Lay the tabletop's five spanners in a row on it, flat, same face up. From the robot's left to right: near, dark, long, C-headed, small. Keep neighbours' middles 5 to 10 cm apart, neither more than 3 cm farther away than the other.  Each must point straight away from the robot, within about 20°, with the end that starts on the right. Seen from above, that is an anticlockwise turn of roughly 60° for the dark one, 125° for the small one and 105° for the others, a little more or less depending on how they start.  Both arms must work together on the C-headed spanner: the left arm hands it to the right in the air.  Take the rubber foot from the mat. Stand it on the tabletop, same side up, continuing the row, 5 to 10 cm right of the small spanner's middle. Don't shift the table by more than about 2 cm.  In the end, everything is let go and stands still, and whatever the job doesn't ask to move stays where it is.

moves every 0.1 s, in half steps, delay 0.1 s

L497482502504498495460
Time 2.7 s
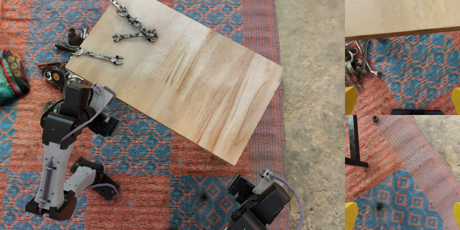C575 R566757258528587540582500442094 L446760319526587541582502443094

L495462504508494491460
L497438522515476484467
L501418542524458475485
L503424558526438471493
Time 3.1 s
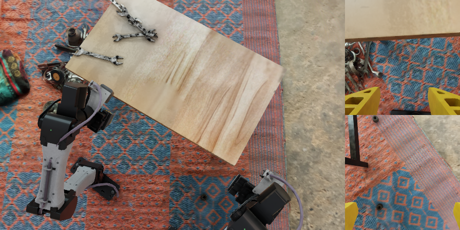C575 R566757258528587540582500442094 L445757319526586544584502446047

L502436566527424473500
L500450567524414475500
L491458569523406478500
L485464574526402481500
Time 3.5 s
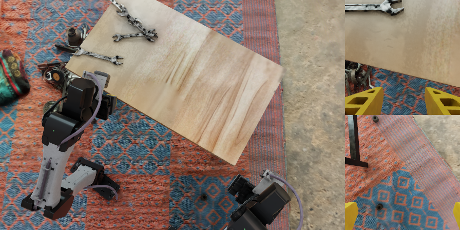C575 R566757258528587540582500442094 L450749330519575563597495477040

L480462577530398483500
L478462581534398485500
L478458581538398487500
L479460583543398491500
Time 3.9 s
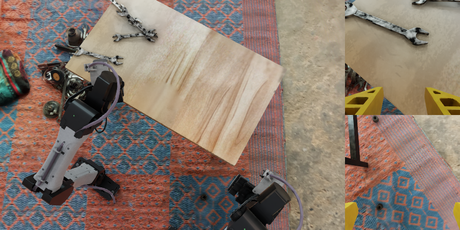C575 R566757258528587540582500442094 L452749342491570571598492520040

L481462582544400492500
L480470577542406496500
L483470578545414497500
L486474565542434496500
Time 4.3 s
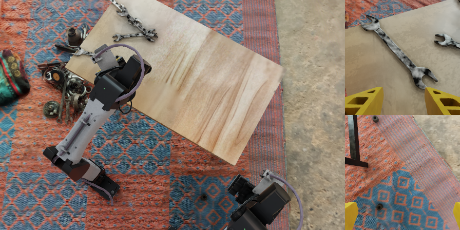C575 R566757258528587540582500442094 L452750355457561566579491560040

L488476554538452494500
L487472530529472496500
L484468515522482496500
L483470508516490498500
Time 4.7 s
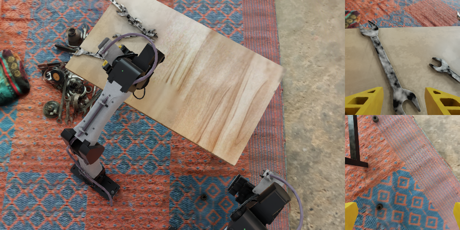C575 R566757258528587540582500442094 L453750363444554563565481574040

L485474506513492500500
L485480504510494503500
L488480504508494504500
L490482503507496502500
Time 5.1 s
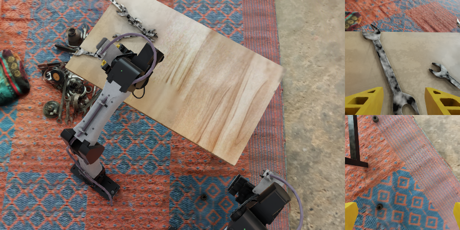C575 R566757258528587540582500442094 L452749363443552563563478575040

L495488504
L497496502
hold
hold
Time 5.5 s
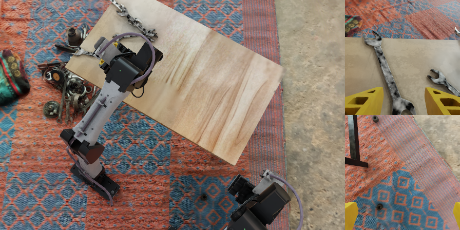C575 R566757258528587540582500442094 L451747364441550564562476575040

hold
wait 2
L473524510487494502500
L444544522475488506500
L442558526466490508500
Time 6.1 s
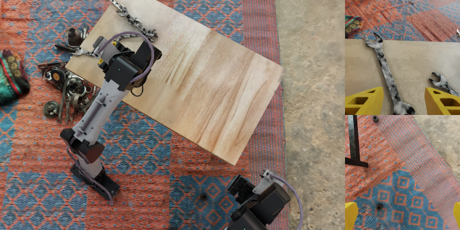C575 R566757258528587540582500442094 L448748365439551561559478578040

L460562520462494506500
L486554508470502503500
L502546503480504497500
L506538495486506498500
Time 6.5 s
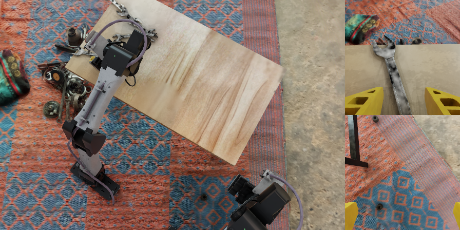C575 R566757258528587540582500442094 L440756368433556548555494584040

L505544494487504500500
L504534495489504498500
L502520493493504498500
L502512493496504498500
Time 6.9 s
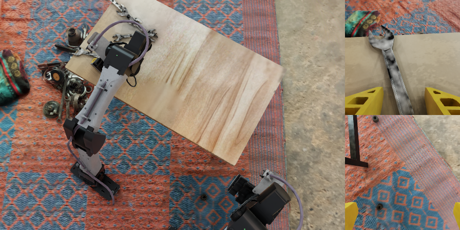C575 R566757258528587540582500442094 L441760368433558546555498583040

L502512493496502498500
L501512492495502496500
L501512492495502496500
L502512493495502496500
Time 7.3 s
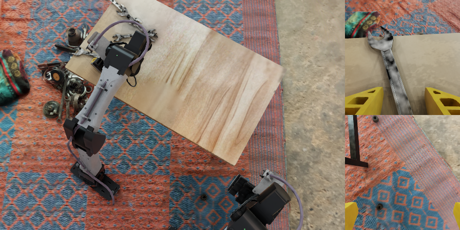C575 R566757258528587540582500442094 L440760368433558546556498583040

L504512495495502496500
L504510495495502496500
L504510495495502496500
L505510496495502496500
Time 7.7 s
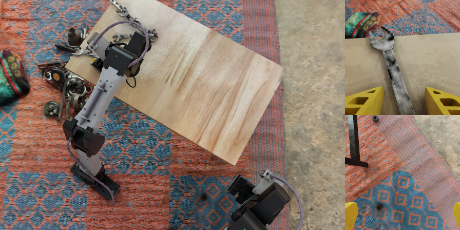C575 R566757258528587540582500442094 L440760368433558547556498583040

L505510496
L503508498
L503508498
L504508499
L504508499
L504508499498500497476
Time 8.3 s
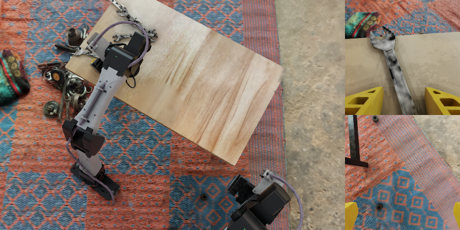C575 R566757258528587540582500442094 L440760367433558547556499583040

L504508499498500497476
L506508501498500497489
L504510499
L506508501
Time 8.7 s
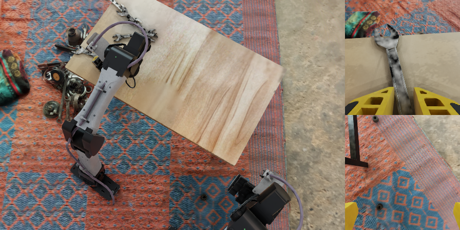C575 R566757258528587540582500442094 L440760367433558547556498583018

L506510501
L506508501498500497482
L506508501498500497482
L506510501496500498488
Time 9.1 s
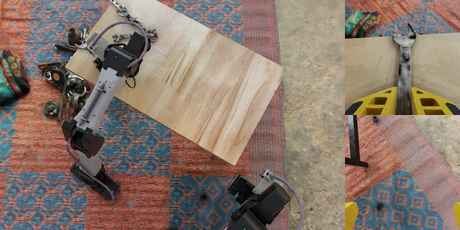C575 R566757258528587540582500442094 L440760367433558547556498583012

L506510501496500498488
L507508502498500497488
R492474509500492497465 L505484504505500496490
R486448518501484494465 L505460504514500495490
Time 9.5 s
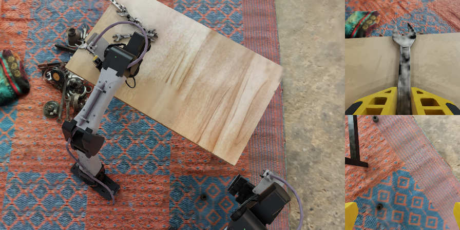C575 R566757258528587540582500442094 L440760367433558547556498583012

R473426540505468484483 L505438504521500495490
R462420556509452476500 L502418506530500497490
R451432559510444473500 L508410497521526505490
R450444560510442473500 L512406483510554513490
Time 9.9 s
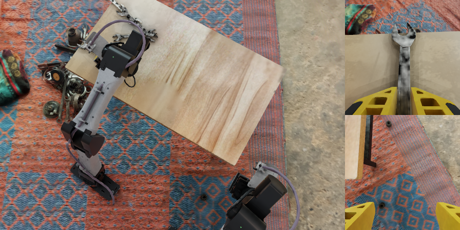C575 R561749264526586545590496457059 L442757368439562549558492581012

R448454561511440474500 L519410466499578523490
R449454565513438473500 L516414451494588532490
R446456568517436475500 L517428452494592539490
R443456567519436476500 L523446461493594545490
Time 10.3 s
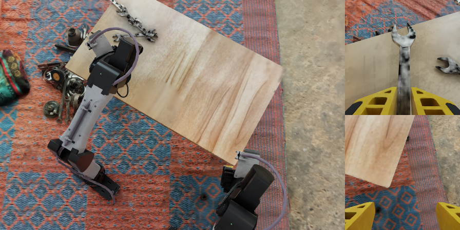C575 R553744274521581554598485485059 L448750364461563567583492555012

R439460565521434477500 L528456464497596547490
R438462564522434479500 L530458463502596546490
R436466565523432481500 L531456462509596546490
R433470564522432483500 L527454463514596542490
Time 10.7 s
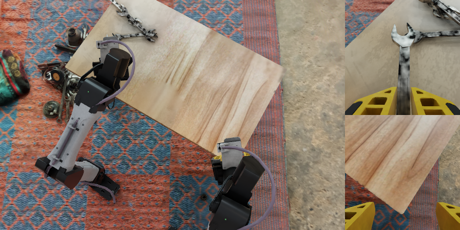C575 R545739284511574566596474513059 L454748359490564576600508506012

R430474564522432486500 L527454463520594540490
R428478564522430486500 L530456463526596538490
R428478564523430488500 L536456461531596535490
R425478560524430489500 L537458460534598532490
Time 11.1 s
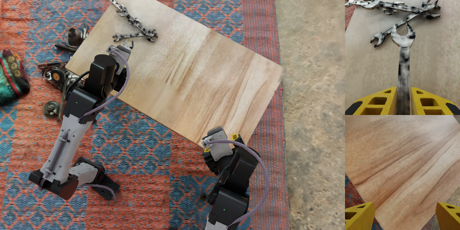C575 R536737294494567574585465539059 L459747354520563575588522458012

R425476560528430491500 L542456459537598527490
R423468560531428492500 L545456457542598523490
R420468557531428495500 L548456454546600518490
R419466558532428496500 L549456449548600514490
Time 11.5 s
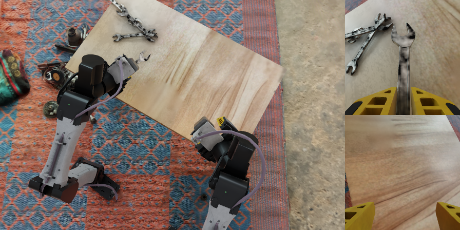C575 R528738304473561574568457560059 L465746350549560563556534424012

R419466555536428498500 L551460445550600510490
R418466554537428500500 L554466442550600507490
R415468553536428501500 L555468444551594502490
R413472554535428504500 L553464443550588497490
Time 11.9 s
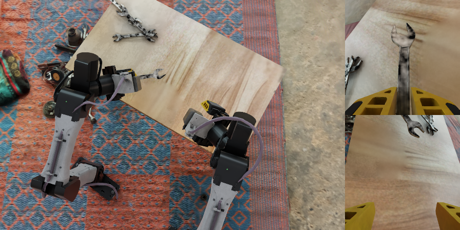C575 R518737314450553568545449573059 L473746342575554539513545412012

R413484550531434505500 L542458446548566494490
R415492546529440506500 L535456454544548492490
R422496536524458505500 L523458468535528494490
R433496527519474506500 L512466479528514497490
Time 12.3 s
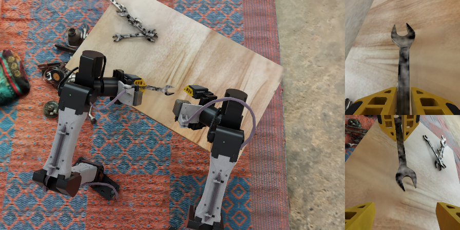C575 R507739324430546556523441577059 L480746336586548518486555418012

R444498522514484505500 L503470488522506499490
R453512517502490506500 L500472490520502500490
R464508512499494506500 L500472493517500500490
R474508509498496507500 L500472493517500500490
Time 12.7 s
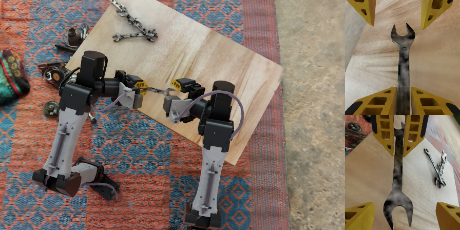C575 R499741329426541553517435574059 L481745335587547516483558420012

R485506506496498505500 L498474494516500501490
R490502503 L496480498513498500490
R488498501 L497486502508498501490
R488500501 L498490504506498501490
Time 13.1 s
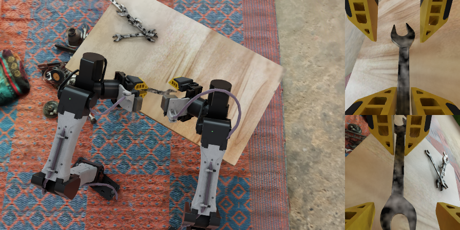C575 R498742330425541553517435574059 L481743334587546518483562424012

R488498501 L498494504
R488498501
R491498502
R496498501
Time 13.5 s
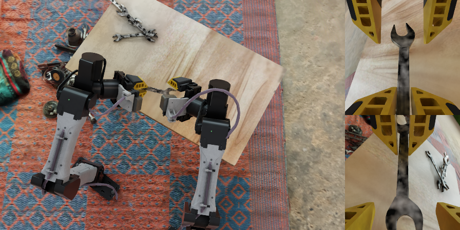C575 R497742330425541552517436575059 L481742334587545519483564425012

hold
hold
hold
hold
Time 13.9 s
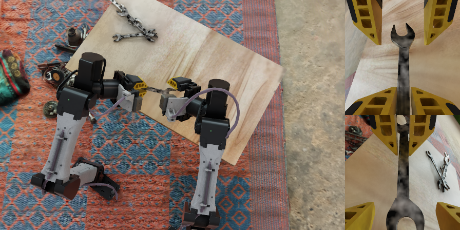C575 R497742330425541552517437575059 L481742334587545519483564425012

hold
hold
hold
hold
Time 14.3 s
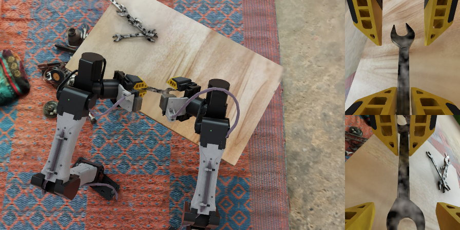C575 R497742330425541551517437575059 L481742334587545519483564425012

hold
R500498500502500499460
R500498500502500499460
R500498500502500499462
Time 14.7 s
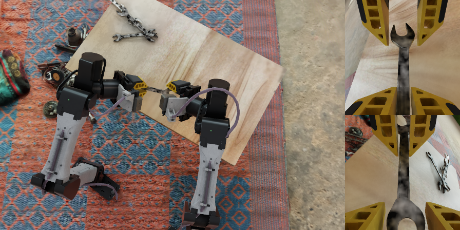C575 R497742330424540551517437575035 L481742334587545519483564425012

R500498500500500500469
R500498500500500500469
R500498500500500500469
L502500499500500500522
L502502499500500500522
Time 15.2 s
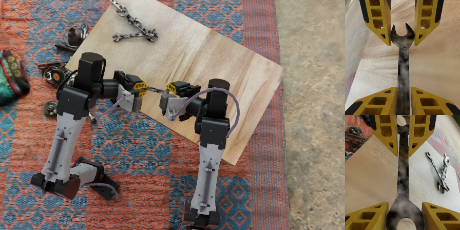C575 R497741330424540552517436575032 L481742334587545519483564425012

L500502500500500500516
hold
R500494497
R500496497
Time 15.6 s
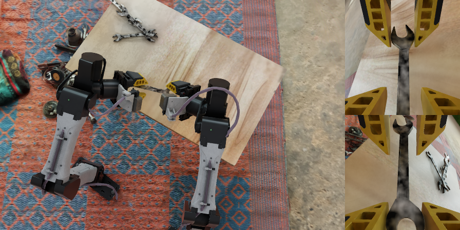C575 R497742331424540551517437575032 L481741334587545519483564425033

L496490491
L488478481
R502498499497514502490 L476456468
R503496498491526504490 L466442461
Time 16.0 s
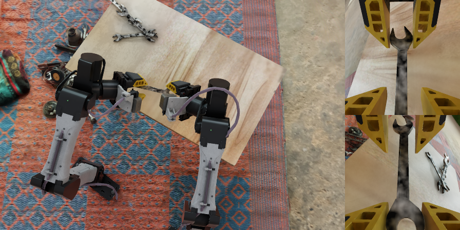C575 R497742331424540551517436575032 L481741333587546519483563425033

R496498491477550512490 L458450491499494498500
R486486485470566517490 L457468522496490501500
R483480480468580524490 L462496553488486501500
R486484485469588528490 L468512568484484502500
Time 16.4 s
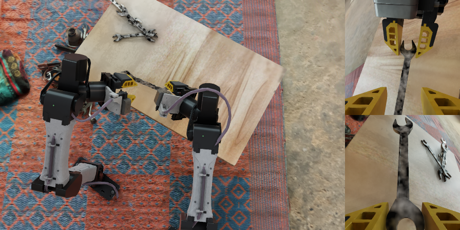C575 R494744332435542563535444575032 L473731330586546522487562422033

R497498492468596534490 L472516570481484502500
R504508499470600537490 L476514568481482502500
R508510501476602538490 L477516569480482500500
R513506500483604540490 L478520568477480499500
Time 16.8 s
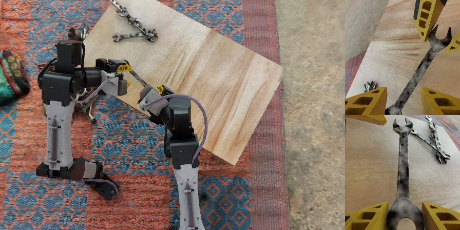C575 R487744331457547577569462562032 L469733342584548525493556417033

R516498498493606540490 L478524571474478499500
R519492496498608541490 L476526572474476499500
R521490495505608541490 L475526573474474499500
R523492498510608540490 L476526575476474501500
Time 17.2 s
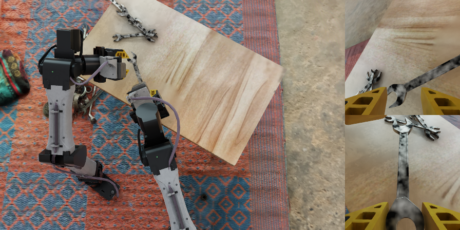C575 R481747331484549586594480528032 L467736352582550528501548412033

R522500503514610539490 L477528577477476499500
R519504508519610538490 L476530578477476499500
R519504506525602534490 L476532578477476499500
R521498502531596532490 L476532578477476499500
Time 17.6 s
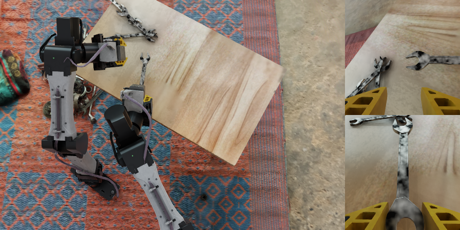C575 R477751331516550585599495484032 L465739363580551531510539408033

R527492500532576523490 L474532576479476498500
R527488500532560516490 L474536576479476498500
R527492500517542512490 L475536571482478499500
R524500502501528512490 L477534567483480498500
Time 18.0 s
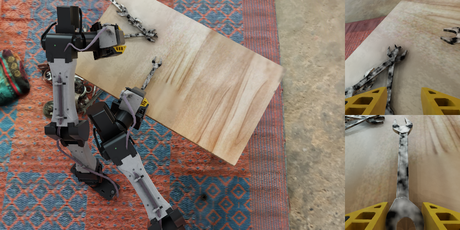C575 R476755331537548579589507454032 L462742374578553534519531407033

R516504508494518512490 L479532555486484498500
R512510513492512513490 L480530547487488500500
R510510513494508512490 L482526536491490502500
R515510514494508509490 L483524525491492502500
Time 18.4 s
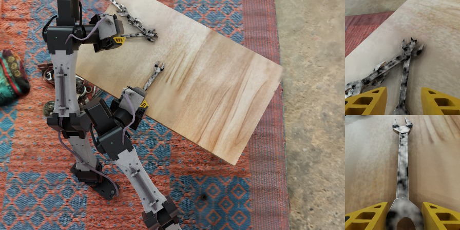C575 R476757330538556573586509449032 L461745382577553536525527407033

R521502512498508504490 L486520515492492503500
R520504510500508500490 L487518512494494502500
R520506510500508497490 L487518512494494502500
R519508508500508497490 L488518511494494502500
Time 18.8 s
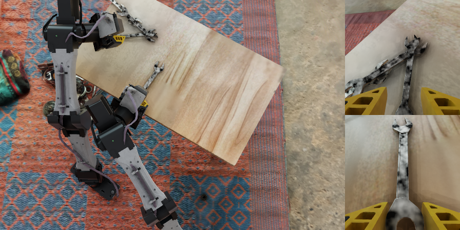C575 R475757331536559572585512449032 L461746383577553536525527407033

R519508508501508494490 L488518511494494502500
R520508507501508494490 L487518510492494503500
R519508508501506494490 L489518508492496503500
R518508507499506496490 L493516508494496502500
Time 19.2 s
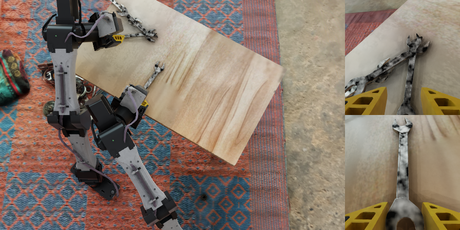C575 R476757331536559572584512448032 L460747384576554537527526407033

R510508503499504496490 L496508505
R503506500
hold
hold
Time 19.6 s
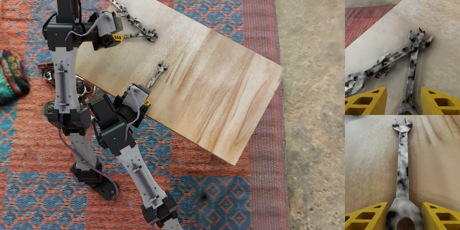C575 R478757332539558571583511446032 L459748385575555537528524407033

hold
hold
hold
L500498497
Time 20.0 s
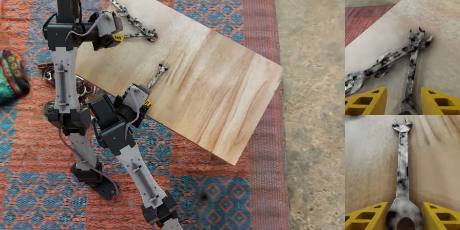C575 R478757332540558571583510445032 L459749385575555537528524407033

L500496497
L501494494
L501490494
L501490494
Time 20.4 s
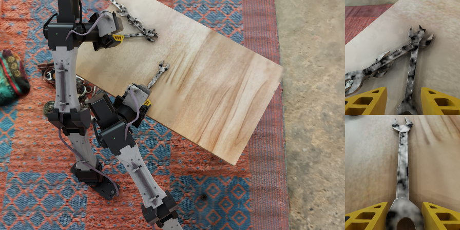C575 R478758332540558571583510445032 L459750385575555536528523407033

L501490494
L501490494
L499492496
L500494497
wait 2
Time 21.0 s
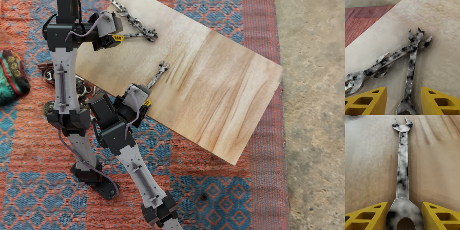C575 R478758332540558571583510445032 L459748385575555537528524407033

hold
R499500498500500500514 L529518509493502500500
R500500500500500500514 L556536515487504502500
R500500500500500500512 L563550518484504505500
L561564525479502505500
R500486497503500500500 L533568525482500506500
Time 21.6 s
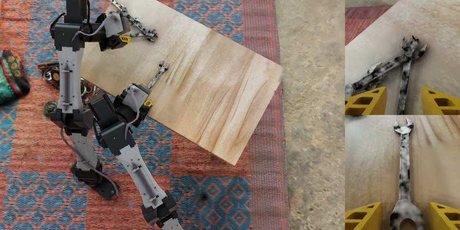C575 R478757333539558572583511446044 L466750384575557533526521406033

R502468499506500501500 L515562524485498506500
R504444495514500505500 L508558517486498505500
R503422498525502507500 L508560511486500505500
R504434499521502505500 L509552508488500504500
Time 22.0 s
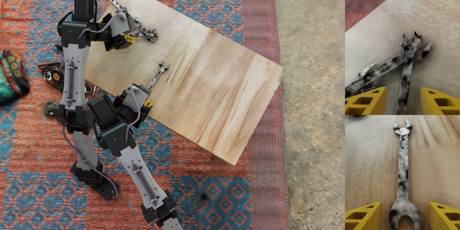C575 R478756332538558572583512446044 L467756386574560531526516405033

R508438497520502503500 L511532504492502503500
R509442496518502501500 L511518502
R511450494516502501500 L511516502
R513450490513502500500 L511516502
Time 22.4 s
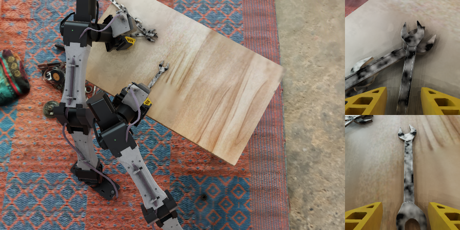C575 R477754333537557574583515447044 L467759387573561530527514405033

R513446490513504500500 L511516502
R511448492513502500500 L511516502
R509462496512502499500 L507516502
R504488499 L501514504
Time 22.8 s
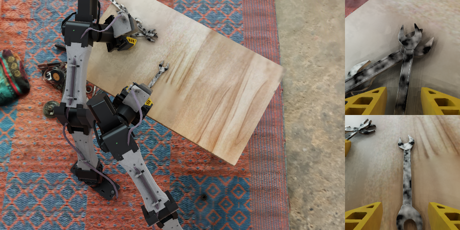C575 R478748332536554576583519447044 L468759386574561529526514404033

R503506498 L499514506
R498512501 L499514506
R498508501 L499514506
R498502501 L499514506
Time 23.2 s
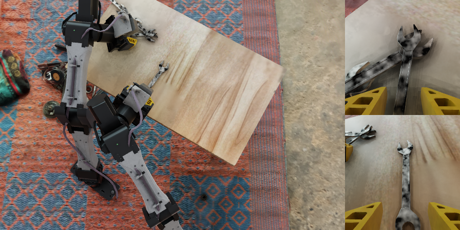C575 R479747332538552577583518447044 L469759386574561529526514404033

R498502501 L498514504
R497504500 L498512504
R497504500 L498512504
L498512504
R499494498 L498512504
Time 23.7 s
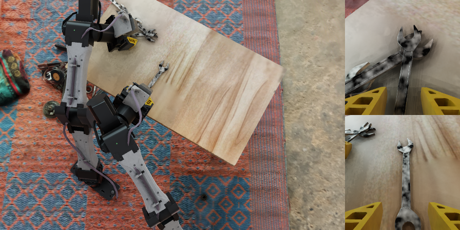C575 R479749332538553576583517447044 L469759387574561529525514404033

R499494498 L498512504
R499494498 L498512504
R500494500 L497512502
R502494499 L495512504
R502494499 L495512504
R502494499 L497512502
R500496500 L497512502
L497512502
L497512502
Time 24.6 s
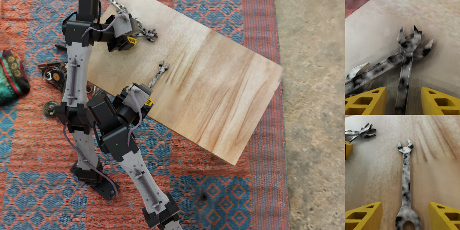C575 R479748332538552576583518447044 L469759387574561528525514404033

L497512502497498502467
L497512502497498502467
L497510502497498502489
L496510501497498502490
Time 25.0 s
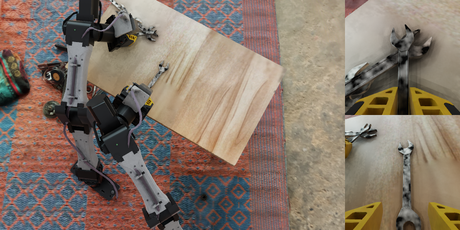C575 R479747332538552577583518447044 L469760387574561528525514404010

R498504501 L496510501497498502490
R501504502 L496510501497498502490
R505498494496496498500 L496486501500498500490
R510494483495492496500 L494462499504498499490
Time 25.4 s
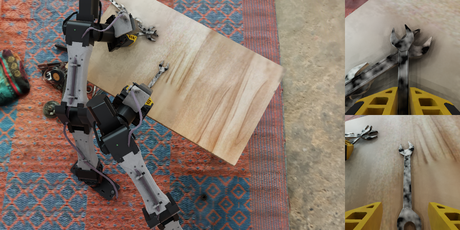C575 R479747331537552577583519447044 L469760387574561528525514404010

R536486458490480493500 L494436495515498496490
R561476437487470490500 L490414487525498494490
R587472416481460484500 L506402451522486496490
R603476411477454479500 L524390415518476501490
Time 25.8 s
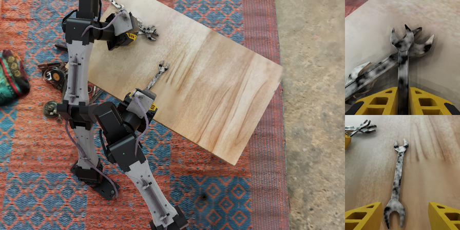C575 R484744324531553579588515455044 L469759388573562529526514405010

R603494414474448475500 L542392372507464502490
R592510419470442473500 L560394353503458500490
R586518421469440471500 L561422357493450498490
R583522421470438470500 L555454372485444496490
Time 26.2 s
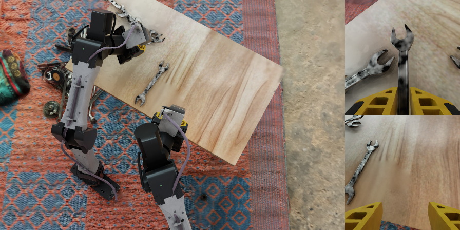C575 R505737308522557579596503471044 L479750371564566538537517409010

R574524425473440470500 L548476387482438493490
R563522431475442473500 L546484394484436492490
R539524451479448478500 L537484403486438488490
R520526470484456485500 L528480414491440484490
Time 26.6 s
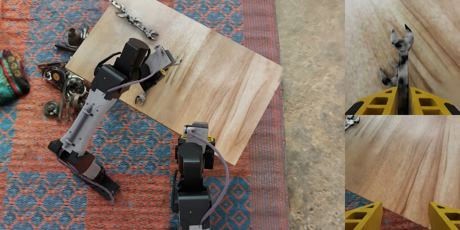C575 R522735295515563576599488491044 L493753349552574542554509416010

R500528490487466492500 L514482435495446484490
R492530499489478496500 L506486451500452483490
R490528503490484500500 L491482472504462482490
R494528502491490502500 L484478485507472482490
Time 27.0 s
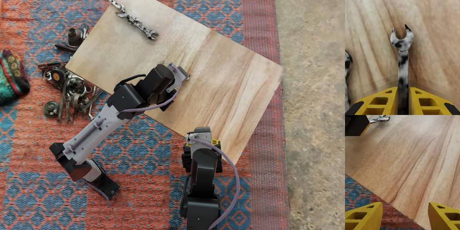C575 R524735292509565576598481505044 L501758337543578546570504428010

R494526502492494503500 L477478492508482484490
R497526502492496503500 L476486495508488487490
R498520501495496504500 L476492495507492490490
R500512503 L478500494504492492490
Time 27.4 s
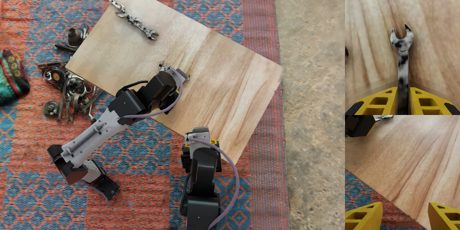C575 R523738292506566575598482508044 L502759337543575550575502433010

R498506501 L478502494504494495490
L478504494502494496490
L478502494500494497490
L478500494500494497490
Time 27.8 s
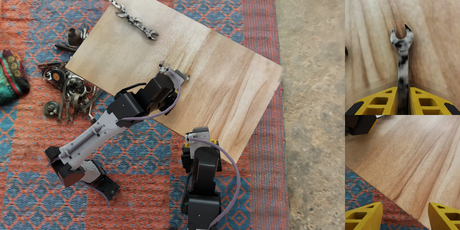C575 R523739292505568574598483509044 L502760337544573552575502434010

L478500494500494497490
L478500494499494498490
L478500494500494500490
L482498493
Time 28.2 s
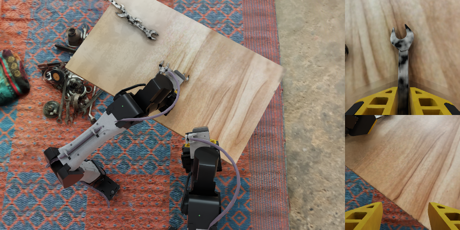C575 R523739292505567574598483509044 L501760337544573552575501434010

L486498495
L488498497
L492498496
L495498496
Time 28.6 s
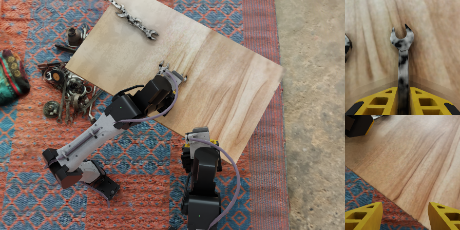C575 R523739292505567574598483509044 L500760336544573553576501436010

L496498498
hold
hold
hold
L500498500500500500516
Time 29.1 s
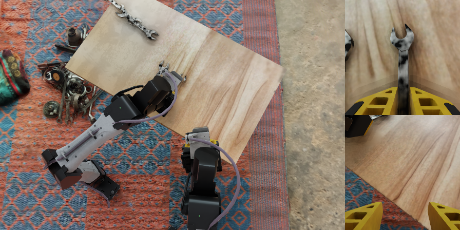C575 R523739292505567574598483509044 L499760336543573553577501436010

L500498500500500500516
L502498499499500498513
L506498498
L506498498
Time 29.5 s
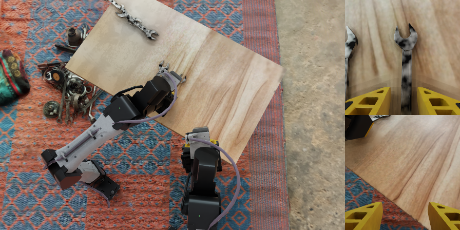C575 R523739292505567574598483509044 L498760336542573554577503437025

L506498498
L506482498
L506466498
L507442500
L514420509505502494500
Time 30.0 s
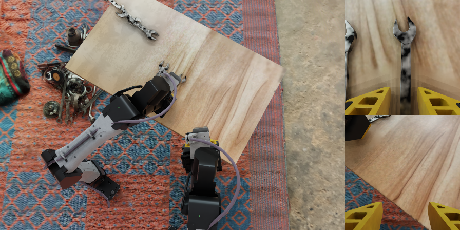C575 R523739292505567574598483509044 L497760334540576551577502436025

L500412547510472483514
L482418580511442474514
L462440610509416471507
L449456623510402470500
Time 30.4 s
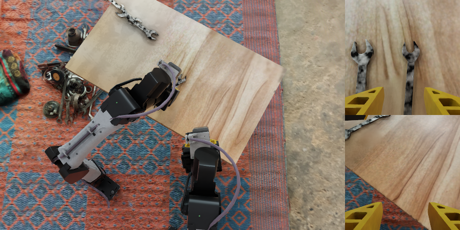C575 R523739292505567574598483509044 L498750340538573557584498446039

L443464627514396472500
L440464627519394471500
L434466629526392471500
L428470628529392471500
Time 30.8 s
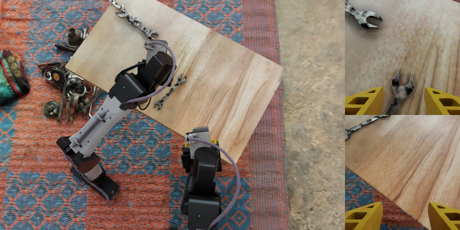C575 R523739292505567574598483509044 L492749357514569571599489491039

L429476622531398475500
L431480618533404478500
L440484594530426483500
L450486574528444487500
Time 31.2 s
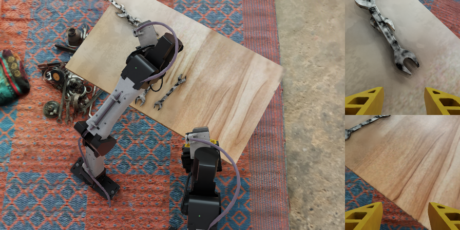C575 R523739292505567574598483509044 L485750376485562577591479535039

L464478542524466492500
L475472523519478496500
L484472515515486496500
L484476512512490499500
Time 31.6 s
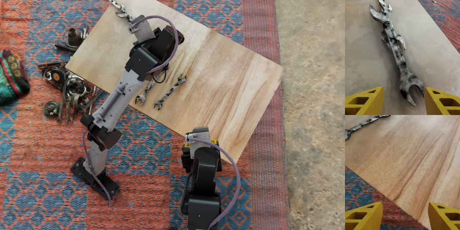C575 R523739292505567574598483509044 L482751382475559577584473548039

L487476512512490499500
L487478512510492500500
L488482511510492500500
L493492508506496501500
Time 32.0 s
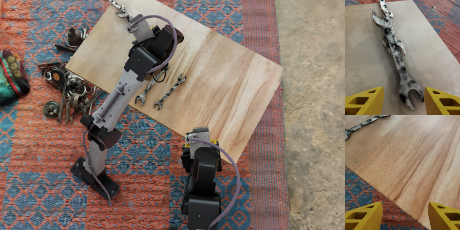C575 R523739292505567574598483509044 L480749382473556578582471549039

L499496506
hold
hold
hold
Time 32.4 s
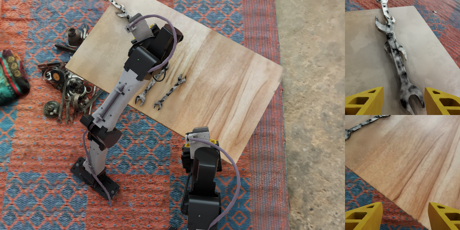C575 R523739292505567574598483509044 L480748383471555579582471550039

hold
hold
hold
L493508518498502501500
L485518536497502502500
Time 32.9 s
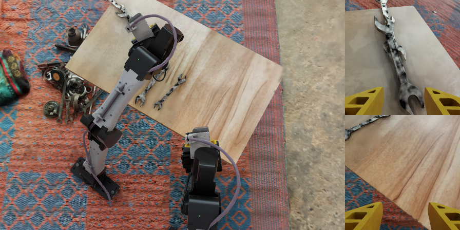C575 R523739292505567574598483509044 L480748384472554579581470550039

L478538551488504507500
L479556555481506512500
L493554540480510510500
L500546517479510508500
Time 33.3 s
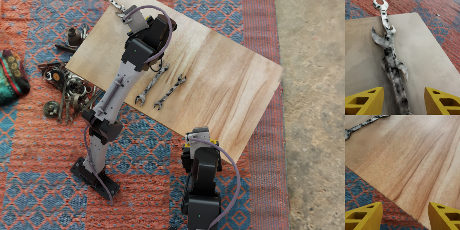C575 R523739292505567574598483509044 L475752393469555577581472552039

L507530502484510505500
L509522498490508503500
L506524498490506503500
L503528498488504504500
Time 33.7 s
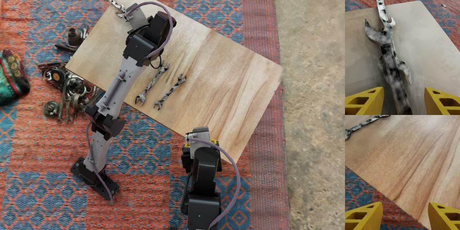C575 R523739292505567574598483509044 L475757394469559575582478552039

L503528498488504504500
L503522498490504503500
L505514496494504502500
L504510495496504501500
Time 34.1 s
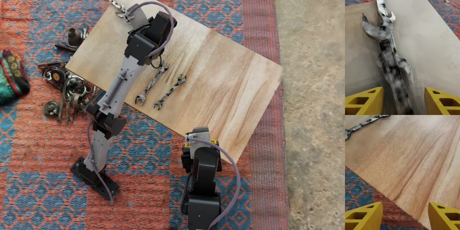C575 R523739292505567574598483509044 L475759395469561573583480552039

L504510495494504502500
L501512492492504503500
L502510493494504502500
L501510494496502501500
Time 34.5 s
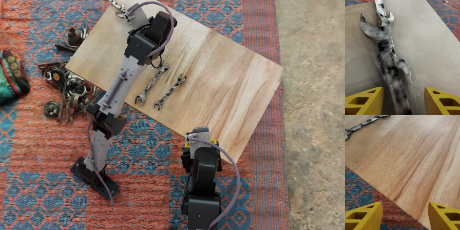C575 R523739292505567574598483509044 L475759395469560573583480552039

L501510494496502501500
L501510494494502499477
L502510496494502499477
L503506498497502500489
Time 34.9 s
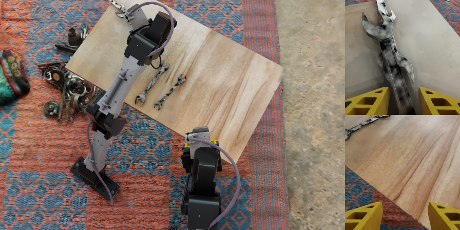C575 R523739292505567574598483509044 L475759394468561572584482552022

L506504501
L506504501
L506504501
L504504499499502498483
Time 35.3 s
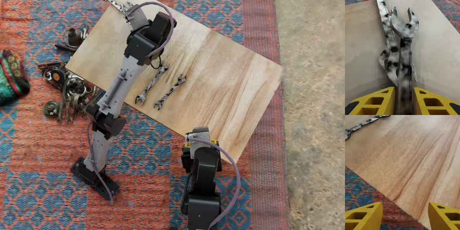C575 R523739292505567574598483509044 L475759394468562572584482552017

L504502499499500498483
L503504500499500498487
L503502500500500500487
L503502500500500500487
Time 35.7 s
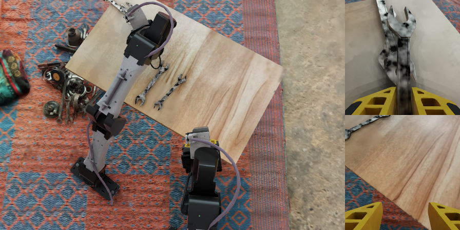C575 R523739292505567574598483509044 L475760394469562572584482552013

R498492507499492496510 L497480490503500498490
R497484512500484493511 L493456478508500497490
R494480519502476489505 L491434474515500494490
R489480526500468487500 L488410474523500491490
R483484528500462487500 L488402454516526498490
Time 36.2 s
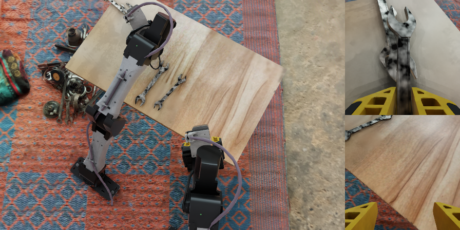C575 R524737293504567575597479514054 L475759393470563572584482551013

R481484529502458486500 L491396434509552508490
R480486527502458486500 L494402418504574522490
R479486525505456486500 L498410420505584526490
R477488527505456486500 L502432426505590534490
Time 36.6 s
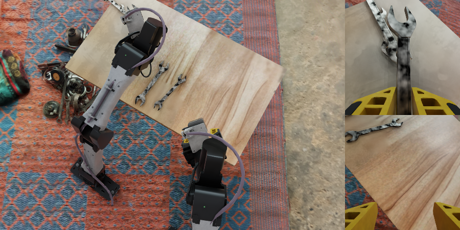C575 R523735298496566575591472530054 L476752384489564576595484528013

R477488527506456488500 L504452435507592537490
R476488528506456488500 L507460440511594539490
R476490528506456488500 L511458437516596538490
R476490528509456488500 L514450435523598535490
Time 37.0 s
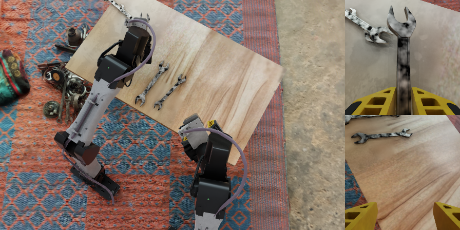C575 R521734302486565575582465545054 L476750374514567573598500482014

R476490528509456488500 L514446432530600530490
R476490528510456490500 L516448431535600527490
R474492529510456490500 L518450430539600526490
R473494527510456490500 L522452429544600522490
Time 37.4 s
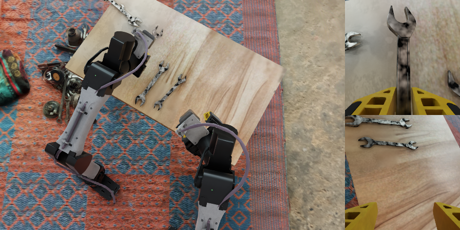C575 R520733305478563574571458557054 L477749366535568564581513443014

R473494527511456492500 L522456426544600519490
R474494529511456492500 L523458421548600514490
R474496529512456493500 L524460418550600510490
R473498530514456492500 L526462411552602506490
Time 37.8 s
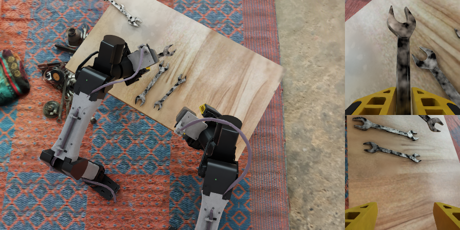C575 R517733310467561572555451568054 L481748356559565548538530412014

R473500530514456495500 L526462408554602502490
R469502533514456495500 L530466406554596495490
R469504535515456496500 L531466405552590489490
R466514538513462498500 L527468413543568488490
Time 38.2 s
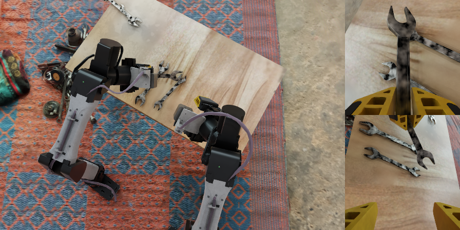C575 R515733316456559568539444573054 L485748345576561525493545411014

R462520536512466499500 L526468424535548487490
R459524538508476501500 L517468445526530488490
R455534541502484503500 L509466466520518490490
R453546540496488505500 L505468479516510491490
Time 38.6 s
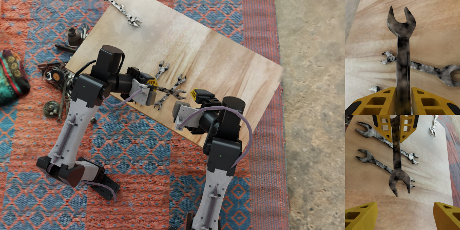C575 R513735321450555567529437572054 L488748337582556512475554420014

R456552538492490506500 L502472483514506492490
R468546531489494506500 L502472483512504493490
R476542525489498506500 L501472484512504493490
R482534519491498504500 L500474487511504494490
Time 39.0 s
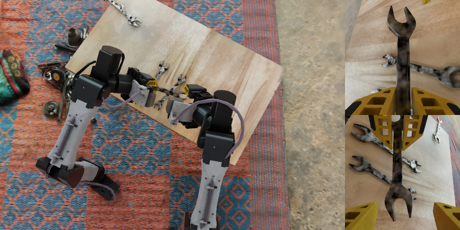C575 R508739326447554566525436573054 L489747336583555512474557422014

R484528512491498504500 L501484492506502495490
R483522508492498506500 L502492499
R483520508492498506500
R483520508492498506500
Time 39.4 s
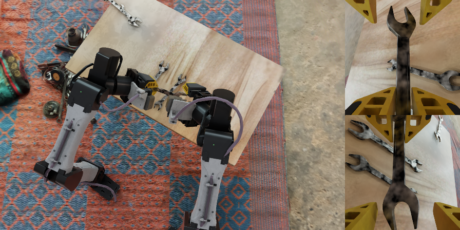C575 R508741327448554566526437573054 L489744335584552513474561425014

R484516505494498505500
R486514505494498505500
R492514506495498504500
R496510505
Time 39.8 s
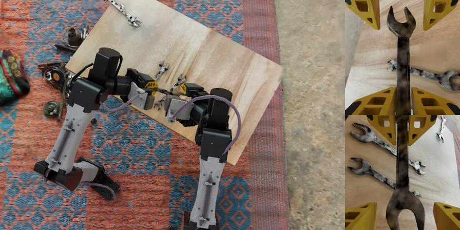C575 R507742328447555564526439575054 L489744335584552513474561425014

R496502501
R496498498
R496498498
hold
hold
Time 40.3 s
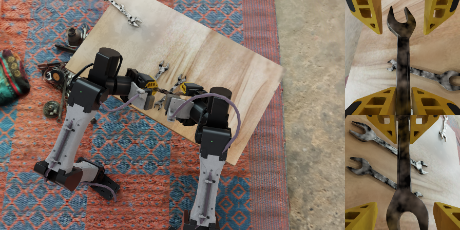C575 R506743328446556563527440575054 L489744335584552513474561425014

hold
hold
hold
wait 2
R502496499500500500460
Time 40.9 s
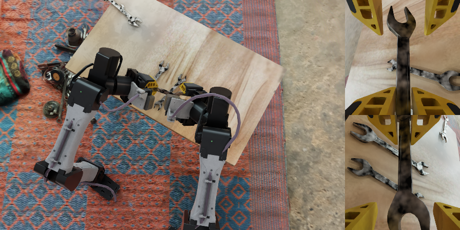C575 R506744328446555563527440576054 L489744335584552513474561425014

R502498499500500500460
R502498499500500500466
R500498497500500500467
R500498497500500500467
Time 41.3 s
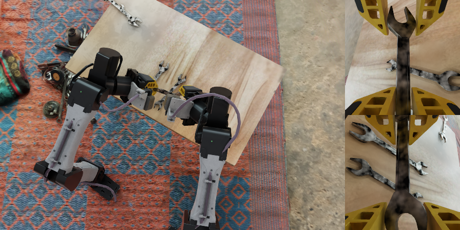C575 R506743328446555563527440575034 L489744335584552513474560425014

L501500502500500500527
L501500502500500500527
L500502500500500500519
hold
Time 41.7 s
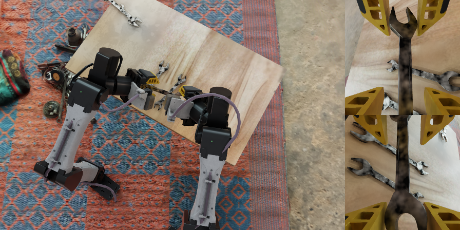C575 R506744328446556563527440576034 L489744335584552513474561425039

hold
hold
L493490490
L485476484
R505496496497512502490 L470454473
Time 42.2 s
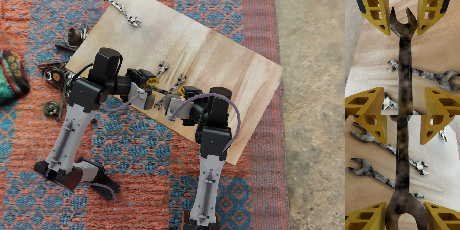C575 R506744328446556563527440576034 L488744334584553512474559424039

R511494494494524505490 L459430468506500498500
R512492489486550511490 L452438503502476499500
R510480480485570516490 L453456537494454499500
R507470472485582521490 L455480563480432500500
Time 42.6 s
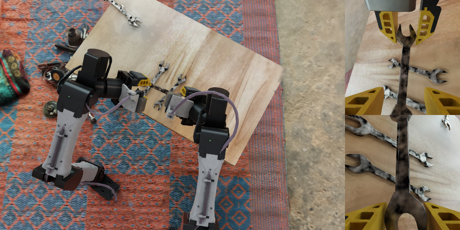C575 R507747329452559565537446576034 L483736331583553516478557421039

R513472473486590525490 L457488577474418499500
R519482478489596528490 L460494580472412496500
R525492484490600530490 L458500581470406493500
R528496484491604532490 L460508580467404489500
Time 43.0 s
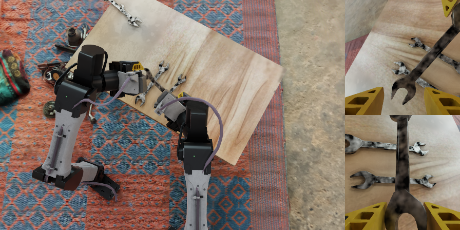C575 R504746325472561574568458560034 L478735342574554539510549413039

R531490485498604531490 L460518580466404485500
R531486482505606531490 L460524584468404484500
R533482478511606532490 L461532589468402481500
R535480477517608530490 L463536595472402479500
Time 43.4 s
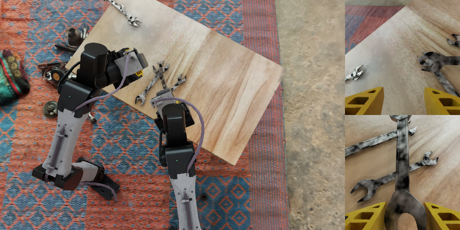C575 R502749323497565576592472527034 L474734353557555561550535421039

R537482475521608529490 L462536596475400476500
R536486478525608527490 L459534595479400476500
R534490482528608524490 L459526595487400475500
R531492492532602519490 L457512597497400472500
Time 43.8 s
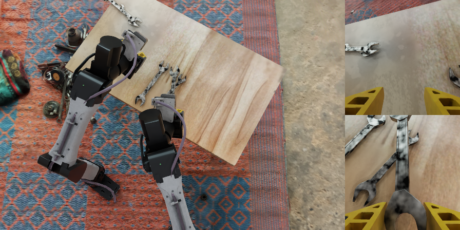C575 R502751319523565573597484483034 L472741366534560573583518447039

R530490497536594515490 L458500594504400472500
R530486500537576510490 L456500592509400471500
R528482501536560505490 L456502595511400472500
R526486501522542506490 L456506588514406475500
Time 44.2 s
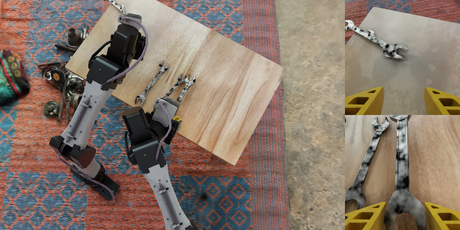C575 R502756317543564564586492450034 L470744378510559580599506484039

R523492501508528507490 L457510579515412479500
R516498505502518509490 L460508567515424484500
R514502509498514511490 L463504560516434488500
R514500509499512508490 L468502544515452494500
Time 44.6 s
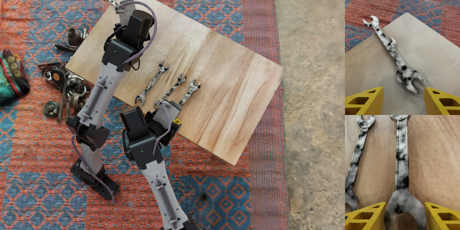C575 R502758316546567558579498439034 L467749393481558579596493528039

R517500510499510506490 L471500534513466498500
R516500511501510502490 L473494517508478501500
R516500511502508499490 L478488511508484504500
R517500510500508497490 L479492505505488506500
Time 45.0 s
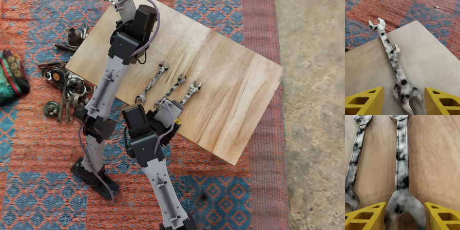C575 R502758316544570556578501438034 L467750398474556579591487540039

R517500510500508497490 L479496505503490508500
R517500510502508496490 L481498504503490508500
R517502510501506494490 L481498504502490509500
R515502506501506494490 L484500505502492506500
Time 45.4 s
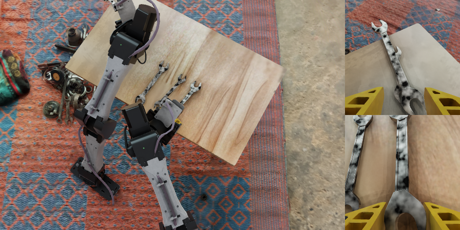C575 R503758316544571555578501437034 L466749398472555579590487541039

R514500505501506494490 L488500504501494504500
R511500504 L491500502
R508500501 L495500504
R506500501
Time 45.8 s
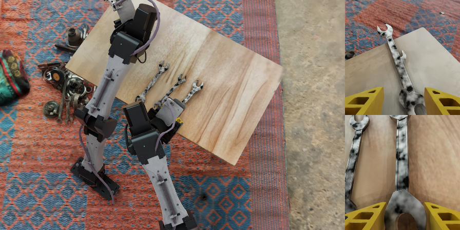C575 R504758317546570555576500436034 L464749399468553578589488544039

hold
hold
hold
hold
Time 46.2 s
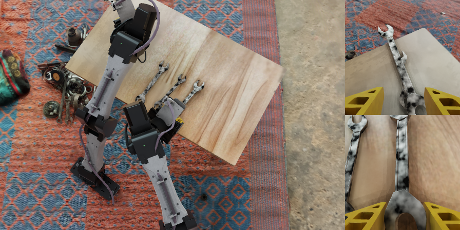C575 R504758317547569555576500435034 L464749399468553578589489544039

hold
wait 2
R499500498500498500514 L495510516
R499500498500498500514 L487518532
R499500498500498500512 L480528550498502501500
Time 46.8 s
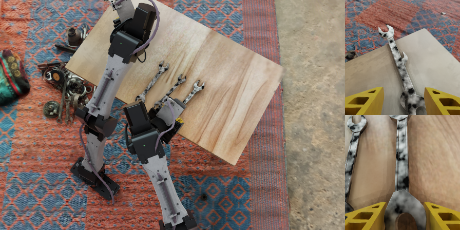C575 R505758317547569554576500435040 L463750400467553578589489545039

L480534557
R496484498 L491534544495506504500
R496468498 L499532528492508503500
R496444501506498501500 L506524515492508503500
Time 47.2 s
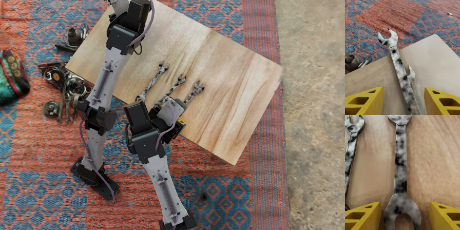C575 R505758317548570554576498435046 L459756408465554576588490547039

R495430506512498503500 L509520508494506502500
R494448505512498503500 L508520504494506502500
R494470505508498501500 L507522502492506503500
R494490502 L506520501492506503500
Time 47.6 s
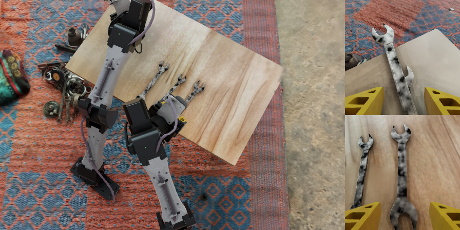C575 R505749317547568556576502434046 L459759409466556576588491546039

R496494501 L506518501494504502500
R496494501 L506516501494504502500
R496492501 L506516501494504502500
R496492501 L504512502496504501500
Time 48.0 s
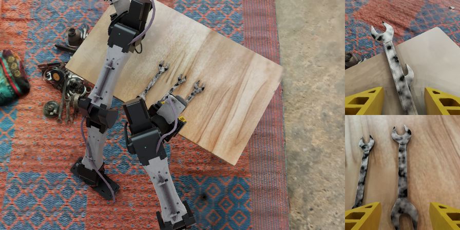C575 R505749317547568556575502434046 L459759409466557575588492546039

R497494500 L504510502
L506510501
L506510501
L504510502
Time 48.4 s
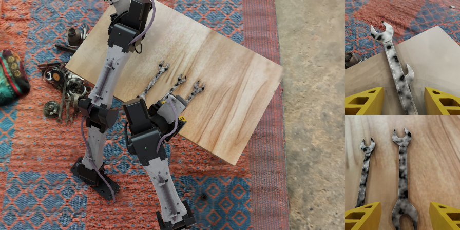C575 R505748317547567557575503434046 L459760409466557575588492546039

L504510502
L503510500
L503508500
L503510500
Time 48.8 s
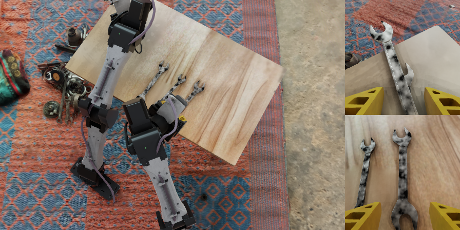C575 R505748317547567557576503435047 L459760409466557575589493545039

L503508500
L503508500
L503508500
L503508500
L503508500
L503508500
L503508500
L503508500
L502508499498500501476
L502508499498500501476
L503506498497502500488
L505506496
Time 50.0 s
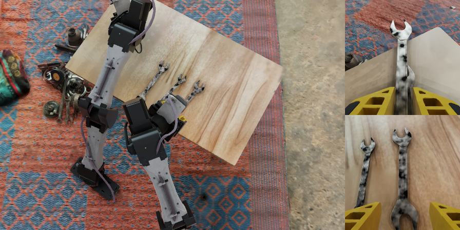C575 R505748317547567557576503435047 L459760410465556575588493546016

L505506496
L505506496
L505506496497502500484
L505506496497502500484
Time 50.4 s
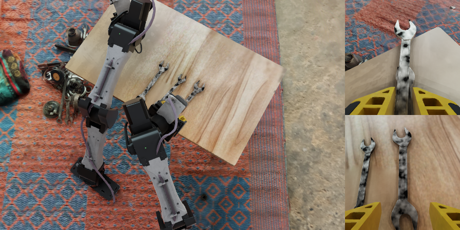C575 R505748317547567557576503435047 L459760410465556575588493546014

L505506496497502500489
L505506496497502500489
L505506496497502500489
R503486500498486497500 L503484490502502499490
R507474500495474494500 L502462483503502498490
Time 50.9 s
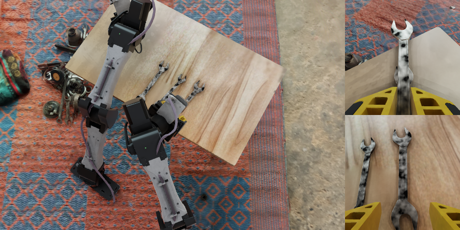C575 R505748317547567557576502435047 L459760410465556575588493546012

R509466498492458489500 L501438482512502496490
R512460493490446487500 L503412488522502493490
R518456487491440484500 L507406462518524501490
R516458485491436482500 L512396432513546510490
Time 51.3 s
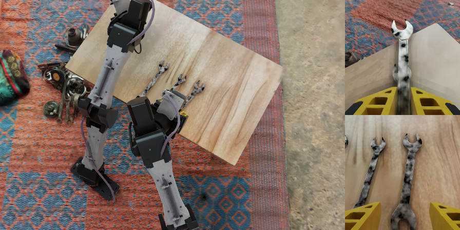C575 R506746319540567562587494450047 L460760409469558575590492543012

R510466487491434482500 L516392401508568521490
R507472490490432480500 L523390393509582526490
R504476492492432479500 L528394400516588528490
R501476494495430479500 L527402403518590531490
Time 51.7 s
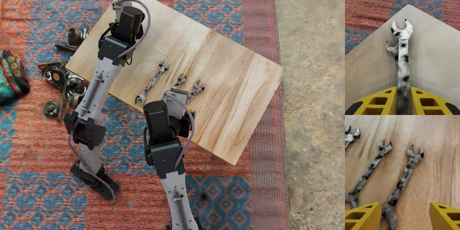C575 R509742318527567569596484478047 L464756397492561579599499511012

R500474493500430480500 L527410405524592532490
R498472491503430480500 L529412409528592531490
R496472491503428480500 L532412406533594528490
R494470492506428481500 L534412405537594527490
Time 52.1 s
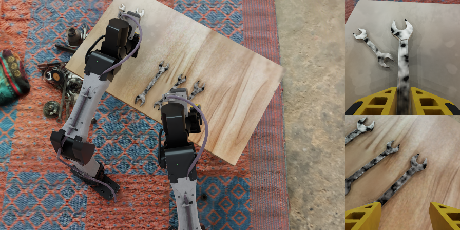C575 R512740319514567573596472507047 L468754384522562575593511464012

R491470494508426481500 L537412403542596523490
R490470493511426482500 L538416400545596521490
R487468492515426484500 L539422394549596519490
R486466491518426484500 L540426393551596515490
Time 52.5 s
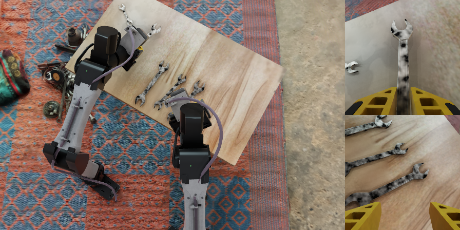C575 R514739319497567574586463536047 L473752373550560563565523427012

R484466492521426485500 L541428390554596509490
R482466493522426486500 L541428387556596505490
R482466496523426488500 L543430383558596501490
R480468500524424489500 L545432379561598495490
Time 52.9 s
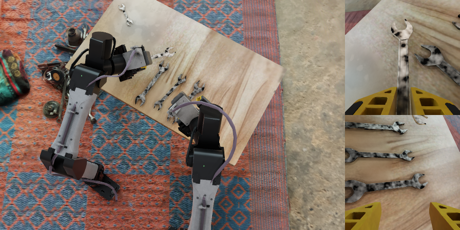C575 R516737319480564574567454558047 L480751359573556540523534409012

R479478505526424491500 L547434378562592489490
R478486511526424491500 L548436377561586485490
R472492516525430494500 L539440391552566486490
R468496521529434496500 L532444406542546486490
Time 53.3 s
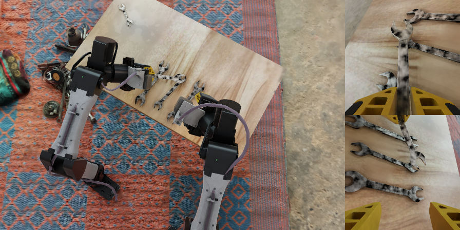C575 R516736320463561570546447571047 L486750347585550516489547412012

R462504526523452501500 L517446435534526489490
R459508528518470504500 L507448455527514490490
R461510531512482506500 L500450473524508492490
R460524527502488509500 L499452476521506492490
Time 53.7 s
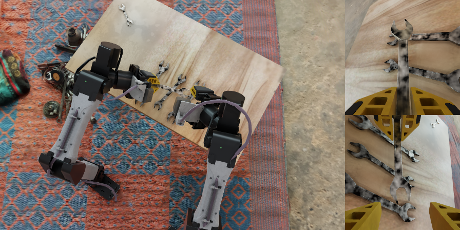C575 R514739326450556566526437573047 L490749339589546505476555420012

R466516521502490509500 L499452476520504493490
R473520517499492508500 L498452477520504493490
R483514510497494510500 L499456478518504494490
R485510506497496510500 L499468488514502495490
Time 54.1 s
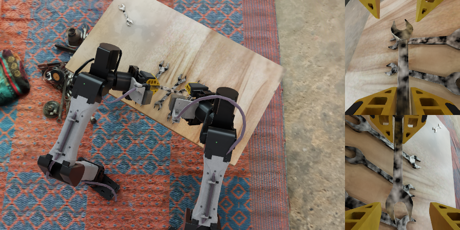C575 R510742329448555566524435573047 L490746337589544505475558423012

R486508505497496510500 L500478497508500497490
R485508504497496510500 L501486502
R487504502497496510500 L501490502
R486502501497496510500 L501494502
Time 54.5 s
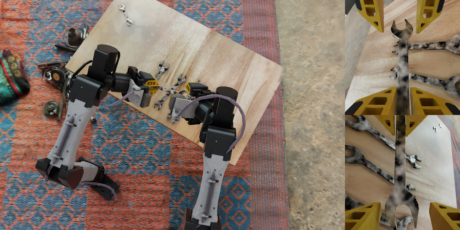C575 R510743329448555566524436573047 L490744336590543506476562425012

R486500501499496508500
R488500501498496507500
R492502499
hold
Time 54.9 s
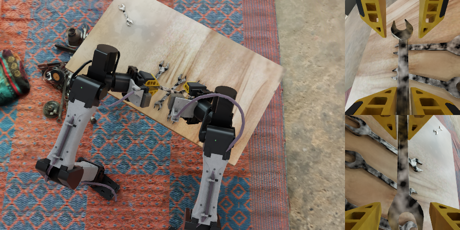C575 R509743330446554565525437573047 L490743336590542506476563426012

hold
hold
hold
hold
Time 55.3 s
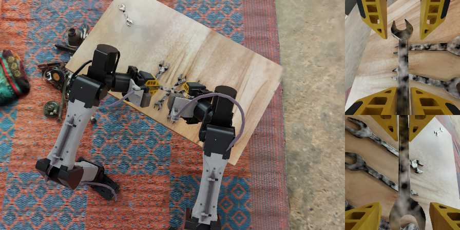C575 R509743329445553564525438574047 L490743336590542506476562426012

hold
hold
R501496502502500499460
R501496502502500499460
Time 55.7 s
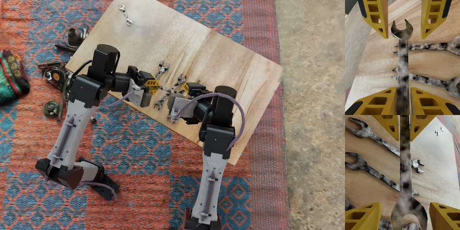C575 R509743330445554564525438574039 L490743336590543506476562425012

R499498498500500500470
R499498498502500499470
R499498498502500499470
L500500503502500499522
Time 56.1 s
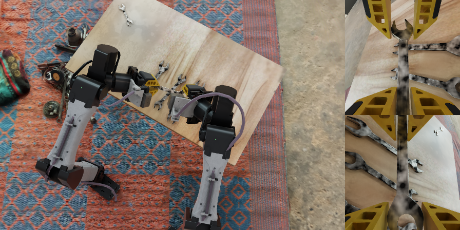C575 R509743330445553564525437574031 L490743336590543506476562425012

L500500503502500499522
L498502501500500500516
L498506497
R504498499 L498504497
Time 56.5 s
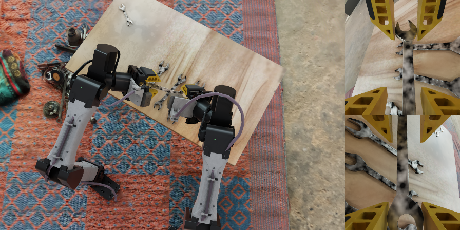C575 R508743330445554564525438574031 L491742337591542507476564427032

R504500499 L498504497
R503498498 L490492487
R503498498 L485478479
R510492493497512502490 L471456471
R518488487494524505490 L457442469
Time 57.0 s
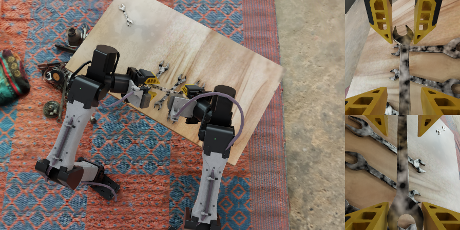C575 R508744330445554563525439575031 L489741334590543505476560424032

R521486477488548511490 L451450504502476499500
R522476466485568516490 L451464539496454501500
R519472458482582523490 L458490564481432502500
R519476461483588528490 L461506581470420503500
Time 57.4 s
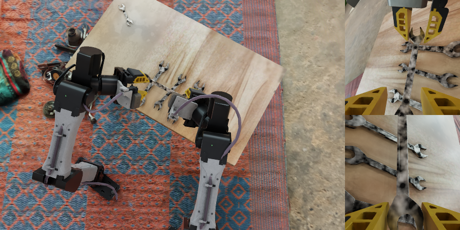C575 R511746327457558570543445572031 L482732334589542517486562423032

R523488468484594532490 L463526587458412501500
R529498471486598535490 L463544595452406499500
R531500472492600536490 L465554601452404496500
R535496469496602535490 L467554599457402492500
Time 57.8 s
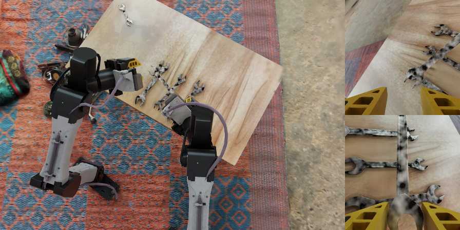C575 R510746322480561577575459552031 L477730344578543546519553418032

R536490468502602536490 L465552601460400490500
R538486467508604534490 L462556603462400486500
R538490464512604533490 L461560611465398483500
R540494463517606532490 L461558611468398481500
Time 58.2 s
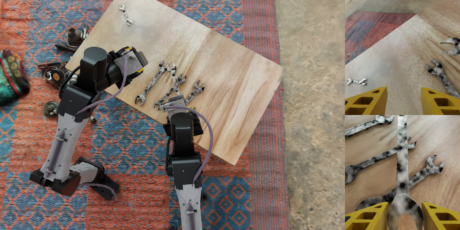C575 R510748318505563578595473515031 L475733355556547568557538427032

R541496462521606532490 L461552609473398480500
R543494461526606528490 L460538607482398479500
R541498465529600523490 L457526604491398477500
R539502471532592519490 L457526599494398475500
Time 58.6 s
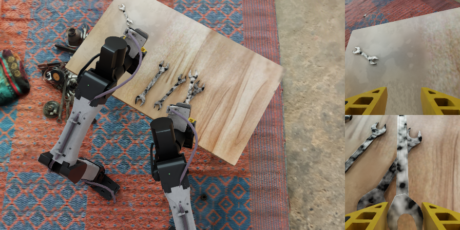C575 R512750312530563572595488471031 L472740370527554580587522456032

R534508482527574513490 L456532598497398475500
R528516491520558507490 L457538597499398476500
R523522498506540505490 L459540593503404478500
R519526498496526508490 L463538587507412482500
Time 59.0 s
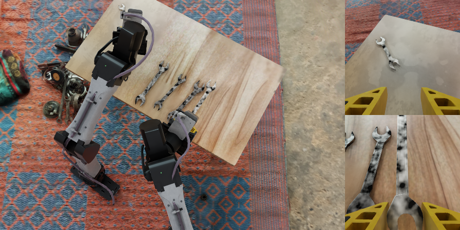C575 R514753308547560565581499442031 L469744384496556583600509499032

R515522504492518509490 L466534575509428486500
R510510507494512512490 L470532564510440490500
R512498509498510511490 L472528546509456496500
R512500509497508510490 L476526538508470501500
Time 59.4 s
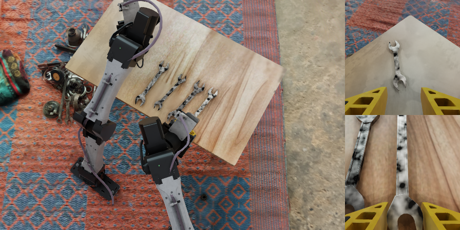C575 R514758307546568557578499438031 L468748394475557578595500530032

R513498510498508504490 L478522524504480505500
R513498510498508501490 L480516520503484508500
R513498510502508499490 L482518519502486509500
R513498510502508499490 L482522516499488508500
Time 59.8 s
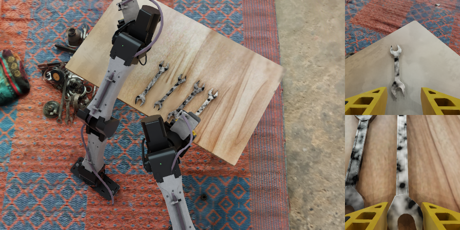C575 R514758307544571555578500437031 L467748396472555579593496536032

R512498509502506499490 L482524516497490510500
R512498509502506499490 L484524515497490510500
R510498507500506497490 L485522514497492510500
R509498506 L490514507499494506500
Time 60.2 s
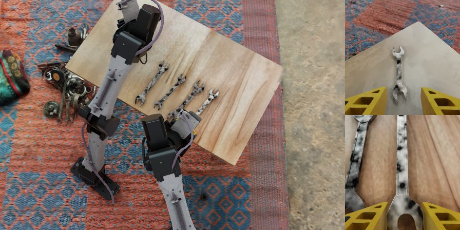C575 R514758308545571555577501436031 L466750398468555577592498539032

R508498501 L494502502
R507498500 L494500499
R506498498
R504498499
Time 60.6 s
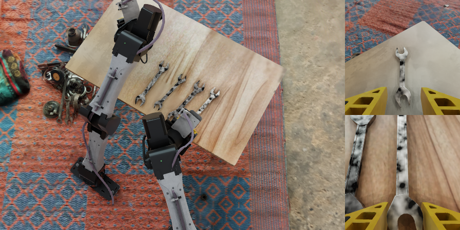C575 R515758308545571554576501435031 L465751398465554577591500541032

hold
L500496497
L502492496
L499490496
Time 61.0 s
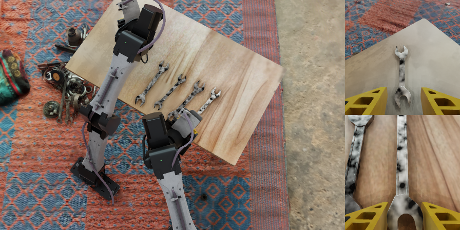C575 R515758308547570554576500435031 L465753399465555576591501541032

L499490496
L499490496
L499490496
L499490496
L500492497
L502496499
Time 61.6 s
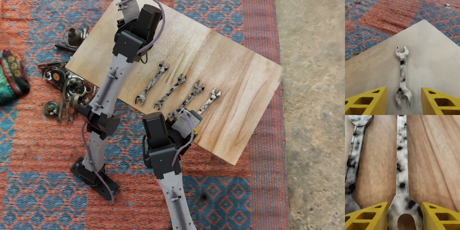C575 R515758308547570554576500435031 L465752398465554576591500541032

hold
hold
R500500500501500502514 L491510524
R500500500501500502514 L479520548504502499500
R500500500501500502512 L476532555501502502500
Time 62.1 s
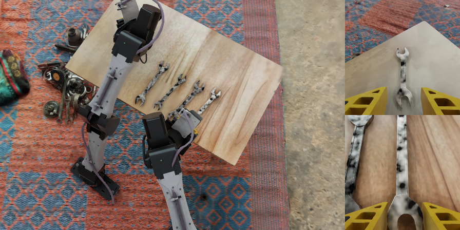C575 R516758308547570554576500435037 L464751400466553578591497542032

L479558543489504508500
R499484498 L495558524486506508500
R499468498 L508566517483506508500
R498448501 L508570511482506509500
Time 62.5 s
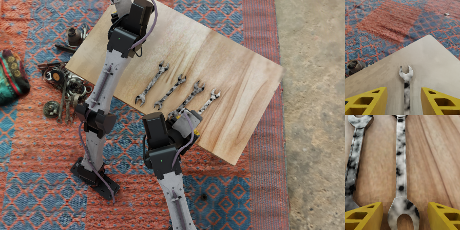C575 R516756308547570554576500435043 L460753406466552578590496543032

R498444504 L507562510485504506500
R495468506 L506558511486504508500
R495490506 L504540509490504507500
R497508502 L503530508492502506500
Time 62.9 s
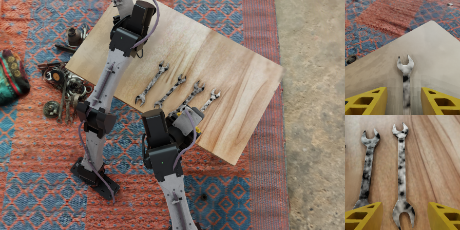C575 R516747308547569555576501435043 L461758406466555576591499542032

R497510502 L503530508492502506500
R497512502 L503528508494502505500
R497510502 L503528508494502505500
R498510501 L502528506494502505500
R497506500 L502524506494502505500
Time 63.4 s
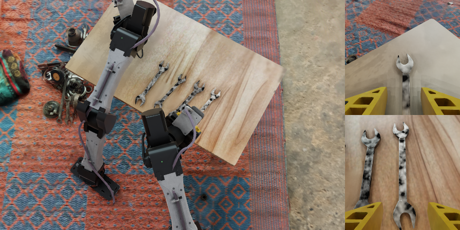C575 R516747308547569555576501434043 L461759406466555576591500542032

R497504500 L502520506
R497504500 L502516506
R497504500 L502514506
R497504500 L502514506
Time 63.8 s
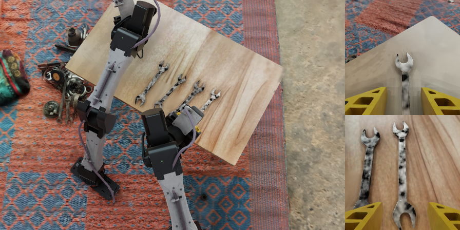C575 R516748308547570554575501434043 L461760406465555576591501541032

L502514506
L502514503
L502514503
L501512502
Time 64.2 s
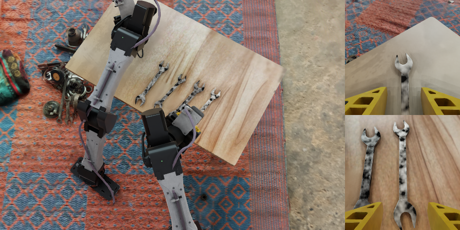C575 R516748308546570555576501435043 L461760406465555576591501541032

L501512502497500500467
L501512502497500500467
L500512500496500501490
L500512497496500501492
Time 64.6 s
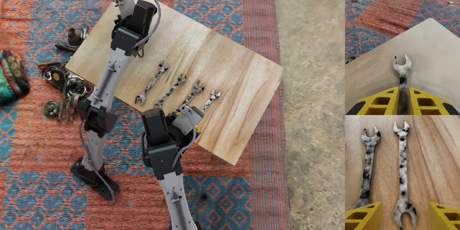C575 R516748308546570555576501435043 L461760407465555576591501541008

L500512497496500501492
L500512497496500501492
R500488503498486494500 L499488498500500500492
R502472506497472490500 L499462498503500498492
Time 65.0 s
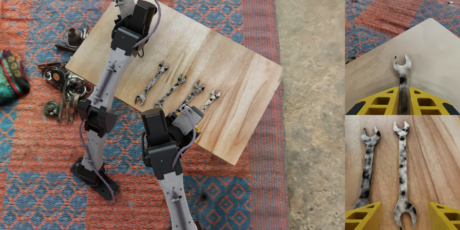C575 R516748308546570554576501435043 L461760407465555576591501541008

R503464510495456484500 L500438500512500496492
R506458511497446480500 L502416499524500492492
R504454505498438477500 L508406467519524496492
R503454498498434474500 L517396435514546502492
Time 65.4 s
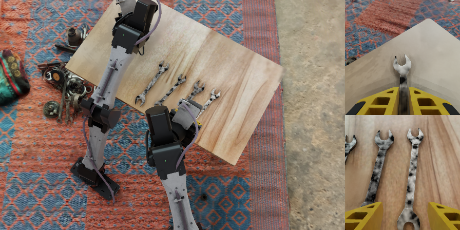C575 R516747312540569561586495449043 L462760409466555576592502540008

R500456497500432473500 L520392400507568512492
R497460500500430473500 L531388390508584514492
R493464500501430472500 L539390391512590516492
R490466503505428474500 L541398395513594518492
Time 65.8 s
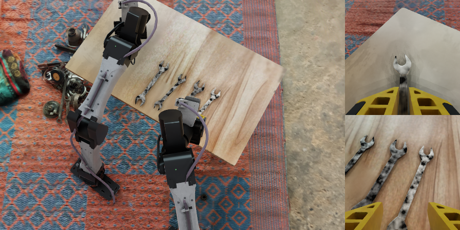C575 R517743314527566570596485476043 L465756399488558581599509508008

R488466501507428475500 L545408397519596518492
R486464501509426476500 L548414397523598518492
R482462503512426476500 L550414393526600515492
R480462503515426476500 L552412389531600515492
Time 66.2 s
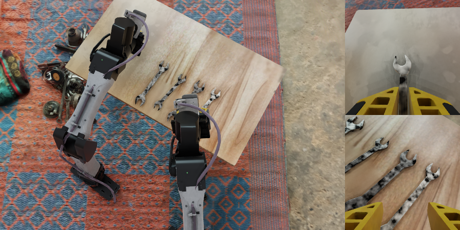C575 R518741316514563576597477502043 L470754388516560578593517468008

R477462502518426477500 L555412387534600512492
R476462501520424480500 L556414381537602510492
R473462500523424481500 L554420378538602507492
R471462504524424482500 L554422375541602505492
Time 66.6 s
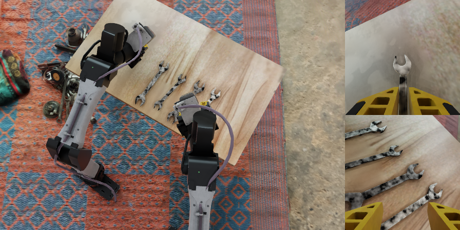C575 R518740319494560580590468531043 L477752377546560566566526430008

R467466509525424484500 L556424371544602499492
R469468515526424485500 L557422368546602495492
R469468515529424486500 L555424362548602491492
R470466513530424487500 L556422361549602486492
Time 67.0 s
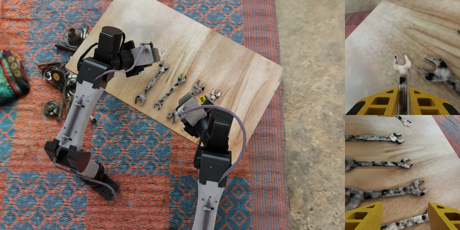C575 R517738321472555578574460554043 L484751364570558541525534409008

R466464511533424491500 L559418361550598480492
R465464513536424491500 L562418362551592477492
R460472517535430494500 L556422384545570477492
R457480522536434495500 L542432406536550478492
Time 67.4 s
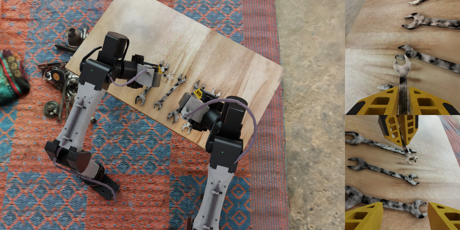C575 R515739325446550568549453574043 L493750346584554508480545413008

R453488525530452497500 L523438433526528481492
R452492526526468498500 L511442447520518483492
R455492526520482500500 L504444455515512484492
R451502524511486502500 L501446457514510485492
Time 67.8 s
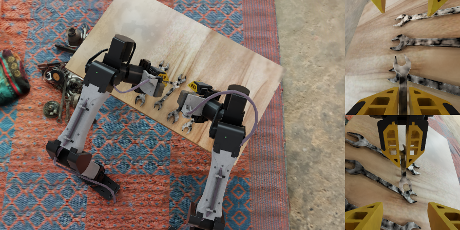C575 R511740330435545562533444576043 L497749342586551501470552420008

R460512517504490502500 L501446457512508486492
R471512514502494503500 L501446457512508486492
R482510509 L499450461510506487492
R485504504 L497460470508504491492
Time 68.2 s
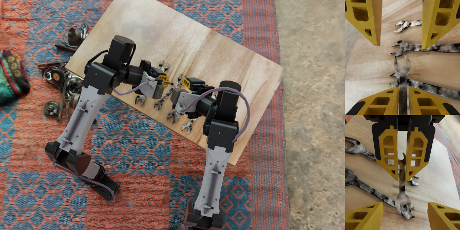C575 R507742333433543561531441575043 L498746340588548500470555422008

R487494500 L498478484504502495492
R487492500 L500494497
R487492500 L501504504
R487492500 L501504504
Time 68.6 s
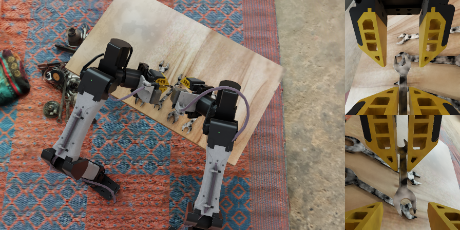C575 R507743334433543561531442575043 L497742336590544500471559425008

R487494500 L501504504
R492494499 L501504504
R496496498 L501504504
R498496497 L501504504
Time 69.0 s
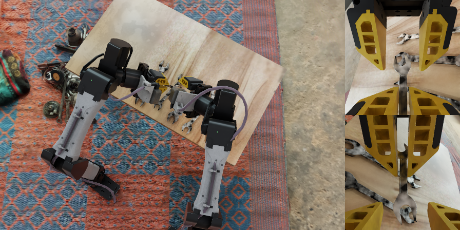C575 R505742334432542560530441575043 L497742336590544500471559425008

R498496497 L501504504
R498498497 L501504504
R498498497 L501504504
L501504504
R499496498 L501504504
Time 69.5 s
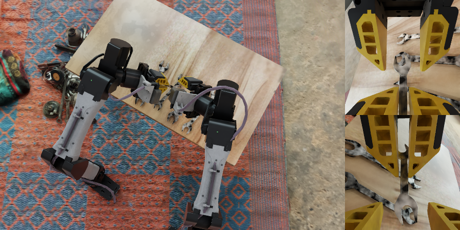C575 R505742334432542560530442575043 L497742336590544500471559424008

L501502504
L500502503
hold
hold
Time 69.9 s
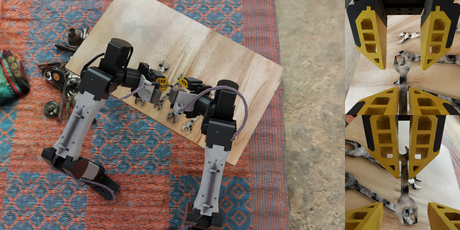C575 R505742334432542560530442575043 L498742337589545500471558424008

hold
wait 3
R500498500500500500460
R500498500500500500460
R500498500500500500480
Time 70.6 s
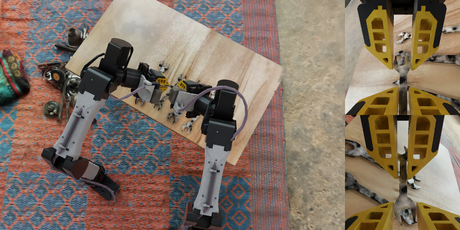C575 R505742334432542560530441575020 L498742337589545500471558424008

R499498498500498500480
R499498498500498500480
L500498500502500499522
L500498500503500500522
L500498500503500500516
R500496503
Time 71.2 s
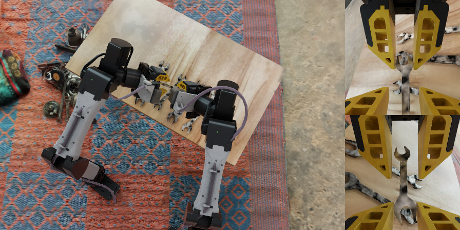C575 R505742333432542560530442576020 L498742337589545500471558424029

hold
R501504504
R502506503 L492486493
R502506503 L486474485
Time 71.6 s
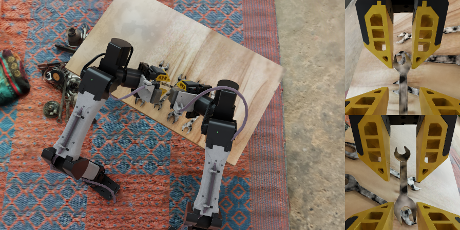C575 R505741333431542560530442575020 L498742337589545500471558424029

R515500494497514502490 L472456476
R529496486492528506490 L460446470
R543498468482556513490 L433452487495476504500
R555484449478580517490 L415466503488454507500
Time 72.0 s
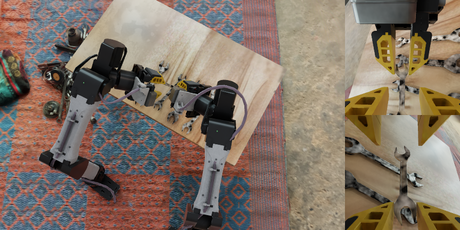C575 R506745335434542562534444575021 L493735332589546501471557423029

R562476439476596525490 L407486509476436511500
R569478442477604529490 L407490509471424511500
R566496448478608534490 L411500511464418509500
R568514454480610537490 L410516517459414508500
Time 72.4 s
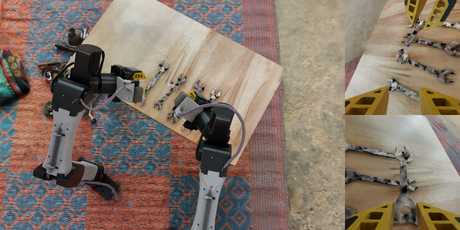C575 R513742326459544580567454559021 L479730333583550524493552415029

R574518455486612538490 L411530524454412505500
R580514453491616539490 L410538530450410503500
R582506449501616539490 L410544530449410498500
R584502445507618537490 L410542530451410494500
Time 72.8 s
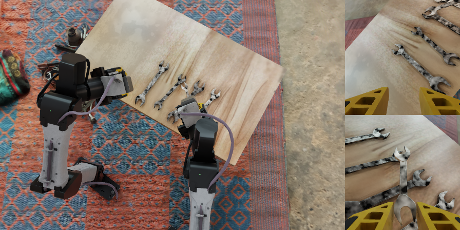C575 R518746321492549587593472525021 L466731336567558546529536411029

R586504441513620535490 L409540528454410489500
R586506438519620533490 L409540528458408487500
R584514435521614529490 L413544527461414484500
R581514435525606524490 L419546528462420483500
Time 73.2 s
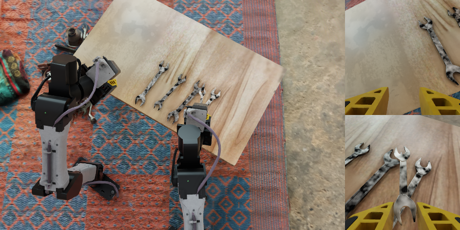C575 R524749315526549583597488477021 L454734340548565559566518427029

R570510443524586515490 L430546530468434484500
R557510450522568509490 L441544531474444485500
R545514459509548508490 L457546529480460490500
R533522468497534510490 L469544528485472494500
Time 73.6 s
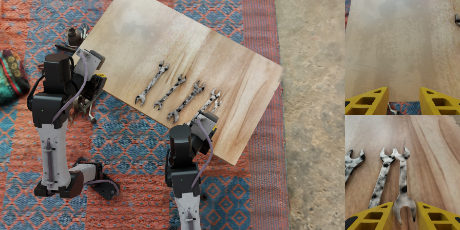C575 R530752311548548574585498447021 L445737343535569564585506447029

R525518477494524512490 L479538518488484497500
R523508491494520512490 L486530511489488498500
R521498495500516510490 L489524508490492500500
R519500496499514508490 L490524507490492500500
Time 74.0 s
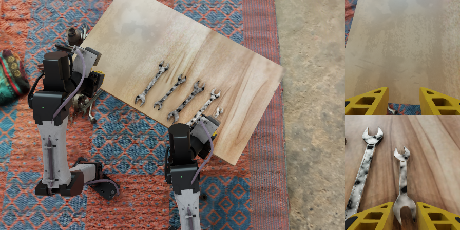C575 R531758308550558565580498440021 L443740345531570565589502455029

R521500495501512504490 L490524507490494500500
R521498495503512500490 L491522504493494500500
R521498495503512500490 L491520504493494500500
R522500493502512499490 L494516502496496501500
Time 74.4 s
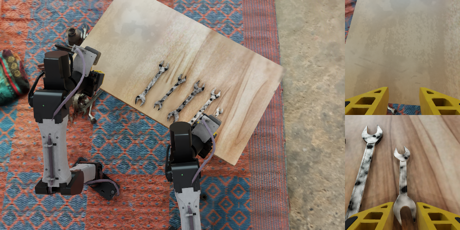C575 R531758308548560564579500439021 L442741346530571563590501457029

R521498495502512499490 L497506502
R520500493503510498490
R515500494502508496490
R512500493499506496490
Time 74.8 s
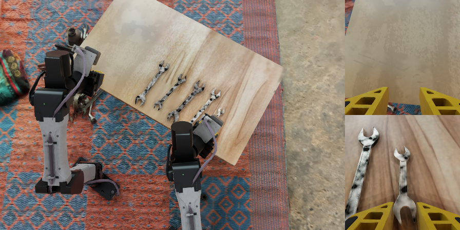C575 R532758307549560563578502437021 L441743346529573563591500458029

R509500496499504496490
R506502495
R503502498
hold
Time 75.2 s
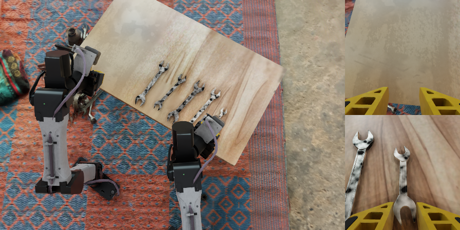C575 R533758307551559562576501436021 L441743346529572563591500458029

hold
hold
hold
hold
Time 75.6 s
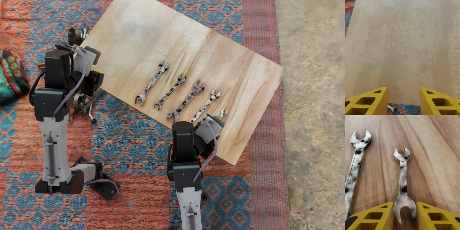C575 R534758307552559562576500435021 L441743346529572563591500458029

hold
R497500500500500500514
R497500500500500500514
R498500501500500500512
hold
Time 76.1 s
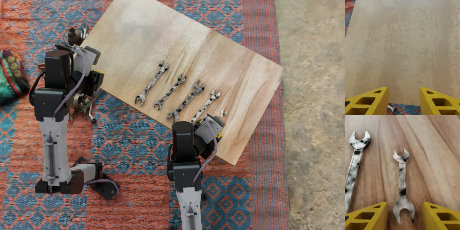C575 R534758307553559561576500435033 L441743346529572563591500458029

hold
hold
R498484501
R498468501
R498444501
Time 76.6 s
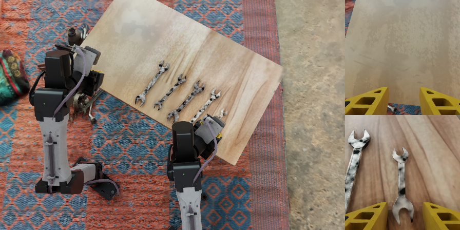C575 R534758306553560561576499435033 L441743346529572563591500458029

R498424507
R484426462504496505518
R469438418502492509518
R468464379497486512509
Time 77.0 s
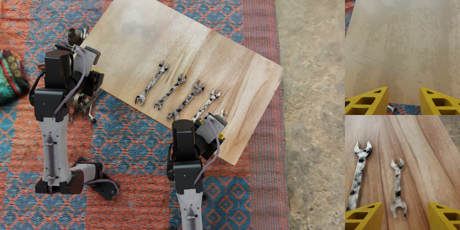C575 R534751303553562558576496435046 L441743346529572563591501458029

R471468364502482516500
R482508359496478518500
R482550369486474518500
R484590388478470517500
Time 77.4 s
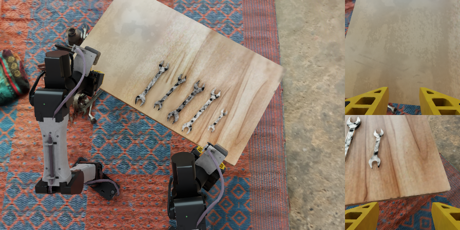C575 R532746283546565560579500439051 L441743346529572563591501458029

R486610401475468516500
R488624417474468515500
R486628431476466515500
R483634448480466513500
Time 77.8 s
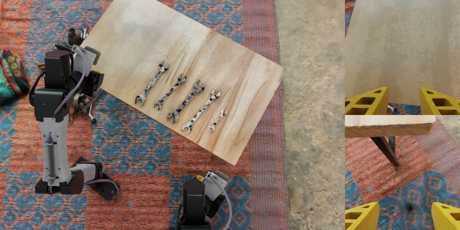C575 R532766262534577555585499448051 L441743346529572563591501458029

R482638456480464513500
R482640466481464512500
R483640473483466510500
R481632482487470510500
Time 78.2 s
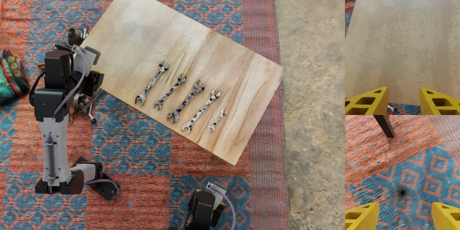C575 R533790254525584548590498456051 L441743346529572563591501458029

R483622488490474507500
R485590494495478506500
R485564496496484505500
R488530501501486504500
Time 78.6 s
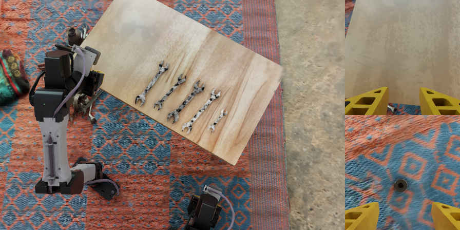C575 R532808252519587545593498463051 L441743346529572563591501458029

R490512503502490503500
R491502504502492503500
R491500504502492503500
R490500503502494503500
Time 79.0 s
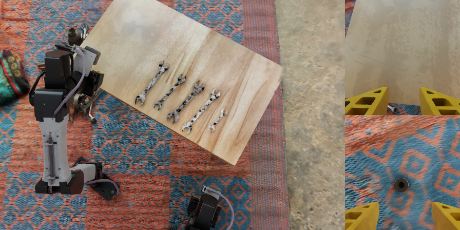C575 R532812251518588545594498466051 L441743346529572563591501458029

R490500503502494503500
R492502503502494503500
R494502502
R496502501
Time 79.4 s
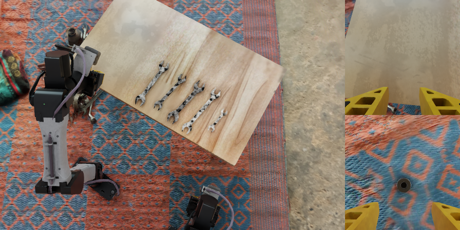C575 R531812252516587546595499468051 L441743346529572563591501458029

hold
hold
hold
hold
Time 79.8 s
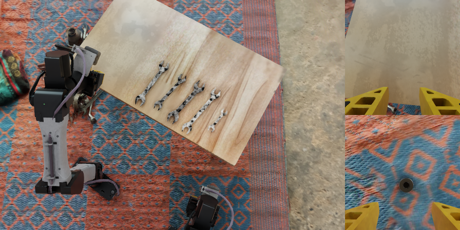C575 R531812252515587546595500469051 L441743346529572563591501458029

R507528512
R511556524
R509572518
R503578508492500503500
R501562502494500502500
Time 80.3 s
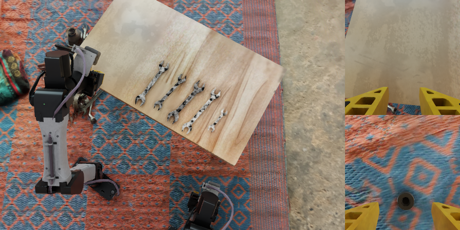C575 R533820256516586549595500469051 L441743346529572563591501458029

R498552497
R498540494
R499530496
R499520496
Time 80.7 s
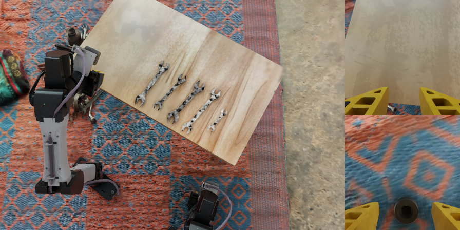C575 R533828257515587547595500469051 L441743346529572563591501458029

R498512497
R499506498498500501460
R500502500498500501460
R499504498498500501469
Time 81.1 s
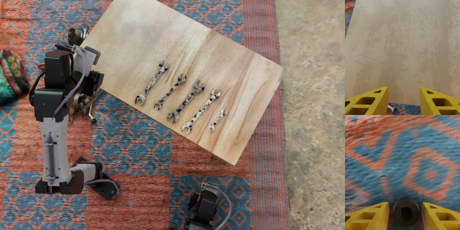C575 R533830256515587547595500469027 L441743346529572563591501458029

R499504498498500501477
R499502498497500500477
R499502498497500500477
R499480498
R500458500
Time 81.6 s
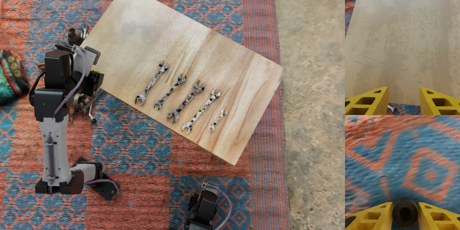C575 R533830256515587547595500469023 L441743346529572563591501458029

R500404500
R502352509509500496490
R506312525520500490490
R505306526522498489490
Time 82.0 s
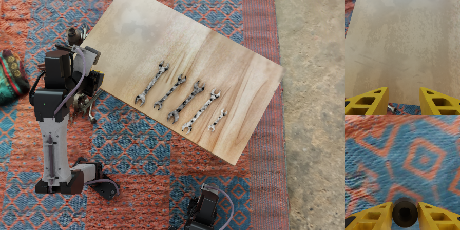C575 R531818252513590541595500469023 L441743346529572563591501458029

R504314522518500491490
R507316522517502492490
R509320528517502492490
R509324533517502492490
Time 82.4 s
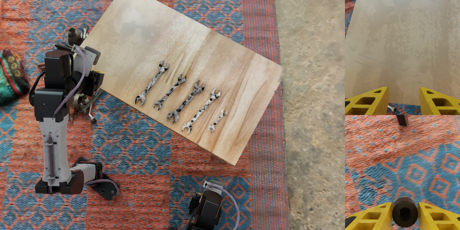C575 R531788255515586548596500471023 L441743346529572563591501458029

R512330543516502491490
R517332552514504492490
R526348573512504493490
R534362589511504494490
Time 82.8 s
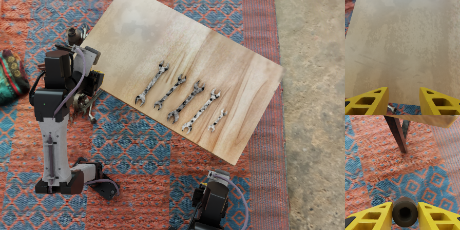C575 R533761263516584552596499472023 L441743346529572563591501458029

R545396608508506497490
R552416621505506496490
R560462627497506500490
R565492631494506502490
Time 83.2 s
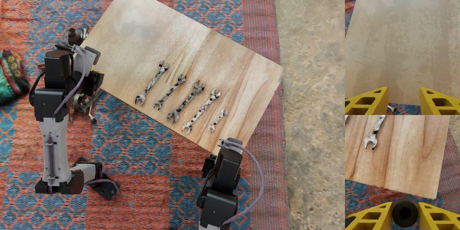C575 R540746284517583553596499470023 L441743346529572563591501458029

R561526609491506504490
R554542592491506504490
R536534555495504504490
R523520535500502503490
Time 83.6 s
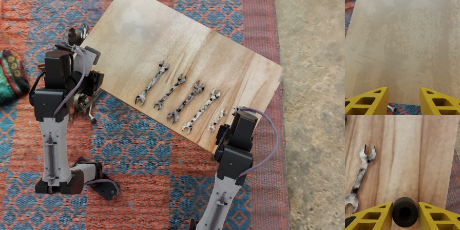C575 R550752302517587546594499467023 L441743346529572563591501458029

R512508516
R506506508
R501516502
R497508492
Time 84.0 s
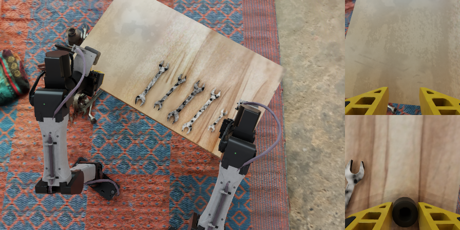C575 R553758307516588545594500466023 L441743346529572563591501458029

R496502488
R497502490
R497502490
R497502490
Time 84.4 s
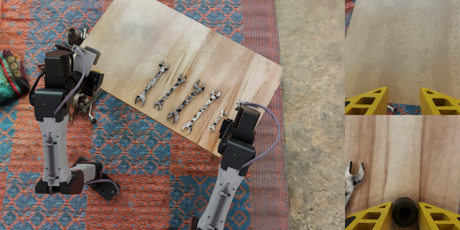C575 R553758308517587547594500466023 L441743346529572563591501458029

R497502490
R497502490
R497502490
R497502492
R498502494
hold
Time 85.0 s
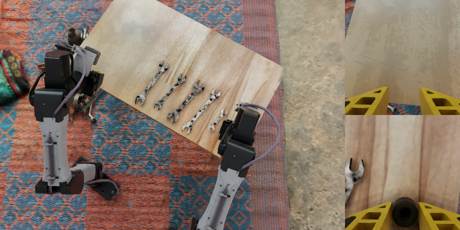C575 R553758307516587547594500466023 L441743346529572563591501458029

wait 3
R500500500500500500518
R500500500500500500518
R500500500500500500515
R502496503
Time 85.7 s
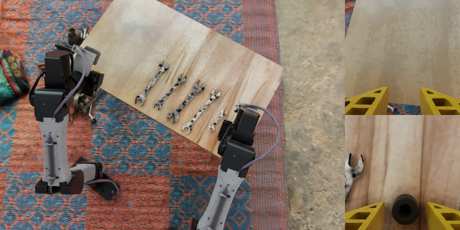C575 R552759306516588546594501466039 L441743346529572563591501458029

R504496502
R504496502
R502480503
R504464502
R506440511511500494500
R509428518521500492500
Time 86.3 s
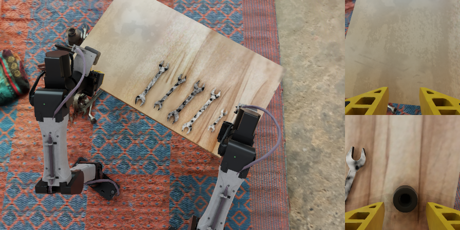C575 R552756304515589544594501466040 L441743346529572563591501458029

R495428484523500491500
R482432449521500492500
R474430427521500492500
R470418423524500489500
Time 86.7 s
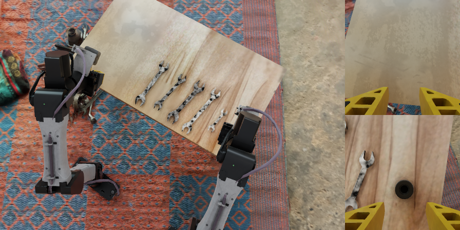C575 R551749301517585550594501466040 L441743346529572563591501458029

R476432441523500491500
R484456462515500494500
R495478486509500496500
R500490500
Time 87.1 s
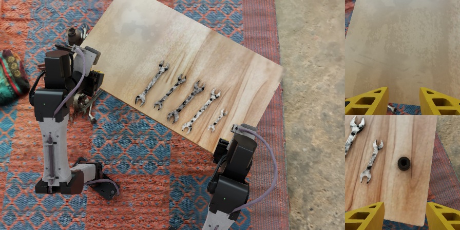C575 R547739290520579558594501466040 L441743346529572563591501458029

R500492503
R500486503506500495500
R500484503506500495500
R500482503508500497500
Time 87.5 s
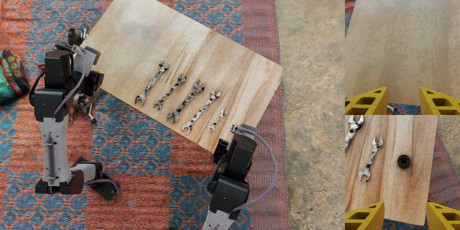C575 R547740290520580557594501466040 L441743346529572563591501458029

R498484501506500498500
R497486500
R497488500
R500488500
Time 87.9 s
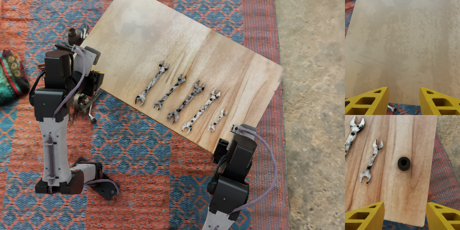C575 R547739290520579558594501466040 L441743346529572563591501458029

R500492500
R501494502
hold
hold
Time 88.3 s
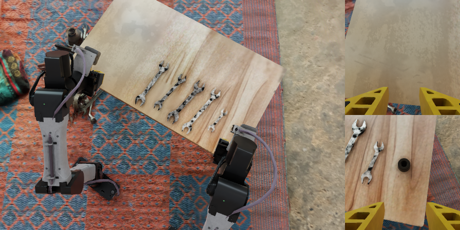C575 R547738290521578559594501466040 L441743346529572563591501458029

hold
hold
hold
hold
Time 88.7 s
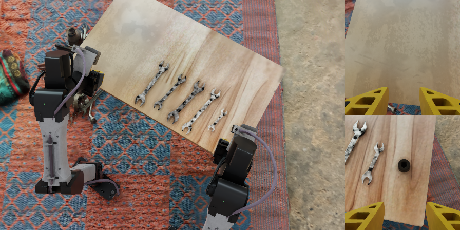C575 R547738290521578560594501466040 L441743346529572563591501458029

hold
hold
hold
hold
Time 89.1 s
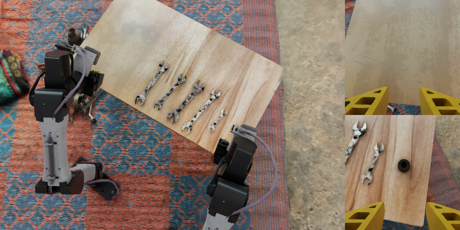C575 R547738290521578560594500466040 L441743346529572563591501458029

hold
hold
hold
hold
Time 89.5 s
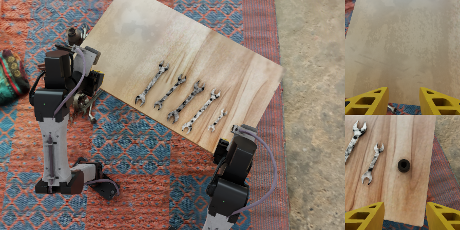C575 R547738290521578560594500466040 L441743346529572563591501458029

hold
hold
hold
hold
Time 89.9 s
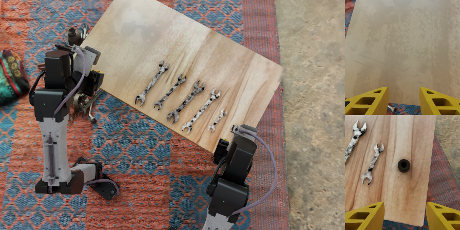C575 R547738290521578560594500466040 L441743346529572563591501458029

done
